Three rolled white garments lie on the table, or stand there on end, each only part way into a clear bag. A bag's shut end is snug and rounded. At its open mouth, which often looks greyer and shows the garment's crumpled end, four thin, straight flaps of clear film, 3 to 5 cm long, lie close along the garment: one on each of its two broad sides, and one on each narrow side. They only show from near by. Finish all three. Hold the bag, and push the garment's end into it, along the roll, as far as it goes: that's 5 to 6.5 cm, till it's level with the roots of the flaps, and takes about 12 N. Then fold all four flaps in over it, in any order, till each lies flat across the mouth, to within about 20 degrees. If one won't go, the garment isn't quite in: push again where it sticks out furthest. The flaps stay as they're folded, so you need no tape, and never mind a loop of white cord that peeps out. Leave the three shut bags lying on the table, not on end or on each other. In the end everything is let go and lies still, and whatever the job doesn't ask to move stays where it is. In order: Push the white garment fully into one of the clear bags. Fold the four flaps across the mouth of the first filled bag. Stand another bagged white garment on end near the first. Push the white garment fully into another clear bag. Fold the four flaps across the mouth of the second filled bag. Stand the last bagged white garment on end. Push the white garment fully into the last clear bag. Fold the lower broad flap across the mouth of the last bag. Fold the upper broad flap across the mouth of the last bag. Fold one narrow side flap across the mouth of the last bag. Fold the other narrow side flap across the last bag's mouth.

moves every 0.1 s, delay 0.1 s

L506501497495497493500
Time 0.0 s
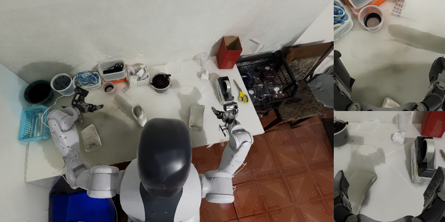C568 R583750366476523594597501524120e573781247 L392753373536560571589500455120e385757264

L511502495490493487500
L517504493485490481500e489490496
L522504490481488476500e486487494
L520509488478487477500
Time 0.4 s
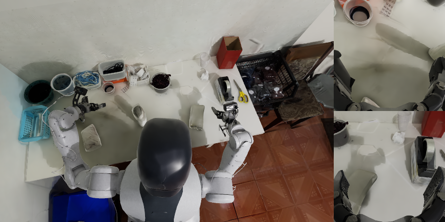C568 R583750366476523594597501524120e573781247 L398754371543562566590471469120e384756264

L522509489478488477500
L523506490479488477500e494494498
L523506490478487477500e492492495
L520511488476487479500
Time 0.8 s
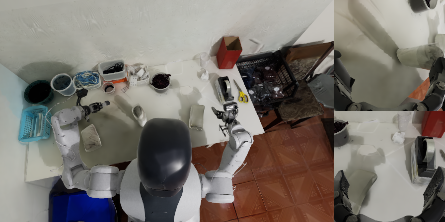C568 R583750366476523594597501524120e573781247 L408756367554563556576435500120e382754263

L522510489476487478500
L523508489476487478500e499499497
L523507490476488479500e497498495
L520512489475488481500
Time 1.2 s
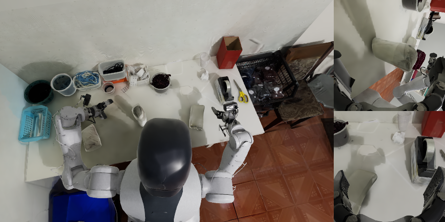C568 R583750366476523594597501524120e573781247 L418759363566560546546420538120e382753262

L522511489474488480500
L523510489474488480500e463453482
L520517486469488481500e459442484
L524521483463486478500e464441491
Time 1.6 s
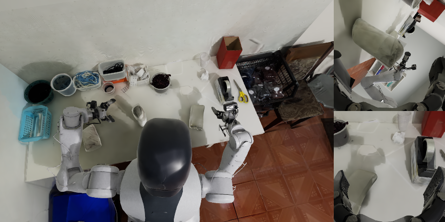C568 R583750366476523594597501524120e573781247 L426759360575552541517425564120e377748259

L526524481458485476500e472446496
L527526481454484475500e479456501
L528528480451484475500e486468504
L526526481454486477500e490473507
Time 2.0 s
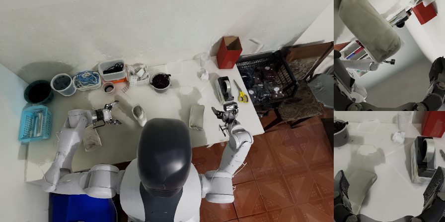C568 R583750366476523594597501524120e573781247 L434762357583543534491449586120e370735257

L523524482458488479500e492476508
L517519486468491485500e494479509
L511515491479495491500
L504508496492499497500
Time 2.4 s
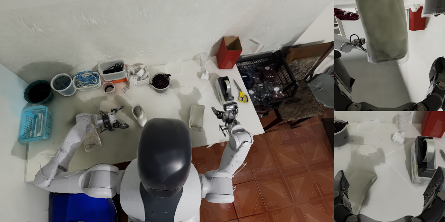C568 R583750366476523594597501524120e573781247 L443768352590534528471496596120e367728260

Le499495502
Le498494502
hold
hold
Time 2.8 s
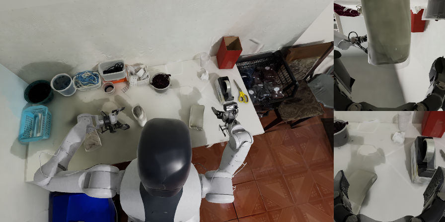C568 R583750366476523594597501524120e573781247 L443769352590533527471501596120e367727261

hold
L506504502
L512506503500499501500
L521509504500500501500e504508509
L527509505500501501500e506511513
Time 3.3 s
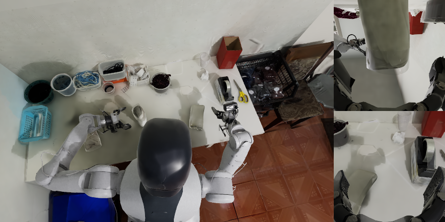C568 R583750366476523594597501524120e573781247 L446772353589535528470500595120e368729262

L529510505
L529509505500500501500
L525508504
L522505503
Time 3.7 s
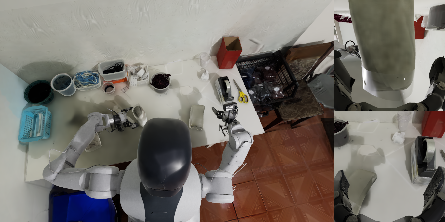C568 R583750366476523594597501524120e573781247 L456777356588538528470500595120e370735266

L516504503e504504510
L511504502500500500500e502499509
L505502501499501501460
L502501499499501501460
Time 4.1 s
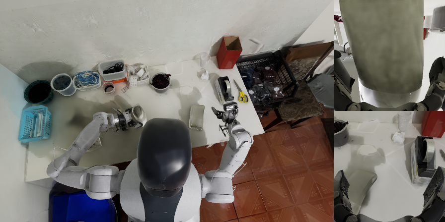C568 R583750366476523594597501524120e573781247 L462779357588538528470500595114e372738269

L501499500500500500460
L501500499500500500460
L501500499500500500460
L500500499500500500460
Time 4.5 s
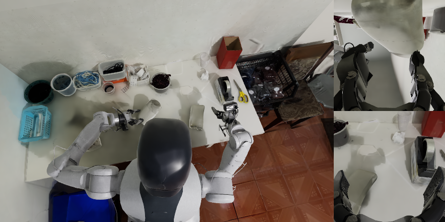C568 R583750366476523594597501524120e573781247 L462778357588538528470500595054e372738270

L500500499500500500460
L501500499500500500468
L501500499500500500485
hold
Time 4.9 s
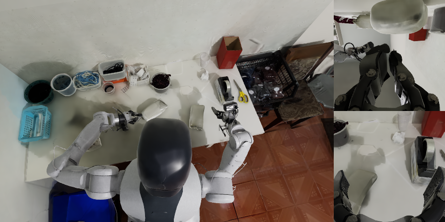C568 R583750366476523594597501524120e573781247 L462778357588538528470500595000e372737270

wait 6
L501500501497498505540
L502500503494496511540
L504496504493495516540
L505495504491495519540
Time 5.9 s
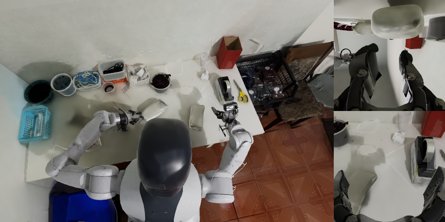C568 R583750366476523594597501524120e573781247 L462780358582550529465503594036e372736272

L507493504491495520540
L508491506491494520540
L509491505491494520540
L510491506491494520534
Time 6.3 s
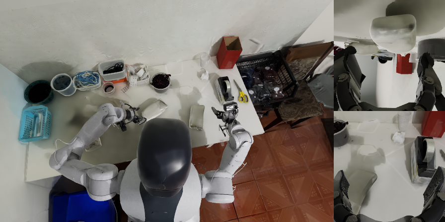C568 R583750366476523594597501524120e573781247 L462780359559577524454507588094e376735282

L510491506491495519519
L509492507491494519506
L508493507491494520500
L508494507490494521500
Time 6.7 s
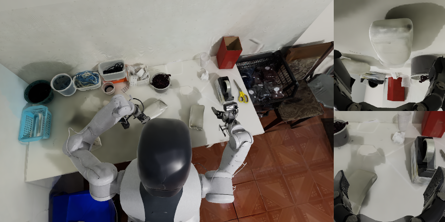C568 R583750366476523594597501524120e573781247 L465779360531594514444506582120e387735299

L506494507492494519500e524438544
L500493511495495518500
L500495508496497513500
L499496507497498510500
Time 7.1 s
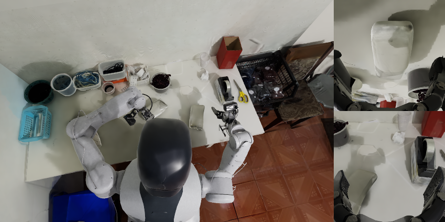C568 R583750366476523594597501524120e573781247 L467778361507600502436503577120e397717315

L499497505499498505500
L500497502
L500498501
hold
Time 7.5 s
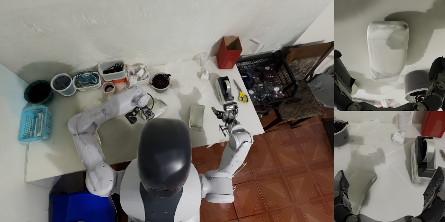C568 R583750366476523594597501524120e573781247 L467777363501600501435500576120e400712318

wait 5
L501508500
L502517499
L502528499499501501500
L502534499
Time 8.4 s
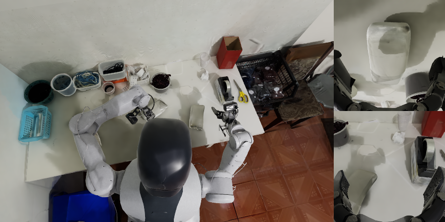C568 R583750366476523594597501524120e573781247 L467781363501600501435500576120e401713318

L501537498e505525498
L500537498e504526497
L501532498
L500526500
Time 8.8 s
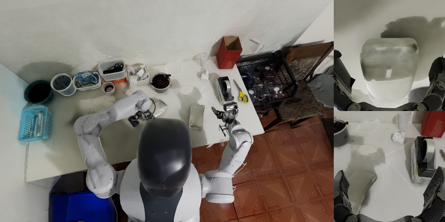C568 R583750366476523594597501524120e573781247 L468795362500600501435500576120e403721318

L499519500
L500514499
L500507500500501500460
L500504500500501500460
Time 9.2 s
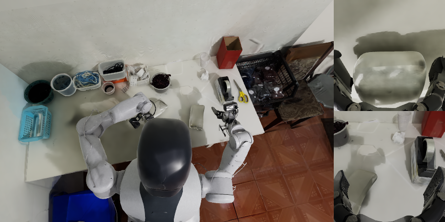C568 R583750366476523594597501524120e573781247 L468801362500600500435500576114e404724317

L500502501500500500460
L499502500500500500460
L499502500500500500460
L499501500500500500460
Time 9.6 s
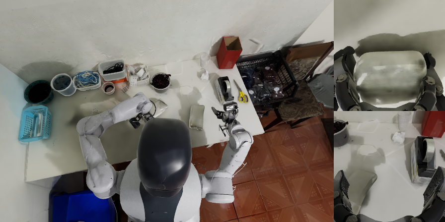C568 R583750366476523594597501524120e573781247 L468801362500600500436500577090e404724317

L499501500500500500460
hold
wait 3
R500500500500500500460 L499495500
R500500500500500500460 L498490500499499501490
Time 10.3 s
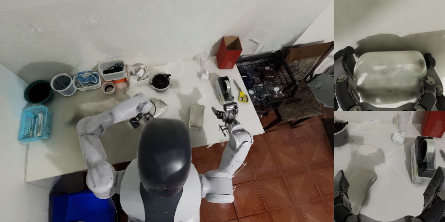C568 R583750366476523594597501524114e573781247 L468802362500600500436500577090e404724317

R487500498496496504460 L499483500
R474500496493492508460 L501478501
R460497494490488511460 L504459503504504498490
R451498493487485514460 L504444503507508498490
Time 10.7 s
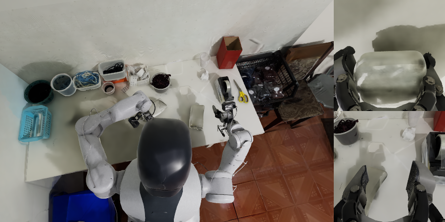C568 R576751364466528590594512531054e575780249 L467795361499600499436500577090e403721317

R448496493487484514460e526492510 L506451504512515497490e485484495
R449497493487484514467e530490509 L506467503514519496490e483489492
R449501492486484513483 L506478500514520496490
R449500493486484514500 L505479501514520497490
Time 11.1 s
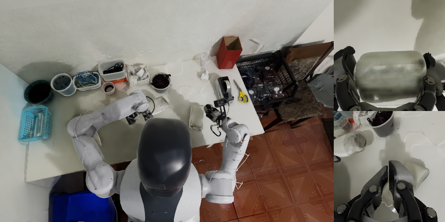C568 R554750360441535573580539546000e583777254 L468780363504599515454489588090e396716315

R448498493487484515500e514492517 L505481500514520497490
R448498493486484516500e515491515 L505482501514519497490
R450502492485484514500 L504482500514519497490
R449500492486484514500 L504481499514520497490e480488485
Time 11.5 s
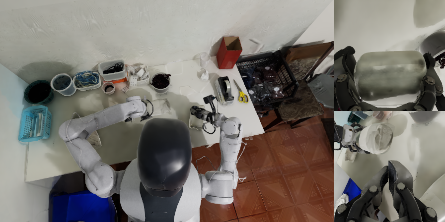C568 R533750355419532549556565551000e586775261 L470773364514594532480471593090e389713310

R453498493488486513500e500496518 L503483499512517497490e483489486
R460498494490488512500e505494514 L503485500511515498490
R473502496492491508500 L503489500508511499490
R479501497494493506500 L502492499506508499490
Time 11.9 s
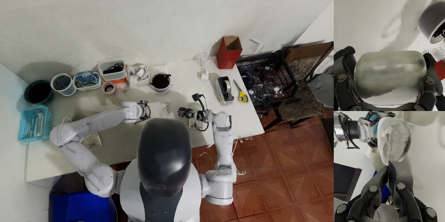C568 R516749352407523527534582547000e585774268 L471767364525587543501456590089e383710304

R488499499497496503500e505496505 L501494500503504499490
R496500500e509495501 L501497499
L502498499
L501498500
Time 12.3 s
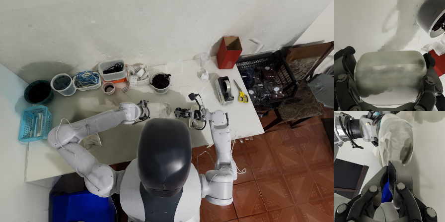C568 R512749351405521522529585545000e586773270 L471766364528585544505453588089e381710303

L502498500
L502498500
L502498500
L501498500
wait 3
R496503502
R493506503
R487507504e507496501
R484508505500500501500e508495503
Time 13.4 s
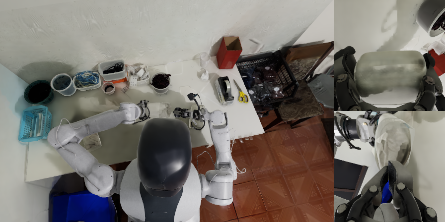C568 R510751352405521522528585545000e585773271 L472766364528585544505453588089e381710303

R482509504
R481506504
R480503504
R477504503 L503499499
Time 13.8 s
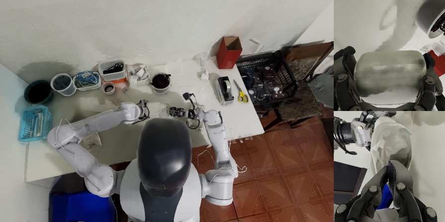C568 R504753354405521523529584545000e586772272 L470766364527585545504453588089e381710302

R475504501e493500508 L505499498
R475504501e493500508 L506499497
R476504501 L506499497
R475504501 L506499497
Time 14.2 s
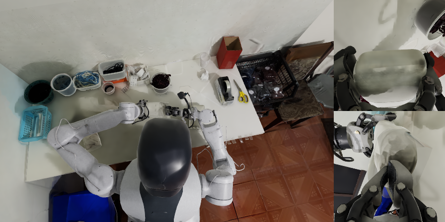C568 R496755357405520523529584545000e583772275 L470766364526585545504452588087e381710302

R477504500 L507499497
R480504499 L507499497
R483504499 L509498495
R485504498 L510498495500503498490
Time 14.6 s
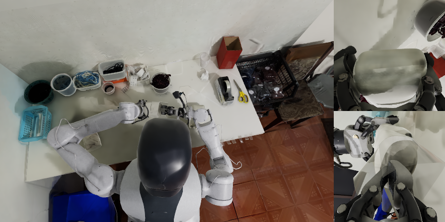C568 R490756358405520523529584545000e580773277 L469766365525586545504452588086e381710302

R489504498 L511498494500503498490
R492504497 L512498493499503497490
R494504497 L512498493499503497490
R495504497 L512498493499503497490
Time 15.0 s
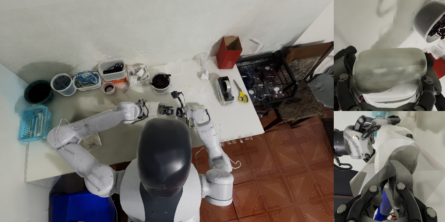C568 R488756358405520523528584546000e579773278 L468766365525586546503452588086e381710302

R495504497 L512498493499503497490
R495504497 L512498493499503497490
R495504497 L512498493499503497490
R495504497 L512497493499503497490
R512500493 L512497494499503497490
R529495488 L512498494500503497490
R540492488 L508498497
R543491490499501499500
R543491490 L499508500495502503490
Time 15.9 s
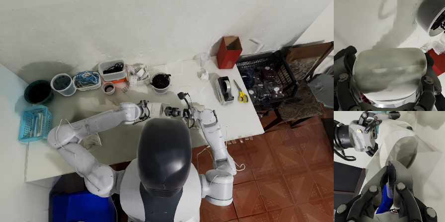C568 R499753354404520521528585545000e585772274 L472766364529585545504452588086e382710303

R543491490 L497516499491504506490
R526495495 L495523502487505509490
R509499499e514492497 L495528501483506512490
Re512492499 L495531503482506512490
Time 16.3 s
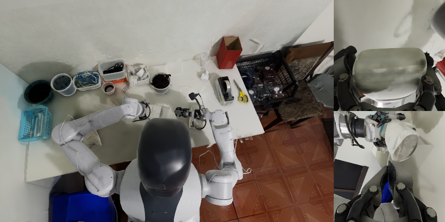C568 R512750352405521522528585544000e592770270 L471773362523593528515468594086e386710308

L495532503483506512490
L494541503486505510490
L495548503488504509490
L495545500492502506490
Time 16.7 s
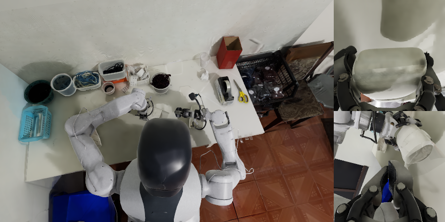C568 R512750352405521522529585544000e595768270 L469787363510599504527493596085e397712316

Re508494501 L498536499496501503490
Re509494501 L498525499e506504502
L499519498e504499502
L496510500500500501536
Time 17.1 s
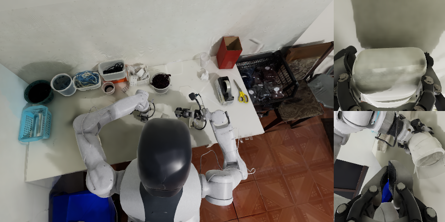C568 R512750352405521522529585544000e596767270 L470799363508600498529500596085e402716319

L496506500500499501536
L496504500500499501529
L497503500500500501510
L497503500
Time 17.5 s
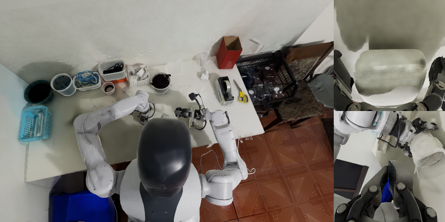C568 R512750352405521522529585544000e597767270 L469800363508600498528499596119e403716319

L497503500
L498502499
hold
hold
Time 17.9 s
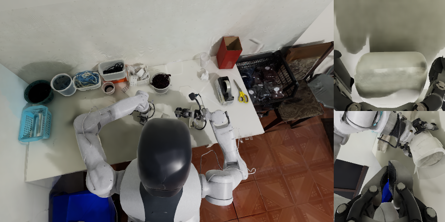C568 R512750352405521522529585544000e597767270 L469801363507600498528500596120e403716319

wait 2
L497501501501500502500
L494502502501501504500
L493502502501501504500
L493501503502501504500
L496501503501501503460
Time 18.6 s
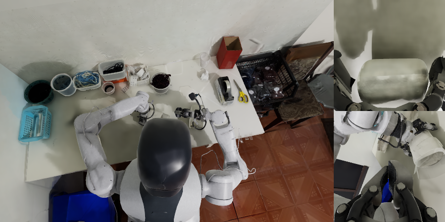C568 R512750352405521522529585544000e597767270 L466802363502600499529500596120e403716319

L500499501500501501460e503494502
L501499501500500500460e502494502
L500500501500500500460
L500501500500500500460
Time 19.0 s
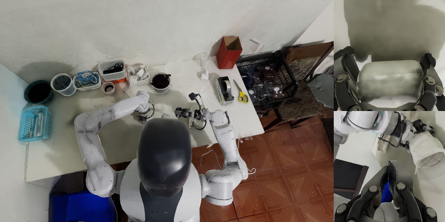C568 R512750352405521522529585544000e597767270 L465802364500600500530500595091e404715319

L500501500500500500460
L500501500500500500460
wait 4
L500496500
L500491500
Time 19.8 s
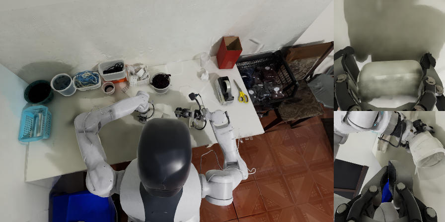C568 R512750352405521522529585544000e597767270 L465802364500600500530500595091e404714319

L500479500
L501470501
L503458503505499497490
L505450502508497494490
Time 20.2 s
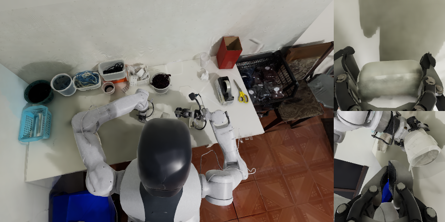C568 R512750352405521522529585544000e597767270 L465794363500600500529500596090e402710319

L507452501512496490490e473476485
L509459501516495487490e469485480
L508467499517494486490
L510471498516494485490
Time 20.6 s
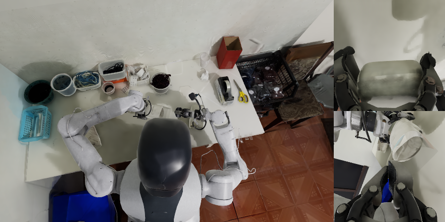C568 R512750352405521522529585544000e597767270 L467777364513597520520478595090e391703312

L509477497514495487490
L507481496512496490490
L505485497509497492490
L505488498507498494490
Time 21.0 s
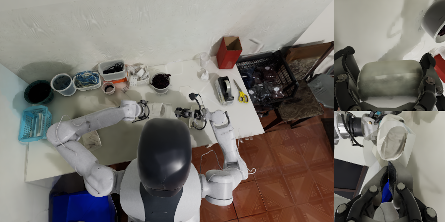C568 R512750352405521522529585544000e597767270 L470768364526588540508457590090e383704304

L503493499504499497490
L502497499
L501498501
L501497501
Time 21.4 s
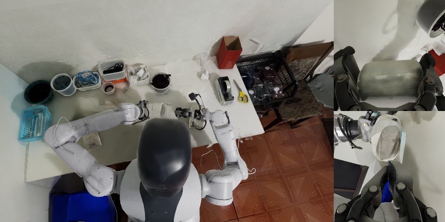C568 R512750352405521522529585544000e597767270 L471766364528585545505452588090e381704302

L501497501
L501498501
L501498500
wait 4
R495500500500500498500
R490500499500500497500
R484500500
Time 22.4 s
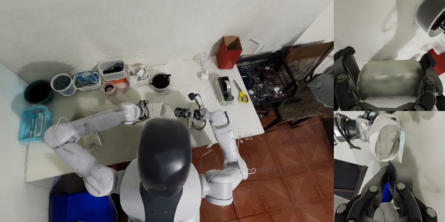C568 R511750352405523522530584544000e597766271 L471766364528585545505452588090e381704302

R481501502500500498500
R480503503
R480503504
R480505505
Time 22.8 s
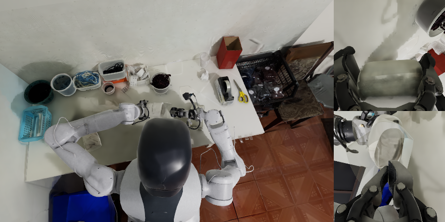C568 R504751352406525522533583544000e594767274 L471766364528585545505452588090e381704302

R481505505
R481505505
R480505505
R480505505
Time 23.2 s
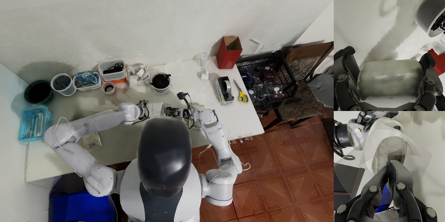C568 R497753354406525522533583544000e590768277 L470766364528585545505452588089e381704302

R479505504 L504500498
R479504502 L507500497
R481504501 L507500496
R484503500 L507500496
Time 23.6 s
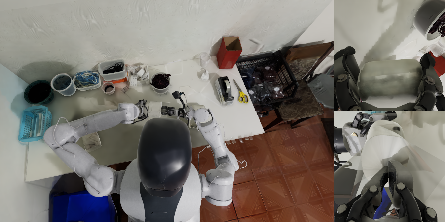C568 R490755357406525523533583544000e586769279 L469766365526585546504452587089e380704302

R485503499 L509499495499503498490
R488501496 L511499494499503498460
R491499495 L512499493499503497460
R492499494 L512499493499503497460
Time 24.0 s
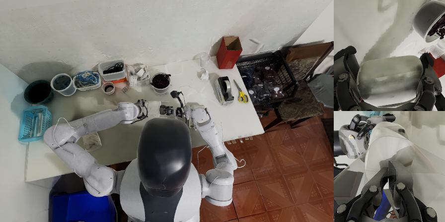C568 R488756358406526524534583544000e584769281 L467766365525585546503452588086e380704302

R492500494 L512499493499503498490
R493500494 L512499493499503498490
R493500494 L512499494499503498490
R493500494 L512498494500503498490
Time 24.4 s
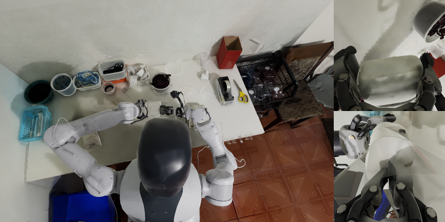C568 R488756358406526524534583544000e585769280 L468766365525585546503452588086e380704302

R493500494 L512498494500503498490
R509495490 L512498494500504498490
R525490487 L512498494499504498490
R536489488500499501500 L507499496
R541490491
R535493493
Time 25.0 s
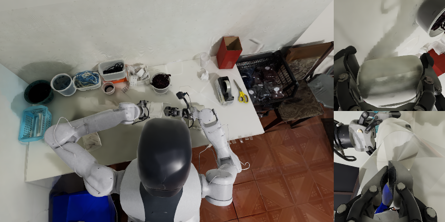C568 R498752354405524521531584545000e590768277 L471766364529585544505452588086e381704302

R528494495
R515497497
R505500499
hold
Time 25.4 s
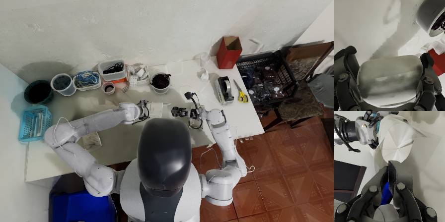C568 R507749352406524522532584544000e596766273 L471766364529585544505452588086e381704302

hold
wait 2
L498508501496502502490
L496515501491504504490
L494523501486505506490
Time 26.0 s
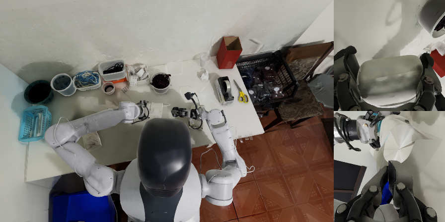C568 R507750352405524522532584544000e596766273 L470768363528587540509456590086e382704304

L493528502483507507490
L493530504482508508490
L492532504482507509490
L493539503484506508490
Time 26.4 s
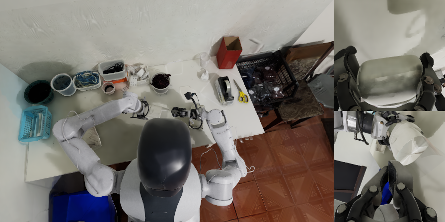C568 R507750352405524522532584544000e596766273 L468779363522597514523481596086e389705310

L494546503486505506490
L496542501491503504490
L498533500496500502490
L500522499
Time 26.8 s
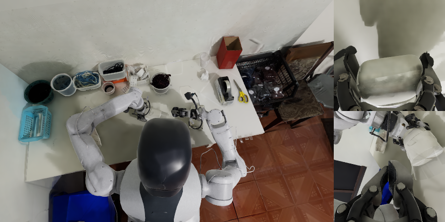C568 R507750352405524522532584544000e596766273 L466795364516599497529499596086e398710317

L500516499
L500508500500500500536e503497502
L501503499500500500536e502494502
L499500500500501501529
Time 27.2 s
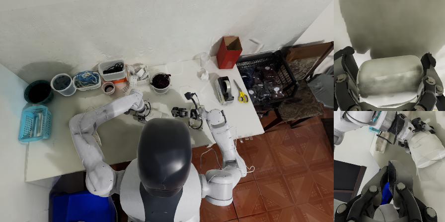C568 R507750352405524522532584544000e596766273 L466800364516599496529500596101e399713317

L500499500500501500510
hold
hold
hold
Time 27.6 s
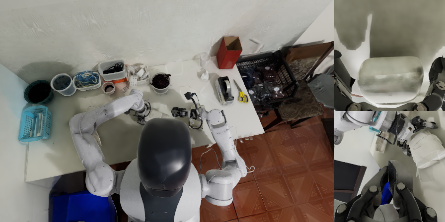C568 R507750352405524522532584544000e596766273 L466800364516599495530500595120e400711318

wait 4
L503495499502500505500
L507489497503500509500
L513493494503501510500
L511502493503501511500
L507509494502501506500
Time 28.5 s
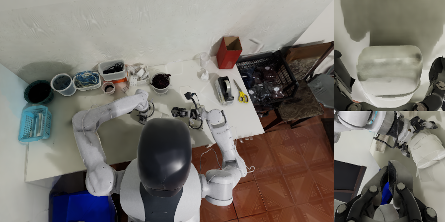C568 R507750352405524522532584544000e596766273 L468798363503600499529500596120e404709320

L504511497
L500510498
L500508498
L501504499499500500460e504497502
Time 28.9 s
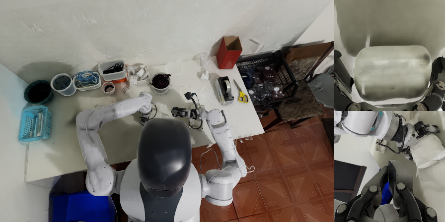C568 R507750352405524522532584544000e596766273 L469801362500600501530499595120e407709321

L501502499499500500460e504496502
L500501500500500500460
L500502499500500500460
L500502499500500500460
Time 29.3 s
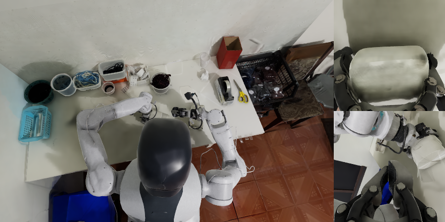C568 R507750352405524522532584544000e596766273 L469802362500600500530500595095e408708322

L500501499500500500460
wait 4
L499496499
L499491498499500501490
L500479500
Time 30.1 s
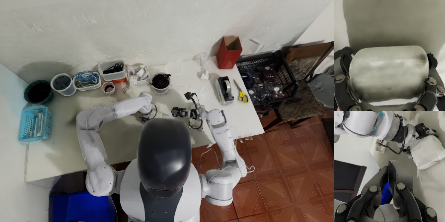C568 R507750352405524522532584544000e596766273 L469801362500600500530500596094e407708322

L501470502
L503456505505499496490
L504447505508497493490
L506450505512495489490
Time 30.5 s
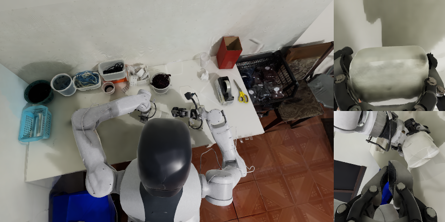C568 R507750352405524522532584544000e596766273 L469789361501600502528498596094e404702320

L507457505516495487490
L506465502517494486490
L507468502518494485490
L506473501515495487490
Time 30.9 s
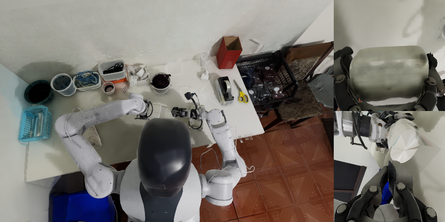C568 R507750352405524522532584544000e596766273 L471774363517595525517472594094e391698312

L505477500512496489490e479508483
L504483500510497492490e485508487
L503487500507498494490
L502491500504499497490
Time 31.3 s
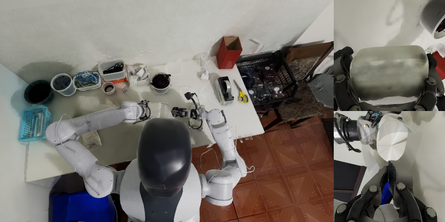C568 R507750352405524522532584544000e596766273 L472767363527587542507455589093e383700305

L501494502
L501496502
L501496502
L501496502
L501496502
L500497502
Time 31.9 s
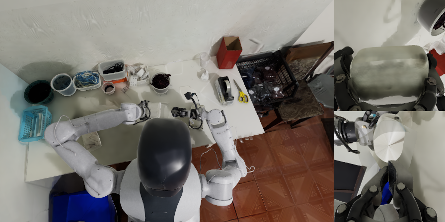C568 R507750352405524522532584544000e596766273 L472766363528585544505453588093e382700304

L500498502
hold
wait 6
R489489496501500502500
R478478492501499504500
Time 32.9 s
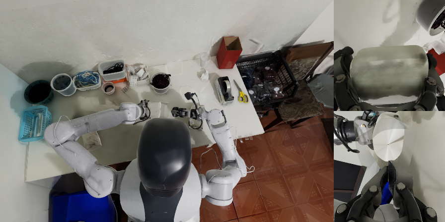C568 R507749352405524522531584544000e595766273 L472765363528585545505452588093e382700304

R477467486501499503500
R482461483
R474471490
R465484499
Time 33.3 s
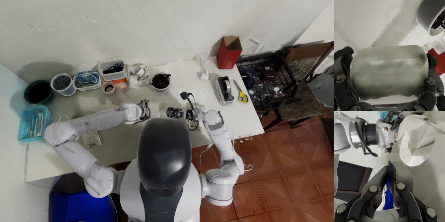C568 R498737347405521522529585544000e592767276 L472765363528585545505452588093e382700304

R474509508
R489527516
R499539522
R501541522e490507496
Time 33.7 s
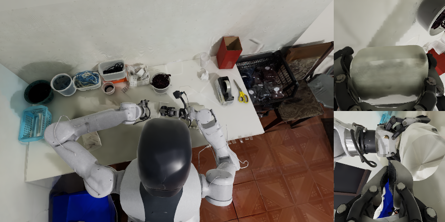C568 R490742351404520522528584546000e587768280 L472765363528585545505452588093e382700304

R497534518e488507499
R492526514
R492515506 L504500497499501499460
R494507500 L507499495499502498460
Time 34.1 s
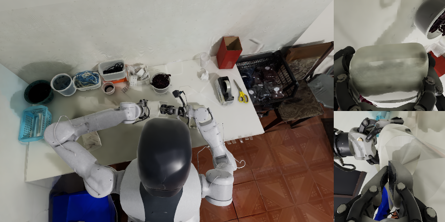C568 R490753358405520523529584546000e584770279 L470766365526585545504452588089e382700304

R513498492 L508498494499502498460
R531493487 L509498494499502498460
R541500493 L504499497500501499460
R542509501
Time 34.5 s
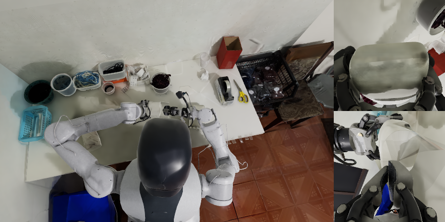C568 R497752355404520521528585546000e588769277 L473765363528585544505453588088e382700304

R531526510 L498501500
R521537518
R498536519
R479528518
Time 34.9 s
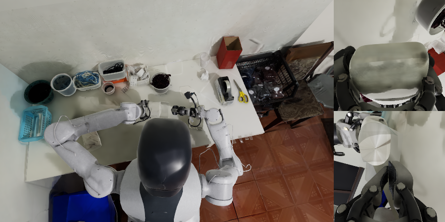C568 R507762360405521522529584546000e591769275 L473765363529585544505452588088e382700304

R470500505
R471479493
R473466486
R475464483
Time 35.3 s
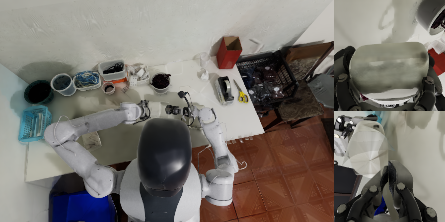C568 R497761361405521522529585544000e585770278 L473765363529585544505452588088e382700304

R477472488e488503506
R477481493e485503508
R485490496 L502500499
R491493496 L506499497
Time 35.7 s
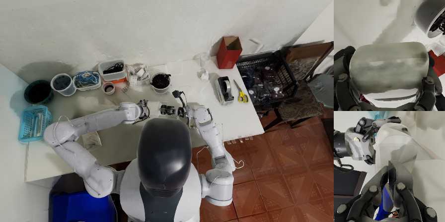C568 R489753357405522523530585544000e582771279 L471765364527585545504452588088e382700303

R494497497 L507499496
R495498497 L507499496
R495498497 L507499496
R495498497 L507499496
R495498497 L507499496
R495498497 L507499496
R514494492 L507499496
R534491487500498502500 L508499496
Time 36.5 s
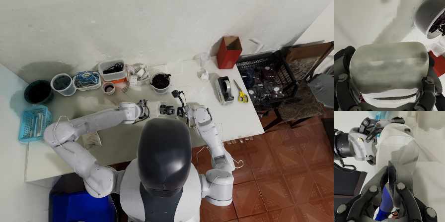C568 R490751355404520521528585545000e584771277 L471765364528585545504452588088e382700303

R540500481 L504499498
R533510475
R515521465
R503529462
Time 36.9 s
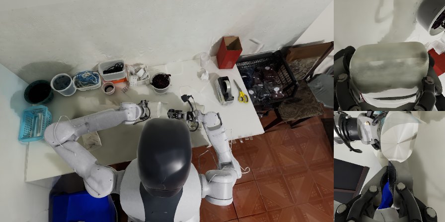C568 R502752348404519521527585546000e590771269 L472765363528585544505453588088e382700304

R487531466
R478529474
R474512499
R475496522e477508529
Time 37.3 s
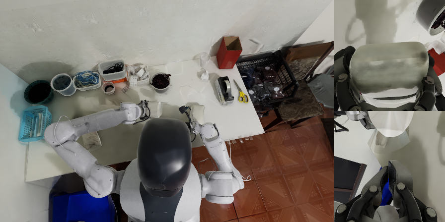C568 R497762337404520521528585545000e590773258 L473765363528585544505453588087e382700304

R486482539e478502543
R494477543
R495481538
R491486529
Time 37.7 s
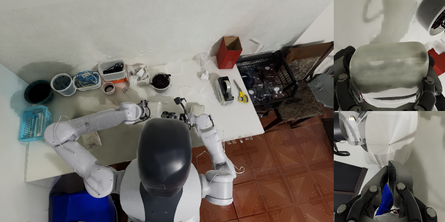C568 R492757351404519521527585545000e583774271 L472765363528585544505453588087e382700304

R493494514
R496497504 L502500497
R517496495 L504500496
R537492490 L504500496
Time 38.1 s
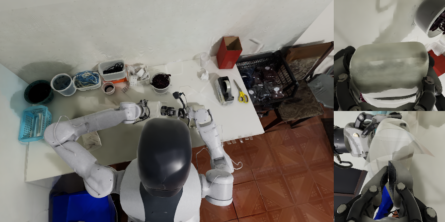C568 R491754355404519521527585545000e581772277 L472765364528585545504452588087e382700304

R541486505
R532481520
R520475535
R512474544
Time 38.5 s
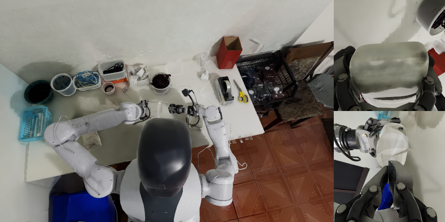C568 R504748359404519520527585545000e586769279 L473765363528585544505453588087e382700304

R495478542
R482484538e490478536
R474501510e494494513
R473516486
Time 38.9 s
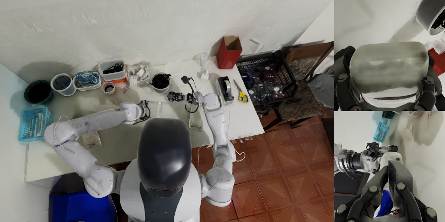C568 R501741374404519521527585545000e583763291 L473765363528585544505452588087e382700304

R477526466
R483528459
R485524467
R484520477
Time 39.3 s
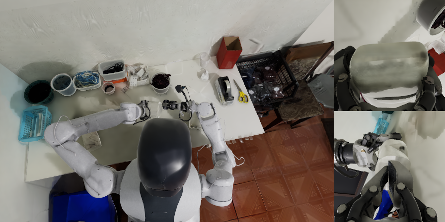C568 R493750362404519521527585546000e583768284 L473765363528585544505452588087e382700304

R490511489
R495506494 L502499500
R497502496 L504498500
R497502496 L504498500
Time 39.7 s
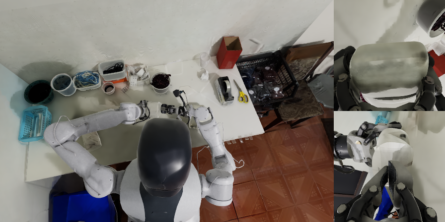C568 R490753359404519522527585546000e583770279 L471766363527585544504453588087e382700303

R497502497 L504498500
R497502497 L504498499
R497502497 L504498499
R497502497 L504498499
R517498493 L504497500
R536495488 L504497500
R549493490 L488504497496502503490
R549492489 L472511494490502507490
R529496494 L453519494485500511490
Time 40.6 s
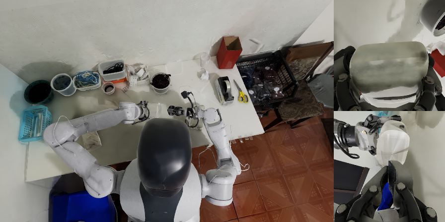C568 R504750354404519520526585545000e590769275 L469767361527588539508457590087e381700303

R510500499 L443523493483500513490
L439526493482500514490
L440527492482501514490
L451537493485501512490
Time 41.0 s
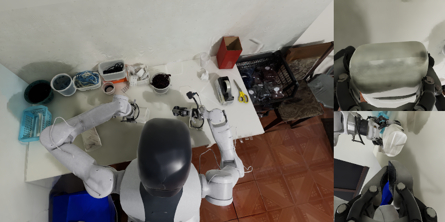C568 R509750354404519521527585545000e593768273 L448776356511598514516484597087e379700300

L460548495488500509490
Re506496500 L478548495492500505490
Re507495501 L490542497497499503490
L498530497
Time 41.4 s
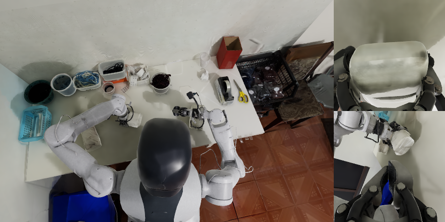C568 R509750353404519521527585545000e594768272 L435793355501600501518499598087e380704302

L498522497
L498511499499500500535
L498505499499500500535
L498502499499500500528
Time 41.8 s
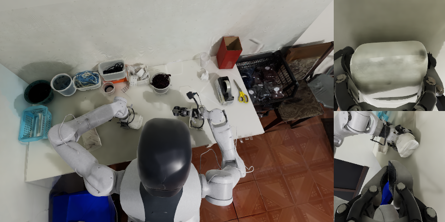C568 R509750353404520521527585545000e595767273 L435799354501600500518500598102e381707303

L498502500500500501509
L498502500
L498502499
L499501499
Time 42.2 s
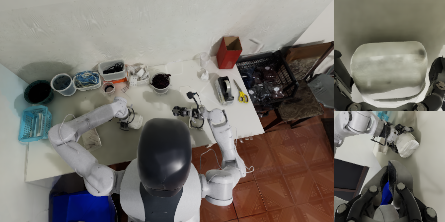C568 R509750353404519521527585545000e595767273 L435800354500600500518500598120e381707303

hold
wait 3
L500484500
L500468500
L496449502
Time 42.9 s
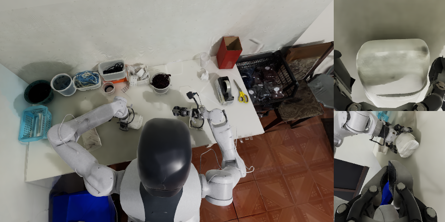C568 R509750353404519521527585545000e595767273 L434796353500600499518501598120e381705302

L493438502501502499500
L472450499502510499500
L453467494502518499500
L430483485500522502500e516403464
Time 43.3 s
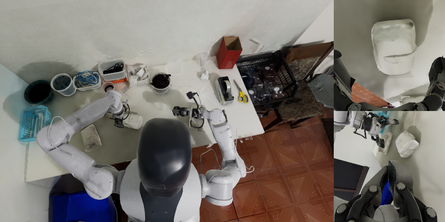C568 R509750353404519521527585545000e595767273 L431779353502600500526500597120e379692297

L410486479500526503500e507424455
L393488472498529503500e491451444
L386491464496532503500e485466442
L383494458495535503500e487472445
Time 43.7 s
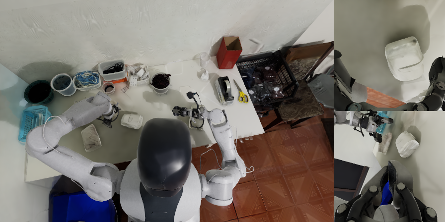C568 R509750353404519521527585545000e595767273 L415776352502600505548495588120e381674289

L380498453493537503500e490478451
L387499452492535504500e493483460
L398500453492531504500e494489469
L425499465494520503500e496495480
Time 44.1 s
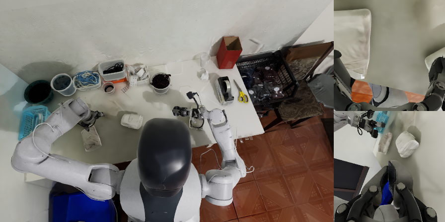C568 R509750353404519521527585545000e595767273 L384776342502600504578496563120e378668277

L459499485498508502500
L486499498500504500500
L495499500
hold
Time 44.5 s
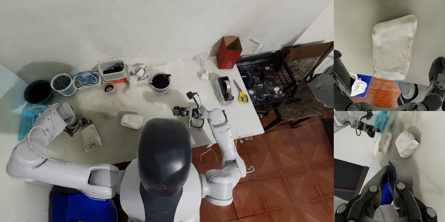C568 R509750353404519521527585545000e595767273 L369776335500600499586500551120e378666273

hold
hold
L502508503500502500500
L504517506501504500500
L505527506500505500500
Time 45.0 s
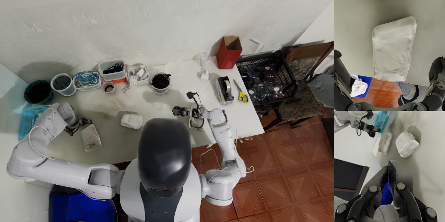C568 R509750353404519521527585545000e595767273 L369778336500600500587500549120e377668274

L505533506500504500500
L503537503
L501538500
L500533499
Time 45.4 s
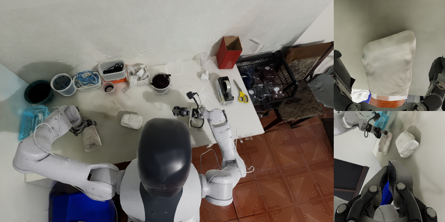C568 R509750353404519521527585545000e595767273 L371791338500600501589500545120e375675279

L500527499
L500519499
L500514499
L500507500500501500460
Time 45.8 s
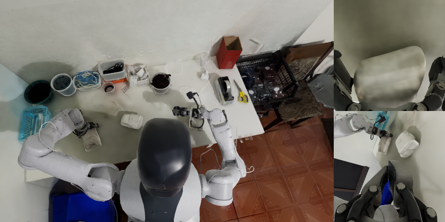C568 R509750353404519521527585545000e595767273 L371801338500600500589500546120e373681282

L500502501500501500460
L500500501500500500460
L499500500500500501460
L500501500500500501460
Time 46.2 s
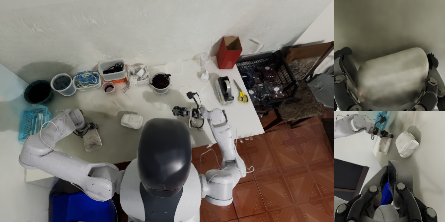C568 R509750353404519521527585545000e595767273 L371802338500600500589500545096e373682283

L500501500500500500460
hold
hold
hold
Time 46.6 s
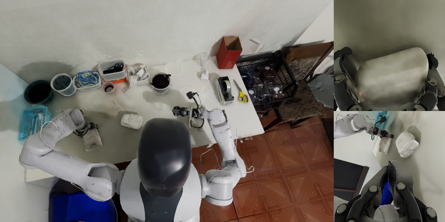C568 R509750353404519521527585545000e595767273 L371802338500600500589500545096e373682283

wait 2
L500495499
L500489499
R498500500 L500482499
R497500500 L500477501
R495500500 L511463505502497499490
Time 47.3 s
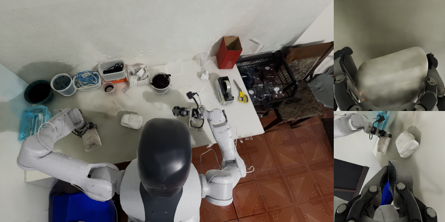C568 R509750353404520521527585545000e595767273 L371797338500600500589500545095e374679281

R494499499 L523451507503493497490
R493499498 L541459512504489494490
R493499499 L553473515505486492490
R493499499 L561483515506486490490e490512490
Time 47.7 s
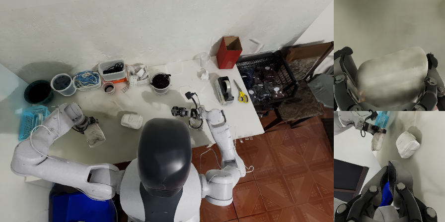C568 R507750353404520521527585545000e594767273 L385781342507600505580491559095e374674275

R493499499 L563486516506485490490e489517493
R493499499 L564487515506485490490
R493499499 L563487514506486490490
R493499499 L563488513505486490490
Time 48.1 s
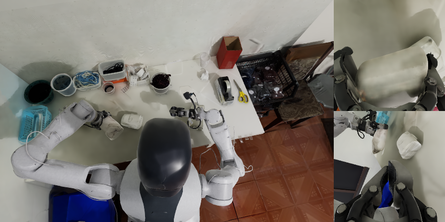C568 R504750353404520521527585545000e593768273 L406777349516597516564478574095e371678274

R493500498 L563488513505486490490e509495518
R494500498 L562489512505486491490e516483524
R494500499499500499500 L559490512504485493490
R493500499 L560490511504486492490
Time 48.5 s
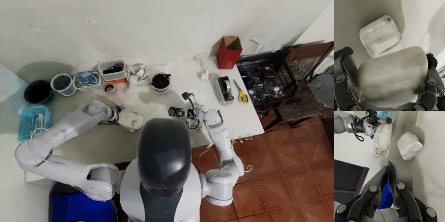C568 R502750352404520521528585545000e593768274 L431771356525592529540463584094e374678280

R493498499 L561490511505486492490
R494499499 L553491509504488493490
R494499499 L547493507503490494490e519499525
R495499499 L535495506503493495490e513503519
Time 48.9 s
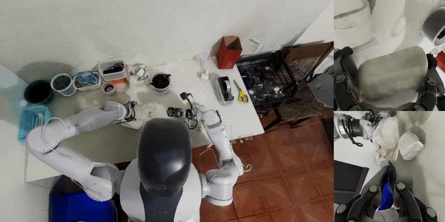C568 R500750352404521521528585545000e592768274 L454767363527587541517454587094e383673292

R496499499 L528496502502495496490
R498499499 L514498501500497498490
L506499499
hold
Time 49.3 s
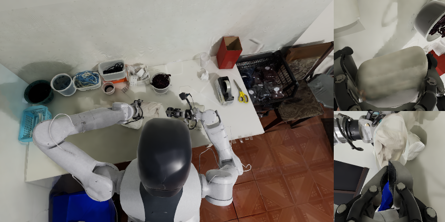C568 R499749352404521521528585545000e591768275 L462766364528585545509451587094e387673297

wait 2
R496501503
R492503506
R487504507
R483504507
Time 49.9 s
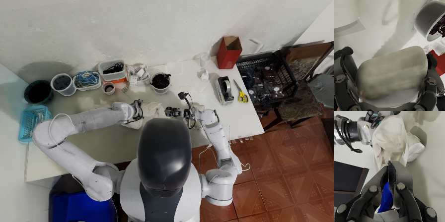C568 R497750353405521521528585545000e590769276 L462766364529585545508451587094e387673297

R481504506
R481504505
R481504505
R480504504
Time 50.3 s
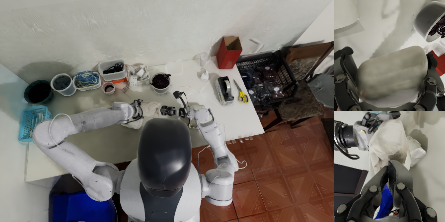C568 R490752356405521522529585545000e585769279 L462766365528585545508451587094e387673297

R478505502 L504500497
R477505502 L505499496
R477504501 L505499496
R477504501 L506499496
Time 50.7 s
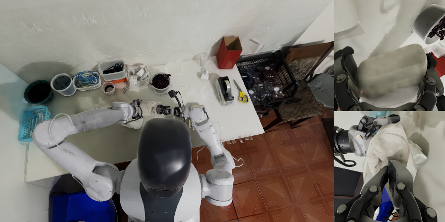C568 R483753358405521522529585545000e581770282 L461766365527585545508451587092e387673297

R479504501 L506499496
R481504500 L506499496
R484503499 L506499496
R487502499 L506499496
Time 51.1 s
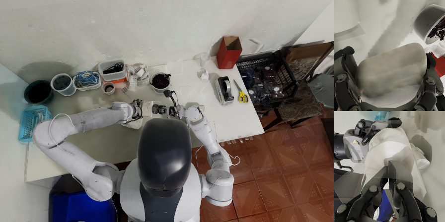C568 R477755359405521522529585545000e577770284 L460766365526585545508451587091e387673297

R490501498 L508498496
R492501497 L509497495500503498490
R493501496 L510497494500503498490
R494501495 L510498494500503498490
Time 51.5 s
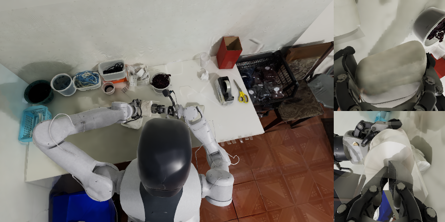C568 R476755360405521522529585545000e576770285 L459766366525585546508451587090e387673297

R494501495 L511498494500503498490
R494501495 L511498494500503498490
R494501495 L511498494500503498490
R494501495 L510498494500503498490
R509497491 L510498494500503498490
R525493487 L511498493499503498490
R536491487 L507498496
R540492491
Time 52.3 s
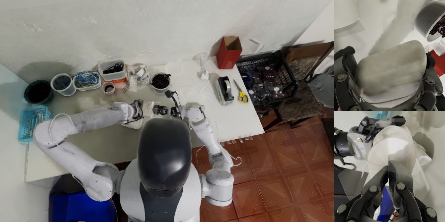C568 R481753357404520521528585545000e580770283 L462766364528585545509451587089e387673297

R534494493
R528495494
R515498497
R505500499
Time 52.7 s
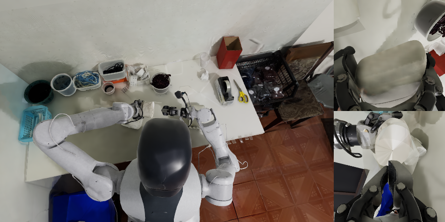C568 R494750354404520521528585545000e587769278 L462766364528585545509451587089e387673297

hold
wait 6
R495483491500499499500
R490466481
R479462482
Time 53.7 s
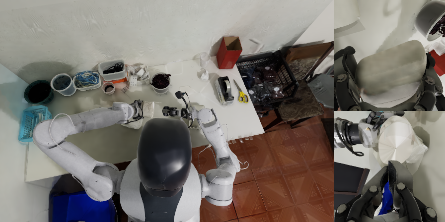C568 R493746352405522520529585543000e588768279 L462766364528585544509451587089e387673297

R471469487
R471495500
R476518513
R489537522
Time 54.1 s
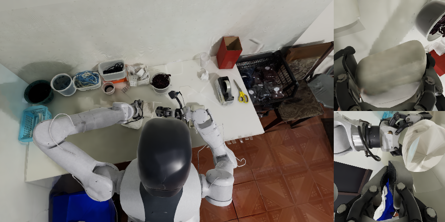C568 R484739349404521520528584546000e584768283 L462766364528585544509451587089e387673297

R498542522
R497536520e488506499
R490527515e484505502
R491512507
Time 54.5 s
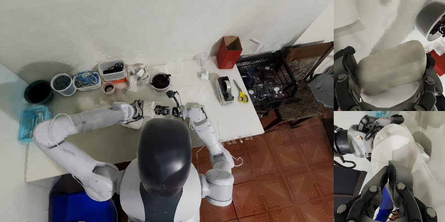C568 R481754357405522520529584545000e580770283 L462766364528585545509451587089e387673297

R495505502 L503499499
R513496494 L504499498
R531492490 L504499498
R542499495
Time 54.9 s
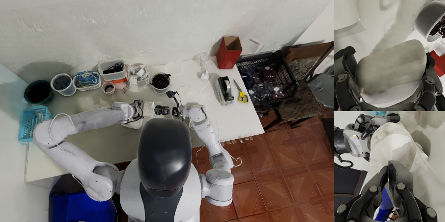C568 R484755357404521520528585545000e580770282 L462766364528585544509452587089e387673297

R542507500
R530523509
R519535519
R497535519
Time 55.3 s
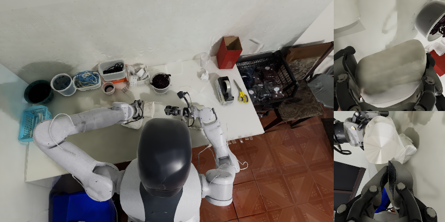C568 R498759359404521520528584546000e587769278 L462766364528585544509452587089e387673297

R479528517
R470501504
R470480493e483504506
R471466487e486504505
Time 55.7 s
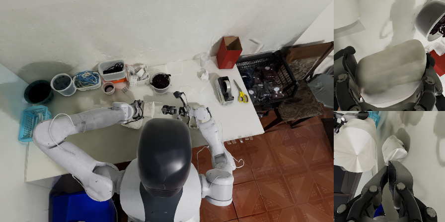C568 R491766363405522520529585544000e582771280 L462766364528585544509451587089e387673297

R473463484
R476473488
R476481493
R485491497
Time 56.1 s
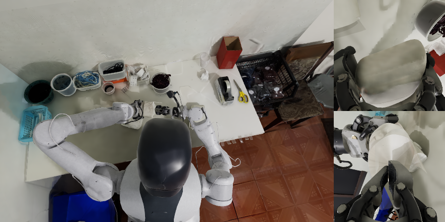C568 R482755358405522521529585544000e578771282 L462766364528585545509451587088e387673297

R492495498 L502499499
R495498498 L504499497
R495499498 L504499497
R495499498 L504500497
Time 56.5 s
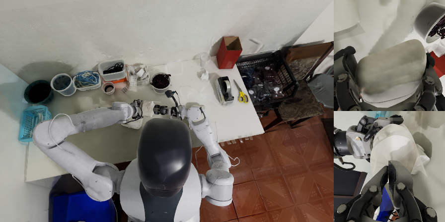C568 R480753357405522521529585545000e577771282 L461766365527585545509451587088e387673297

R495499498 L505500497
R495500498 L505500497
R495500498 L504500497
R515495493499498501500 L505500497
R535491488 L505500497
R541499483 L502500499
R533507475
R514520464
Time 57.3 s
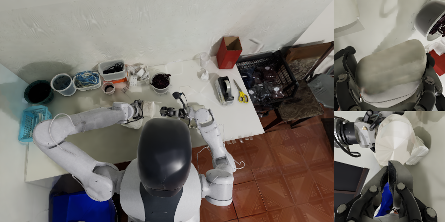C568 R492752352404521519527585545000e584771276 L463766364528585545509451587088e387673297

R502527460
R486529465
R476527474e489511473
R473511500e480509503
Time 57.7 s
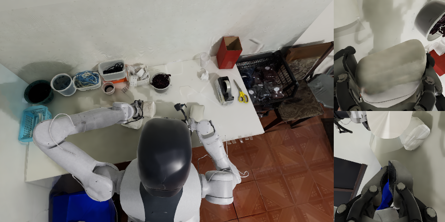C568 R492762338404522520528585545000e587774264 L463766364528585544509451587088e387673297

R475494524
R485482541
R492477544
R490482537
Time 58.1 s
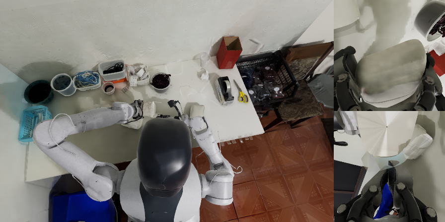C568 R484760347404521519528585544000e580775271 L462766364528585545509451587088e387673297

R486488528
R489495514
R495497505 L501500498
R513495495 L503501496
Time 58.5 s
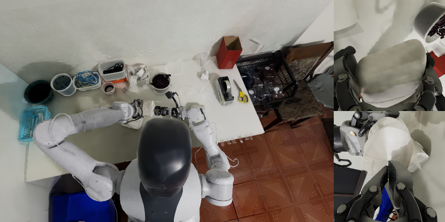C568 R481756357404521519528585544000e577772280 L461766365527585545509451587088e387673297

R531491491 L503501496
R540488499
R538485507e514494500
R524480523
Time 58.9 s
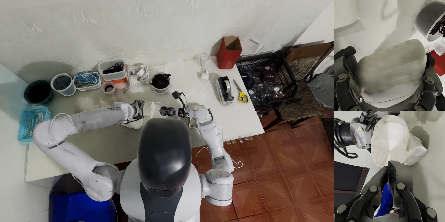C568 R492752355404521518527585544000e581771280 L462766364528585544509451587088e387673297

R512478537
R503476542
R500476541
R483487530
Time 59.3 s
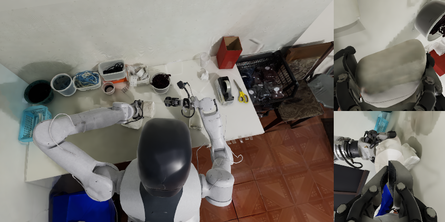C568 R497745369404521519528585544000e579766289 L462766364528585544510451587088e387673297

R468498519e486489519
R469512492e494504498
R480519473
R485525464
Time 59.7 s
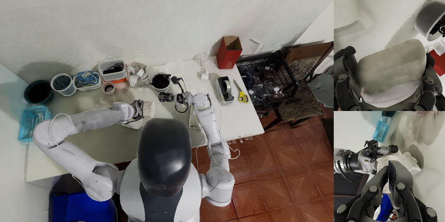C568 R487745372404520519527585545000e576764294 L462766364528585544509451587088e387673297

R485526463
R483521472
R482517482
R488508492
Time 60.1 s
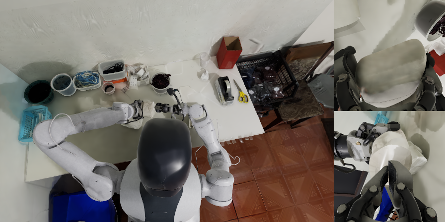C568 R482753360404521520528585545000e577770284 L462766364528585544509451587088e387673297

R494503495
R495501497 L503498500
R495501497 L503498500
R496500497 L503498500
R496500497 L503498500
R495500497 L503498500
R495500497 L503498500
R510497494 L504497500
R525494490 L504497499
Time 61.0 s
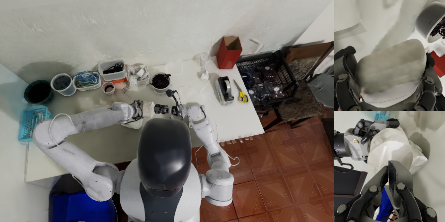C568 R481755358404521519528585545000e578771283 L462766364528585544509452587088e387673298

R547494492499502497500 L509503501497504504490
R558494492498503494500 L515510503492507508490
R556502499494505486540 L522515508488510512490
R551511505491506480540 L526519511486511515490
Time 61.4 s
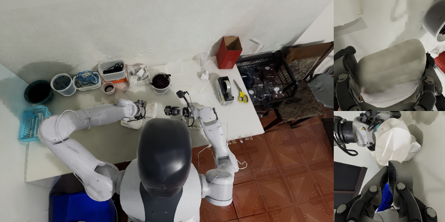C568 R499753355406528520534585541005e588768279 L466769364524591534519461590088e395671303

R543512509491506478540 L529520512485512516490
R539513511491507477540 L529521512485512516490e563520534
R536514511491506476540e528460520 L526535512487510513490e558535531
R536514511490506476540e526455521 L524550510488509511490
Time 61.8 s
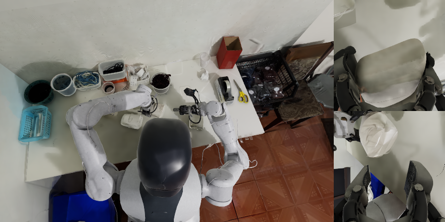C568 R517759359422559522563573525064e598757284 L477778368507599510541488590088e418675318

R539515512490507476540 L513549504493505507490
R538514512490507476534 L505541502498501502490
R537514511490506477519 L499529501
R536513512490506477507e509446522 L499521500
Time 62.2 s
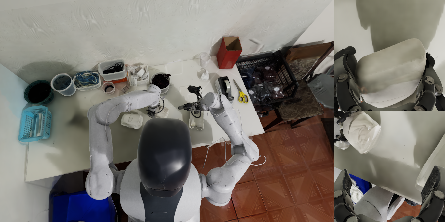C568 R532767363450585517586550509115e605741293 L482795370500600501548499588088e431688325

R539514512490507476500 L499510500500500501534
R542513513491507475500 L498505499500500501534
R536510511491506478500 L499502500500500500527
R530508510492505481500e486453520 L499502500500500500508
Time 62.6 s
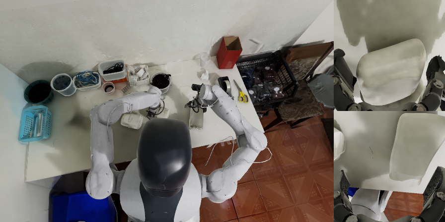C568 R546774367481598506598519496119e606722301 L482798370500600501547499588116e432691326

R517503507497503489500 L499501499e505496499
R508499505500501495500 L499501499e506496499
R501498502
hold
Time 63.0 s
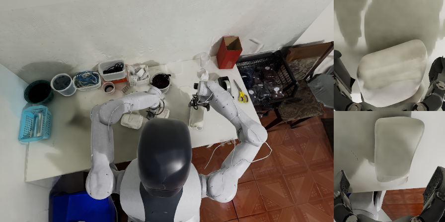C568 R552775369494600502600506492119e602711305 L482799370500600501547499588120e433690326

hold
hold
R505502503500502497500 L500482500
R509504504499503494500 L500463501499499500500
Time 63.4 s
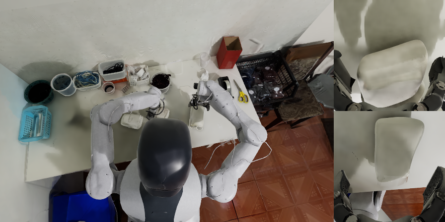C568 R553775369495600502600505492119e602711305 L482798370500600500547500588120e433689325

R506503502498502496500 L499453503
R502500501 L500453503
Re499486500 L501461502
Re499484500 L501468502
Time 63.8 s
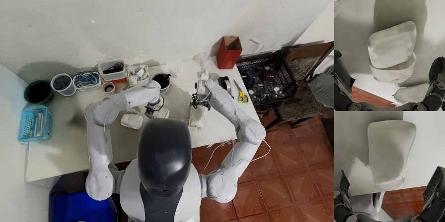C568 R554776370499600500599501489119e600709306 L481781370500600499547501589120e432680322

R503499502 L500483500
L500494501
hold
hold
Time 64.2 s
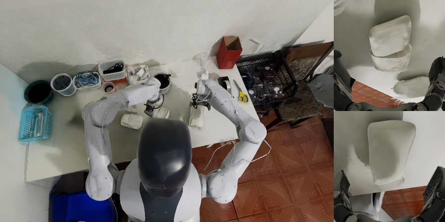C568 R555776370500600500599500489119e600706307 L481775370500600500547500588120e431676320

hold
hold
hold
hold
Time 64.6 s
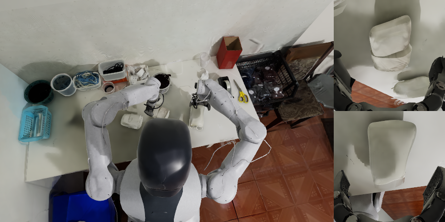C568 R555776370500600500599500489119e600706307 L481775370500600500547500588120e431676320

hold
R500508502500502500500
R501517504500505499500
R501529503500506499500
R501535502500506500500
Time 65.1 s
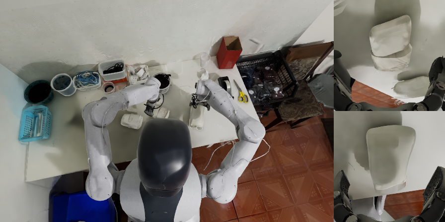C568 R555780372501600502599500485119e599708307 L481775370500600500547500588120e431676320

R500538499499504501500e496511503
R500538498e495509504
R503533498
R501528498
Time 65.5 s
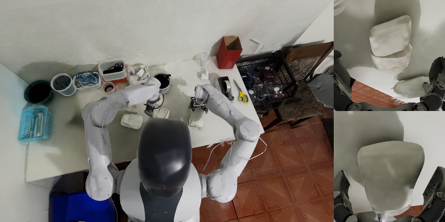C568 R555794373500600502598500481119e598712308 L481775370500600500547500588120e431676320

R499521498
R499515498
R499508498499500500460
R499505497499500500460
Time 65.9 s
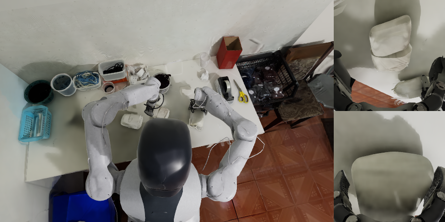C568 R555801373500600502598500481114e597716309 L481775370500600500547500588120e431676320

R499504497499499500460
R499505496499499500460
R499505496499500500460
R499505496499500500460
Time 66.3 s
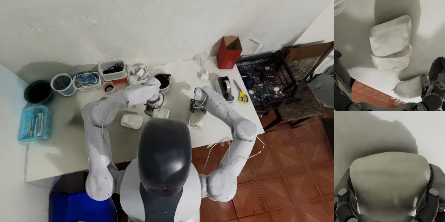C568 R555801373500600502598500481098e596716309 L481775370500600500547500588120e431676320

R499505496
R499505496
R500505496
R500505496
R500505496
R500505496
R500505496
R500505496
R500499496 L500500500499499500460
R500493496 L500500500499499500460
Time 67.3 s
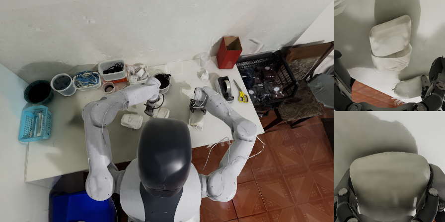C568 R555800373500600502598500481098e597716309 L481775370500600500546500589114e431675320

R500485496 L503497498506503498460
R501480498499500500460 L506493495512507494460
R497461501501504502460 L512486490516511490460
R494445503504508503460 L514483488519513488460e466480483
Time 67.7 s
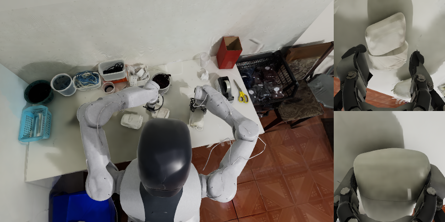C568 R555794372500600500598500480092e598712308 L483773370506599513552486585054e425673318

R487447506507514507460 L515482485520513487460e466484483
R482457506508519511460e508456488 L511482485520513487469
R482467505508520512490e502440487 L511483485520513487486
R486465506509524510490e499434484 L513483485520513487500
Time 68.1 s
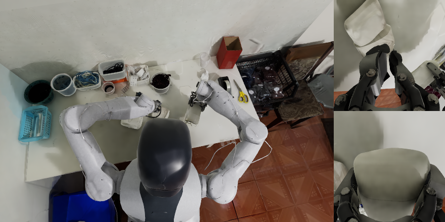C568 R548777373489599508592513464091e601703305 L489766367528587540560451563000e412668312

R486461507510528511490e501444480 L511485485520513488500
R484459507511530512490e507460478 L510486486520512488500
R483458506511532513490e511474478 L509487486520512488500
R482459504510531514490e511481479 L509488486519512488500
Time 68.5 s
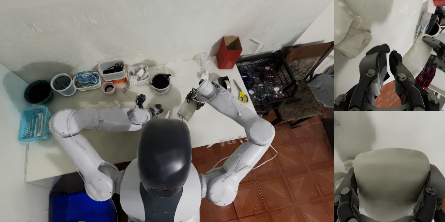C568 R541766376479595523576530443091e602689301 L496757363552563558559424529000e402671308

R484464502508526512490e507482482 L509489487519512488500e484520502
R486470501507522510490e503482486 L509489488520512488500e488523505
R491481501505513506490 L509490488519511488500
R494488500503507503490 L509491489519511488500
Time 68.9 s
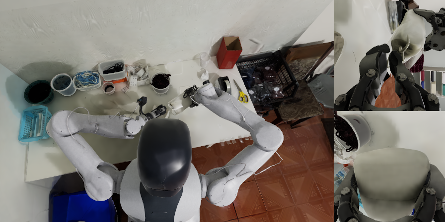C568 R535754377474588540548548426091e604682295 L501749358572531562546412491000e396677309

R497494500502503502490 L507493492516510490500
R499497499 L505495494514508492500
R500499499e496491498 L504495497511506494500
Re494488498 L503499498507504496500e498515504
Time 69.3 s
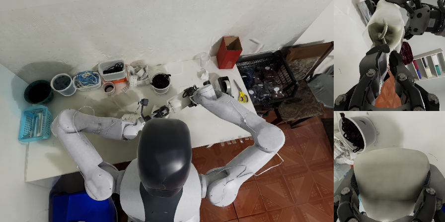C568 R534752377474586543543550425091e604681294 L505744354584505554529412463000e397684312

L501500501504501498500e497510502
L499501503
L499501502
L499500502
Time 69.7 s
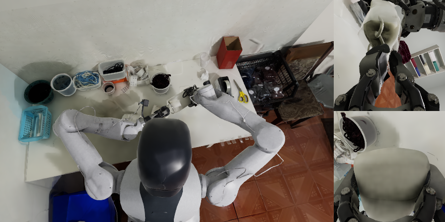C568 R534751377474586543543551425090e603678294 L506744354585500552526413457000e396687313

L500500502
L500500502
L500500502
hold
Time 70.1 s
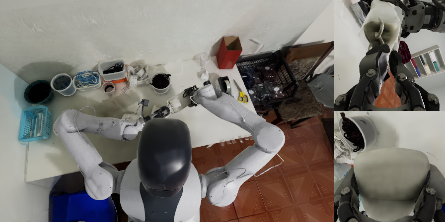C568 R534751377474586543543550425090e603678294 L506744354585500552526413457000e397688313

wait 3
L501503504500501499500
L503506507501503498500
L507508510501503498500
L511509512501503498500
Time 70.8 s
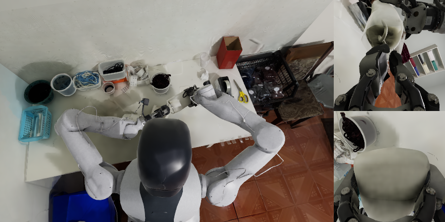C568 R534751377474586543543550425090e603678294 L507745356586498551524413456000e398689315

L515505511
L518502509
L519498508
R495500498 L521497508e511509507
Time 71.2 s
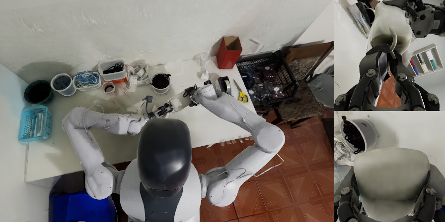C568 R535751378476586544543551425090e603678293 L512748361587497550522413456000e403692318

R494500497 L522496507e510510506
R493501496 L522496507
R492501495 L523495506
R492501495 L523495506
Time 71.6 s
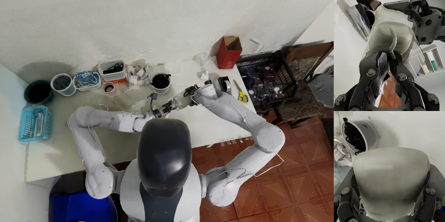C568 R536751378476586545543551425090e603678293 L519748366587498550523413456000e408695321

R492501495 L521495504
R492501495 L519494503
R491501494 L516494502
R488501493498498502490 L515493500e505506502
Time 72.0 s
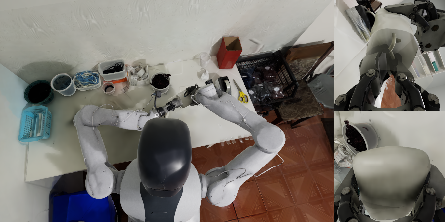C568 R537751379477586546542551425089e603678293 L524748369586498550524413456000e412696323

R487502492498498502490 L512492497501502498500e502505501
R485502491498497503490 L509491495501502498500
R484502491498496503490 L507491494501503498500
R484502491498496503490 L507491494501503498500
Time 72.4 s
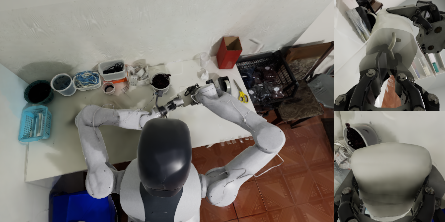C568 R538751380478586546542551425087e603678293 L525749371586498551524413457000e413698323

R485502490497497503490 L507491494501503498500
R485502490497497503490 L507491494501503498500
R485502491498497503490 L507491494501503498500
R485502491498497502490 L507491494502502498500
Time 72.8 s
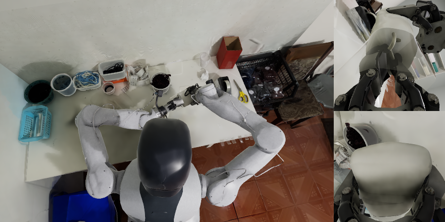C568 R538751380478586546542551425087e603678293 L525749371586498551524413457000e413698323

R485502491498497502490 L507491494502502498500
R485503490498497502490 L508492494501503499500
R485503490498497502490 L508492494501503499500
R485503491498496503490 L508492494501503499500
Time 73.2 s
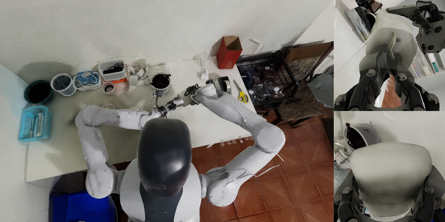C568 R538751380478586546542551425087e603678293 L525749371586498551524413456000e413698323

R485502491497496503490 L507491494
R485503490497497503490 L507491494
R485503491498497503490 L507491494
R485503491498497503490 L507492495
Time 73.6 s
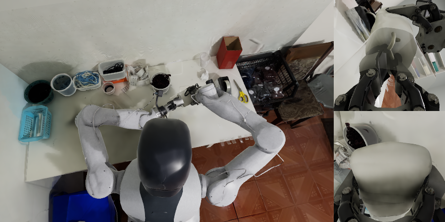C568 R538751380478586546542551425087e603678293 L526749371586498550524413456000e413698323

R485503491498497502490 L507492494
R485503490497497502490 L507492494
R485503490497497503490 L491493486
R485503491498496503490 L476493478
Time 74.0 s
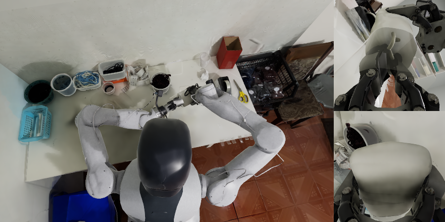C568 R537751379477586546542551425087e603678293 L525748370587498550523414456000e411697323

R490502494499497501490 L466496476
R499501499 L461501480e460503482
L466503483e464506483
L473503487
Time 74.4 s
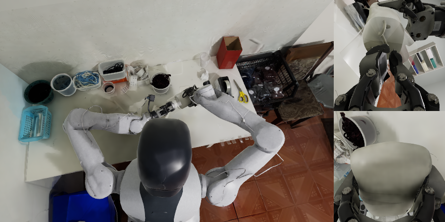C568 R533751377474586543543550425087e603678294 L513747361588496548521414454000e400696317

L486502491
L495500497
L500499498
hold
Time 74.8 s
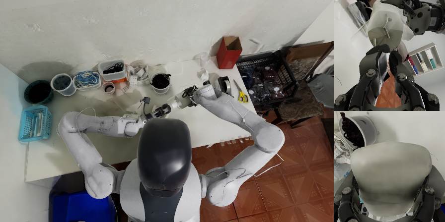C568 R533751377474586543543550425087e603678294 L508747358587496549522414455000e394696314

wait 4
L502483490500500498500
L505466481501501497500
L516459483
L524461489
L526486505e513504509
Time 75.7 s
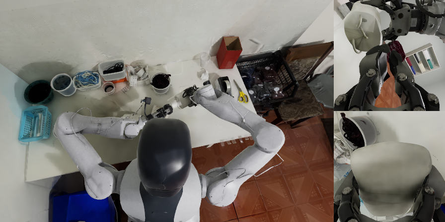C568 R534751377474586543543550425087e603678294 L511736353587495548520413455000e394693312

L524511519e520519516
L513533529
L505540528
L505535526
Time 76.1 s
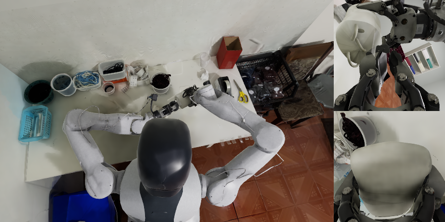C568 R534751377474586543543550425087e603678294 L519740360588493547518414453000e400697317

L510526522e514522508
L508512511e507514504
R497501498 L503503504
R495501497 L484501492
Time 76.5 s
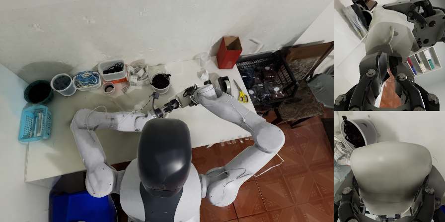C568 R535751378475586544543551425087e603678294 L521749367588494547519413454000e403704320

R496501497 L467501484
L461512488
L464520494e473512483
L476533508e487523492
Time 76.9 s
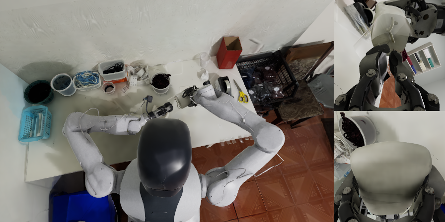C568 R533751377474586543543550425087e603678294 L509751362588493547518414453000e396705316

L486540520
L506531525
L522521525
L528493510
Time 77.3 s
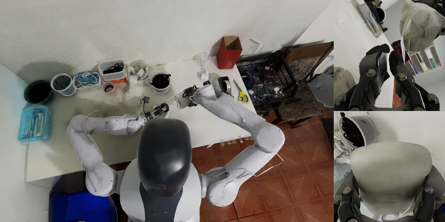C568 R533751377474586543543550425087e603678294 L506764369588494548519413454000e397712316

L524473496e502496501
L522460487e493490497
L519457485
L519465489
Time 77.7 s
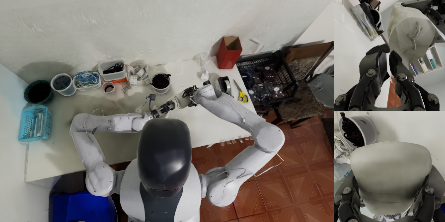C568 R534751377474586543543550425087e603678294 L516755367588495548520413454000e400711318

L519473495
L512487499
R497500498 L506492499
R495500497 L503496499
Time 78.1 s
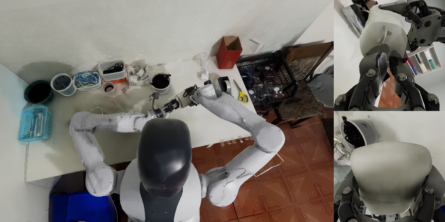C568 R535751378476586544543551425087e603678294 L521747366588494548520413454000e400708318

R495500497 L503496499
R495500497 L503496500
R495500497 L503496500
R495500496 L503496500
R494500496 L503496500
R494500496 L484498490
R495500497 L466499481
R497499499 L457498493
L459492506
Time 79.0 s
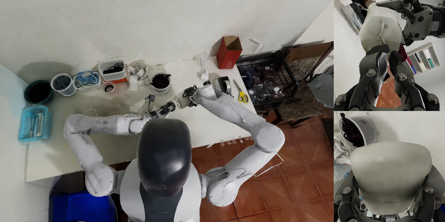C568 R534752377474586543543550425086e603678294 L513746361588494547519413453000e393707314

L467484524e474496479
L474480536e484498486
L490478544
L503481543
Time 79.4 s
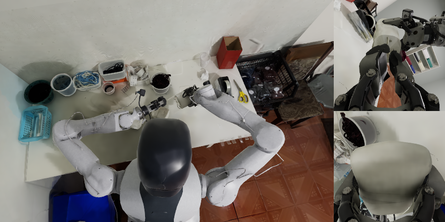C568 R533751377474586543543550425086e603678294 L500741370588494547519413454000e386705307

L522494517
L533508496
L536520476e517520512
L532523468e514524509
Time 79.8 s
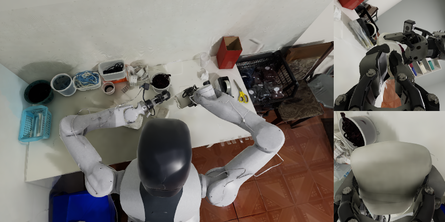C568 R533751377474586543543550425086e603678294 L509740376587494548520414453000e392706313

L529519475
L528513485
L516505495
R496500498 L507501498
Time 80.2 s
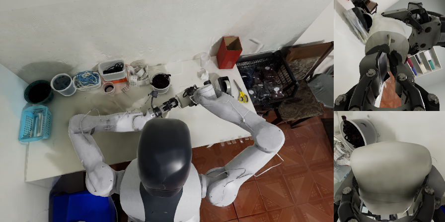C568 R535751378476586544543550425086e603678294 L519747368587494548519413454000e397712316

R494500497 L487500491
R494500497 L470501482
R498501499 L467507476e467505477
L474511472e472509478
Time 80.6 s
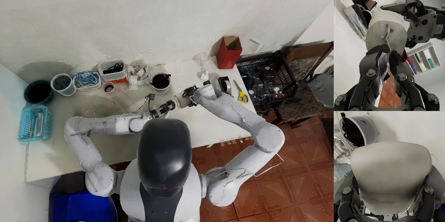C568 R534751377475586543543550425086e603678294 L513748363588493547519414453000e393712313

L494517468
L510522466
L521525463
L522525464
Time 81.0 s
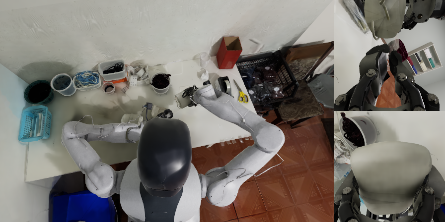C568 R533751377474586543543550425086e603678294 L512754351587493548519414453000e389718309

L529515484e521525508
L536506503e526521510
L519490525
L500482534
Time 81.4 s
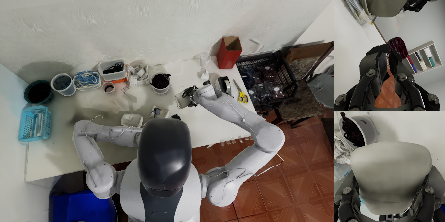C568 R533751377474586543543550425086e603678294 L523759347588494547519413454000e397725313

L490476542
L490475542
L497479535e498496500
L504484528e503501502
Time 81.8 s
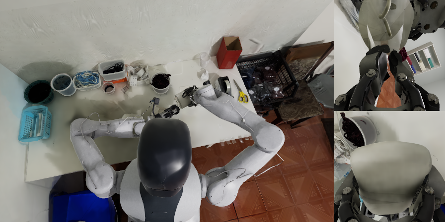C568 R533751377474586543543550425086e603678294 L521751361588494547519413454000e396720314

L504493515
R497500497 L501496508
R495501495 L500497504
R495501495 L500497504
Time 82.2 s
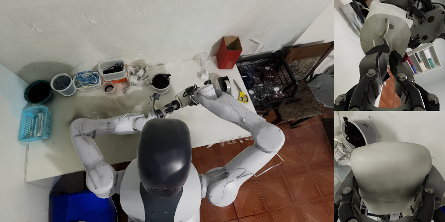C568 R535751378476586545542551425086e603678294 L521749365588494547519413454000e395720313

R495501495 L500497504
R494501495 L500497504
R494501495 L500497504
R495501495 L500497504
R494501495 L489498498
R494502496498500501490 L478498493
R501511500493500498490 L465501485
R508521504489500494490 L458502479
R513533506485500491490e469497526 L455499478499499501540
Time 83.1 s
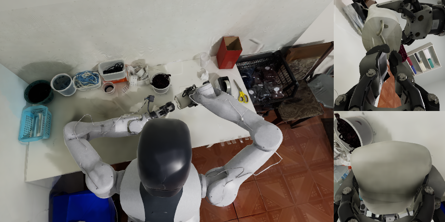C568 R534754377477590538544545422086e599678296 L511748361588493547519414453000e388718307

R515541507481500489490e459501532 L455495477499499500540e461494458
R518546509480501487490 L463491481500500500540e469495461
R516549509481501488490 L471491487499500500540
R513554506486500491490 L485493493500500499540
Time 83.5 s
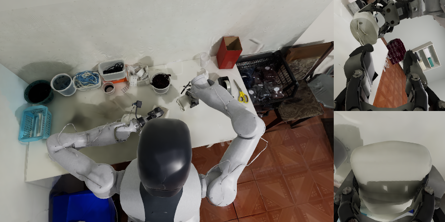C568 R539771379490599512549515414086e583680308 L495746352588494547519413454050e375716293

R516555507491500490490e450527525 L495497499500499499540
R509549502494501495490e468527518 L500500500500500500540
R504538502498500497490 L500501500500500500534
R504525501 L500501501500499500519
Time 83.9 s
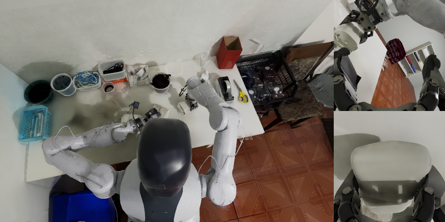C568 R542791381499600500550500413086e565687317 L493745350588494547519414453108e373714290

R502518500 L500500501500499500506
R502509501500500499534e491502502
R501505500500500499534e491500501
R501503499500500499528
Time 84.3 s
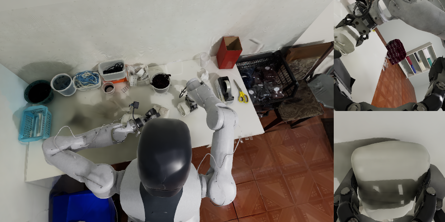C568 R542797381500600500549500413101e563691318 L493745351587494548519414454120e373714290

R502500501500500500509
hold
R502500500
hold
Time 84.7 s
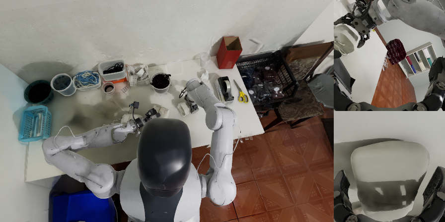C568 R542797381500600500550500413119e562691318 L493745351588494548519413454120e373714290

hold
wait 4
R500481500
R500463500
R500452504
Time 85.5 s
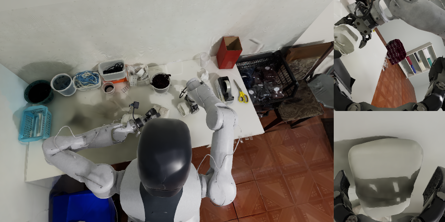C568 R543794380500600498549498413119e562688317 L493745351587494548519414454120e373714290

R499452503502499500500e493469487
R499460503e487472488
R500466503
R501482501
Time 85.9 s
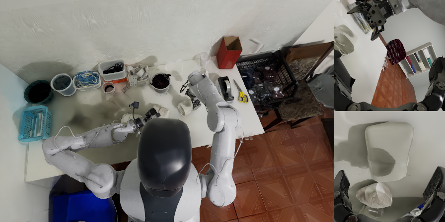C568 R543777381499600499550500413119e560678313 L493745351587494548519414454120e373714290

R500493501
hold
hold
hold
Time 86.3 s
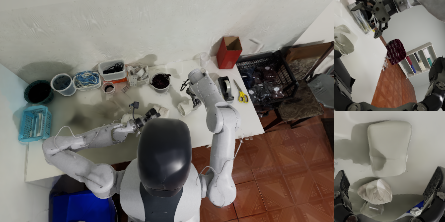C568 R543774381500600500550500413119e559676312 L493745351587494548519414454120e373714290

hold
hold
hold
hold
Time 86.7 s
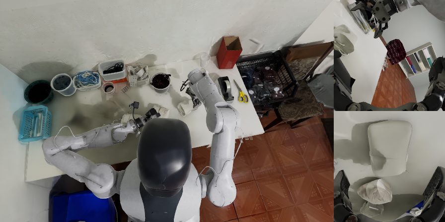C568 R543774381500600500550500413119e559675312 L493745351587494548519414454120e373714290

hold
hold
hold
hold
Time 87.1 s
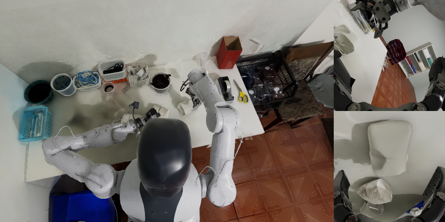C568 R543774381500600500550500413119e559675312 L493745351587494548519414454120e373714290

hold
hold
hold
hold
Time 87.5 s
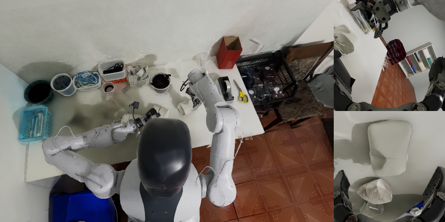C568 R543774381500600500550500413119e559675312 L493745351587494548519414454120e373714290

done
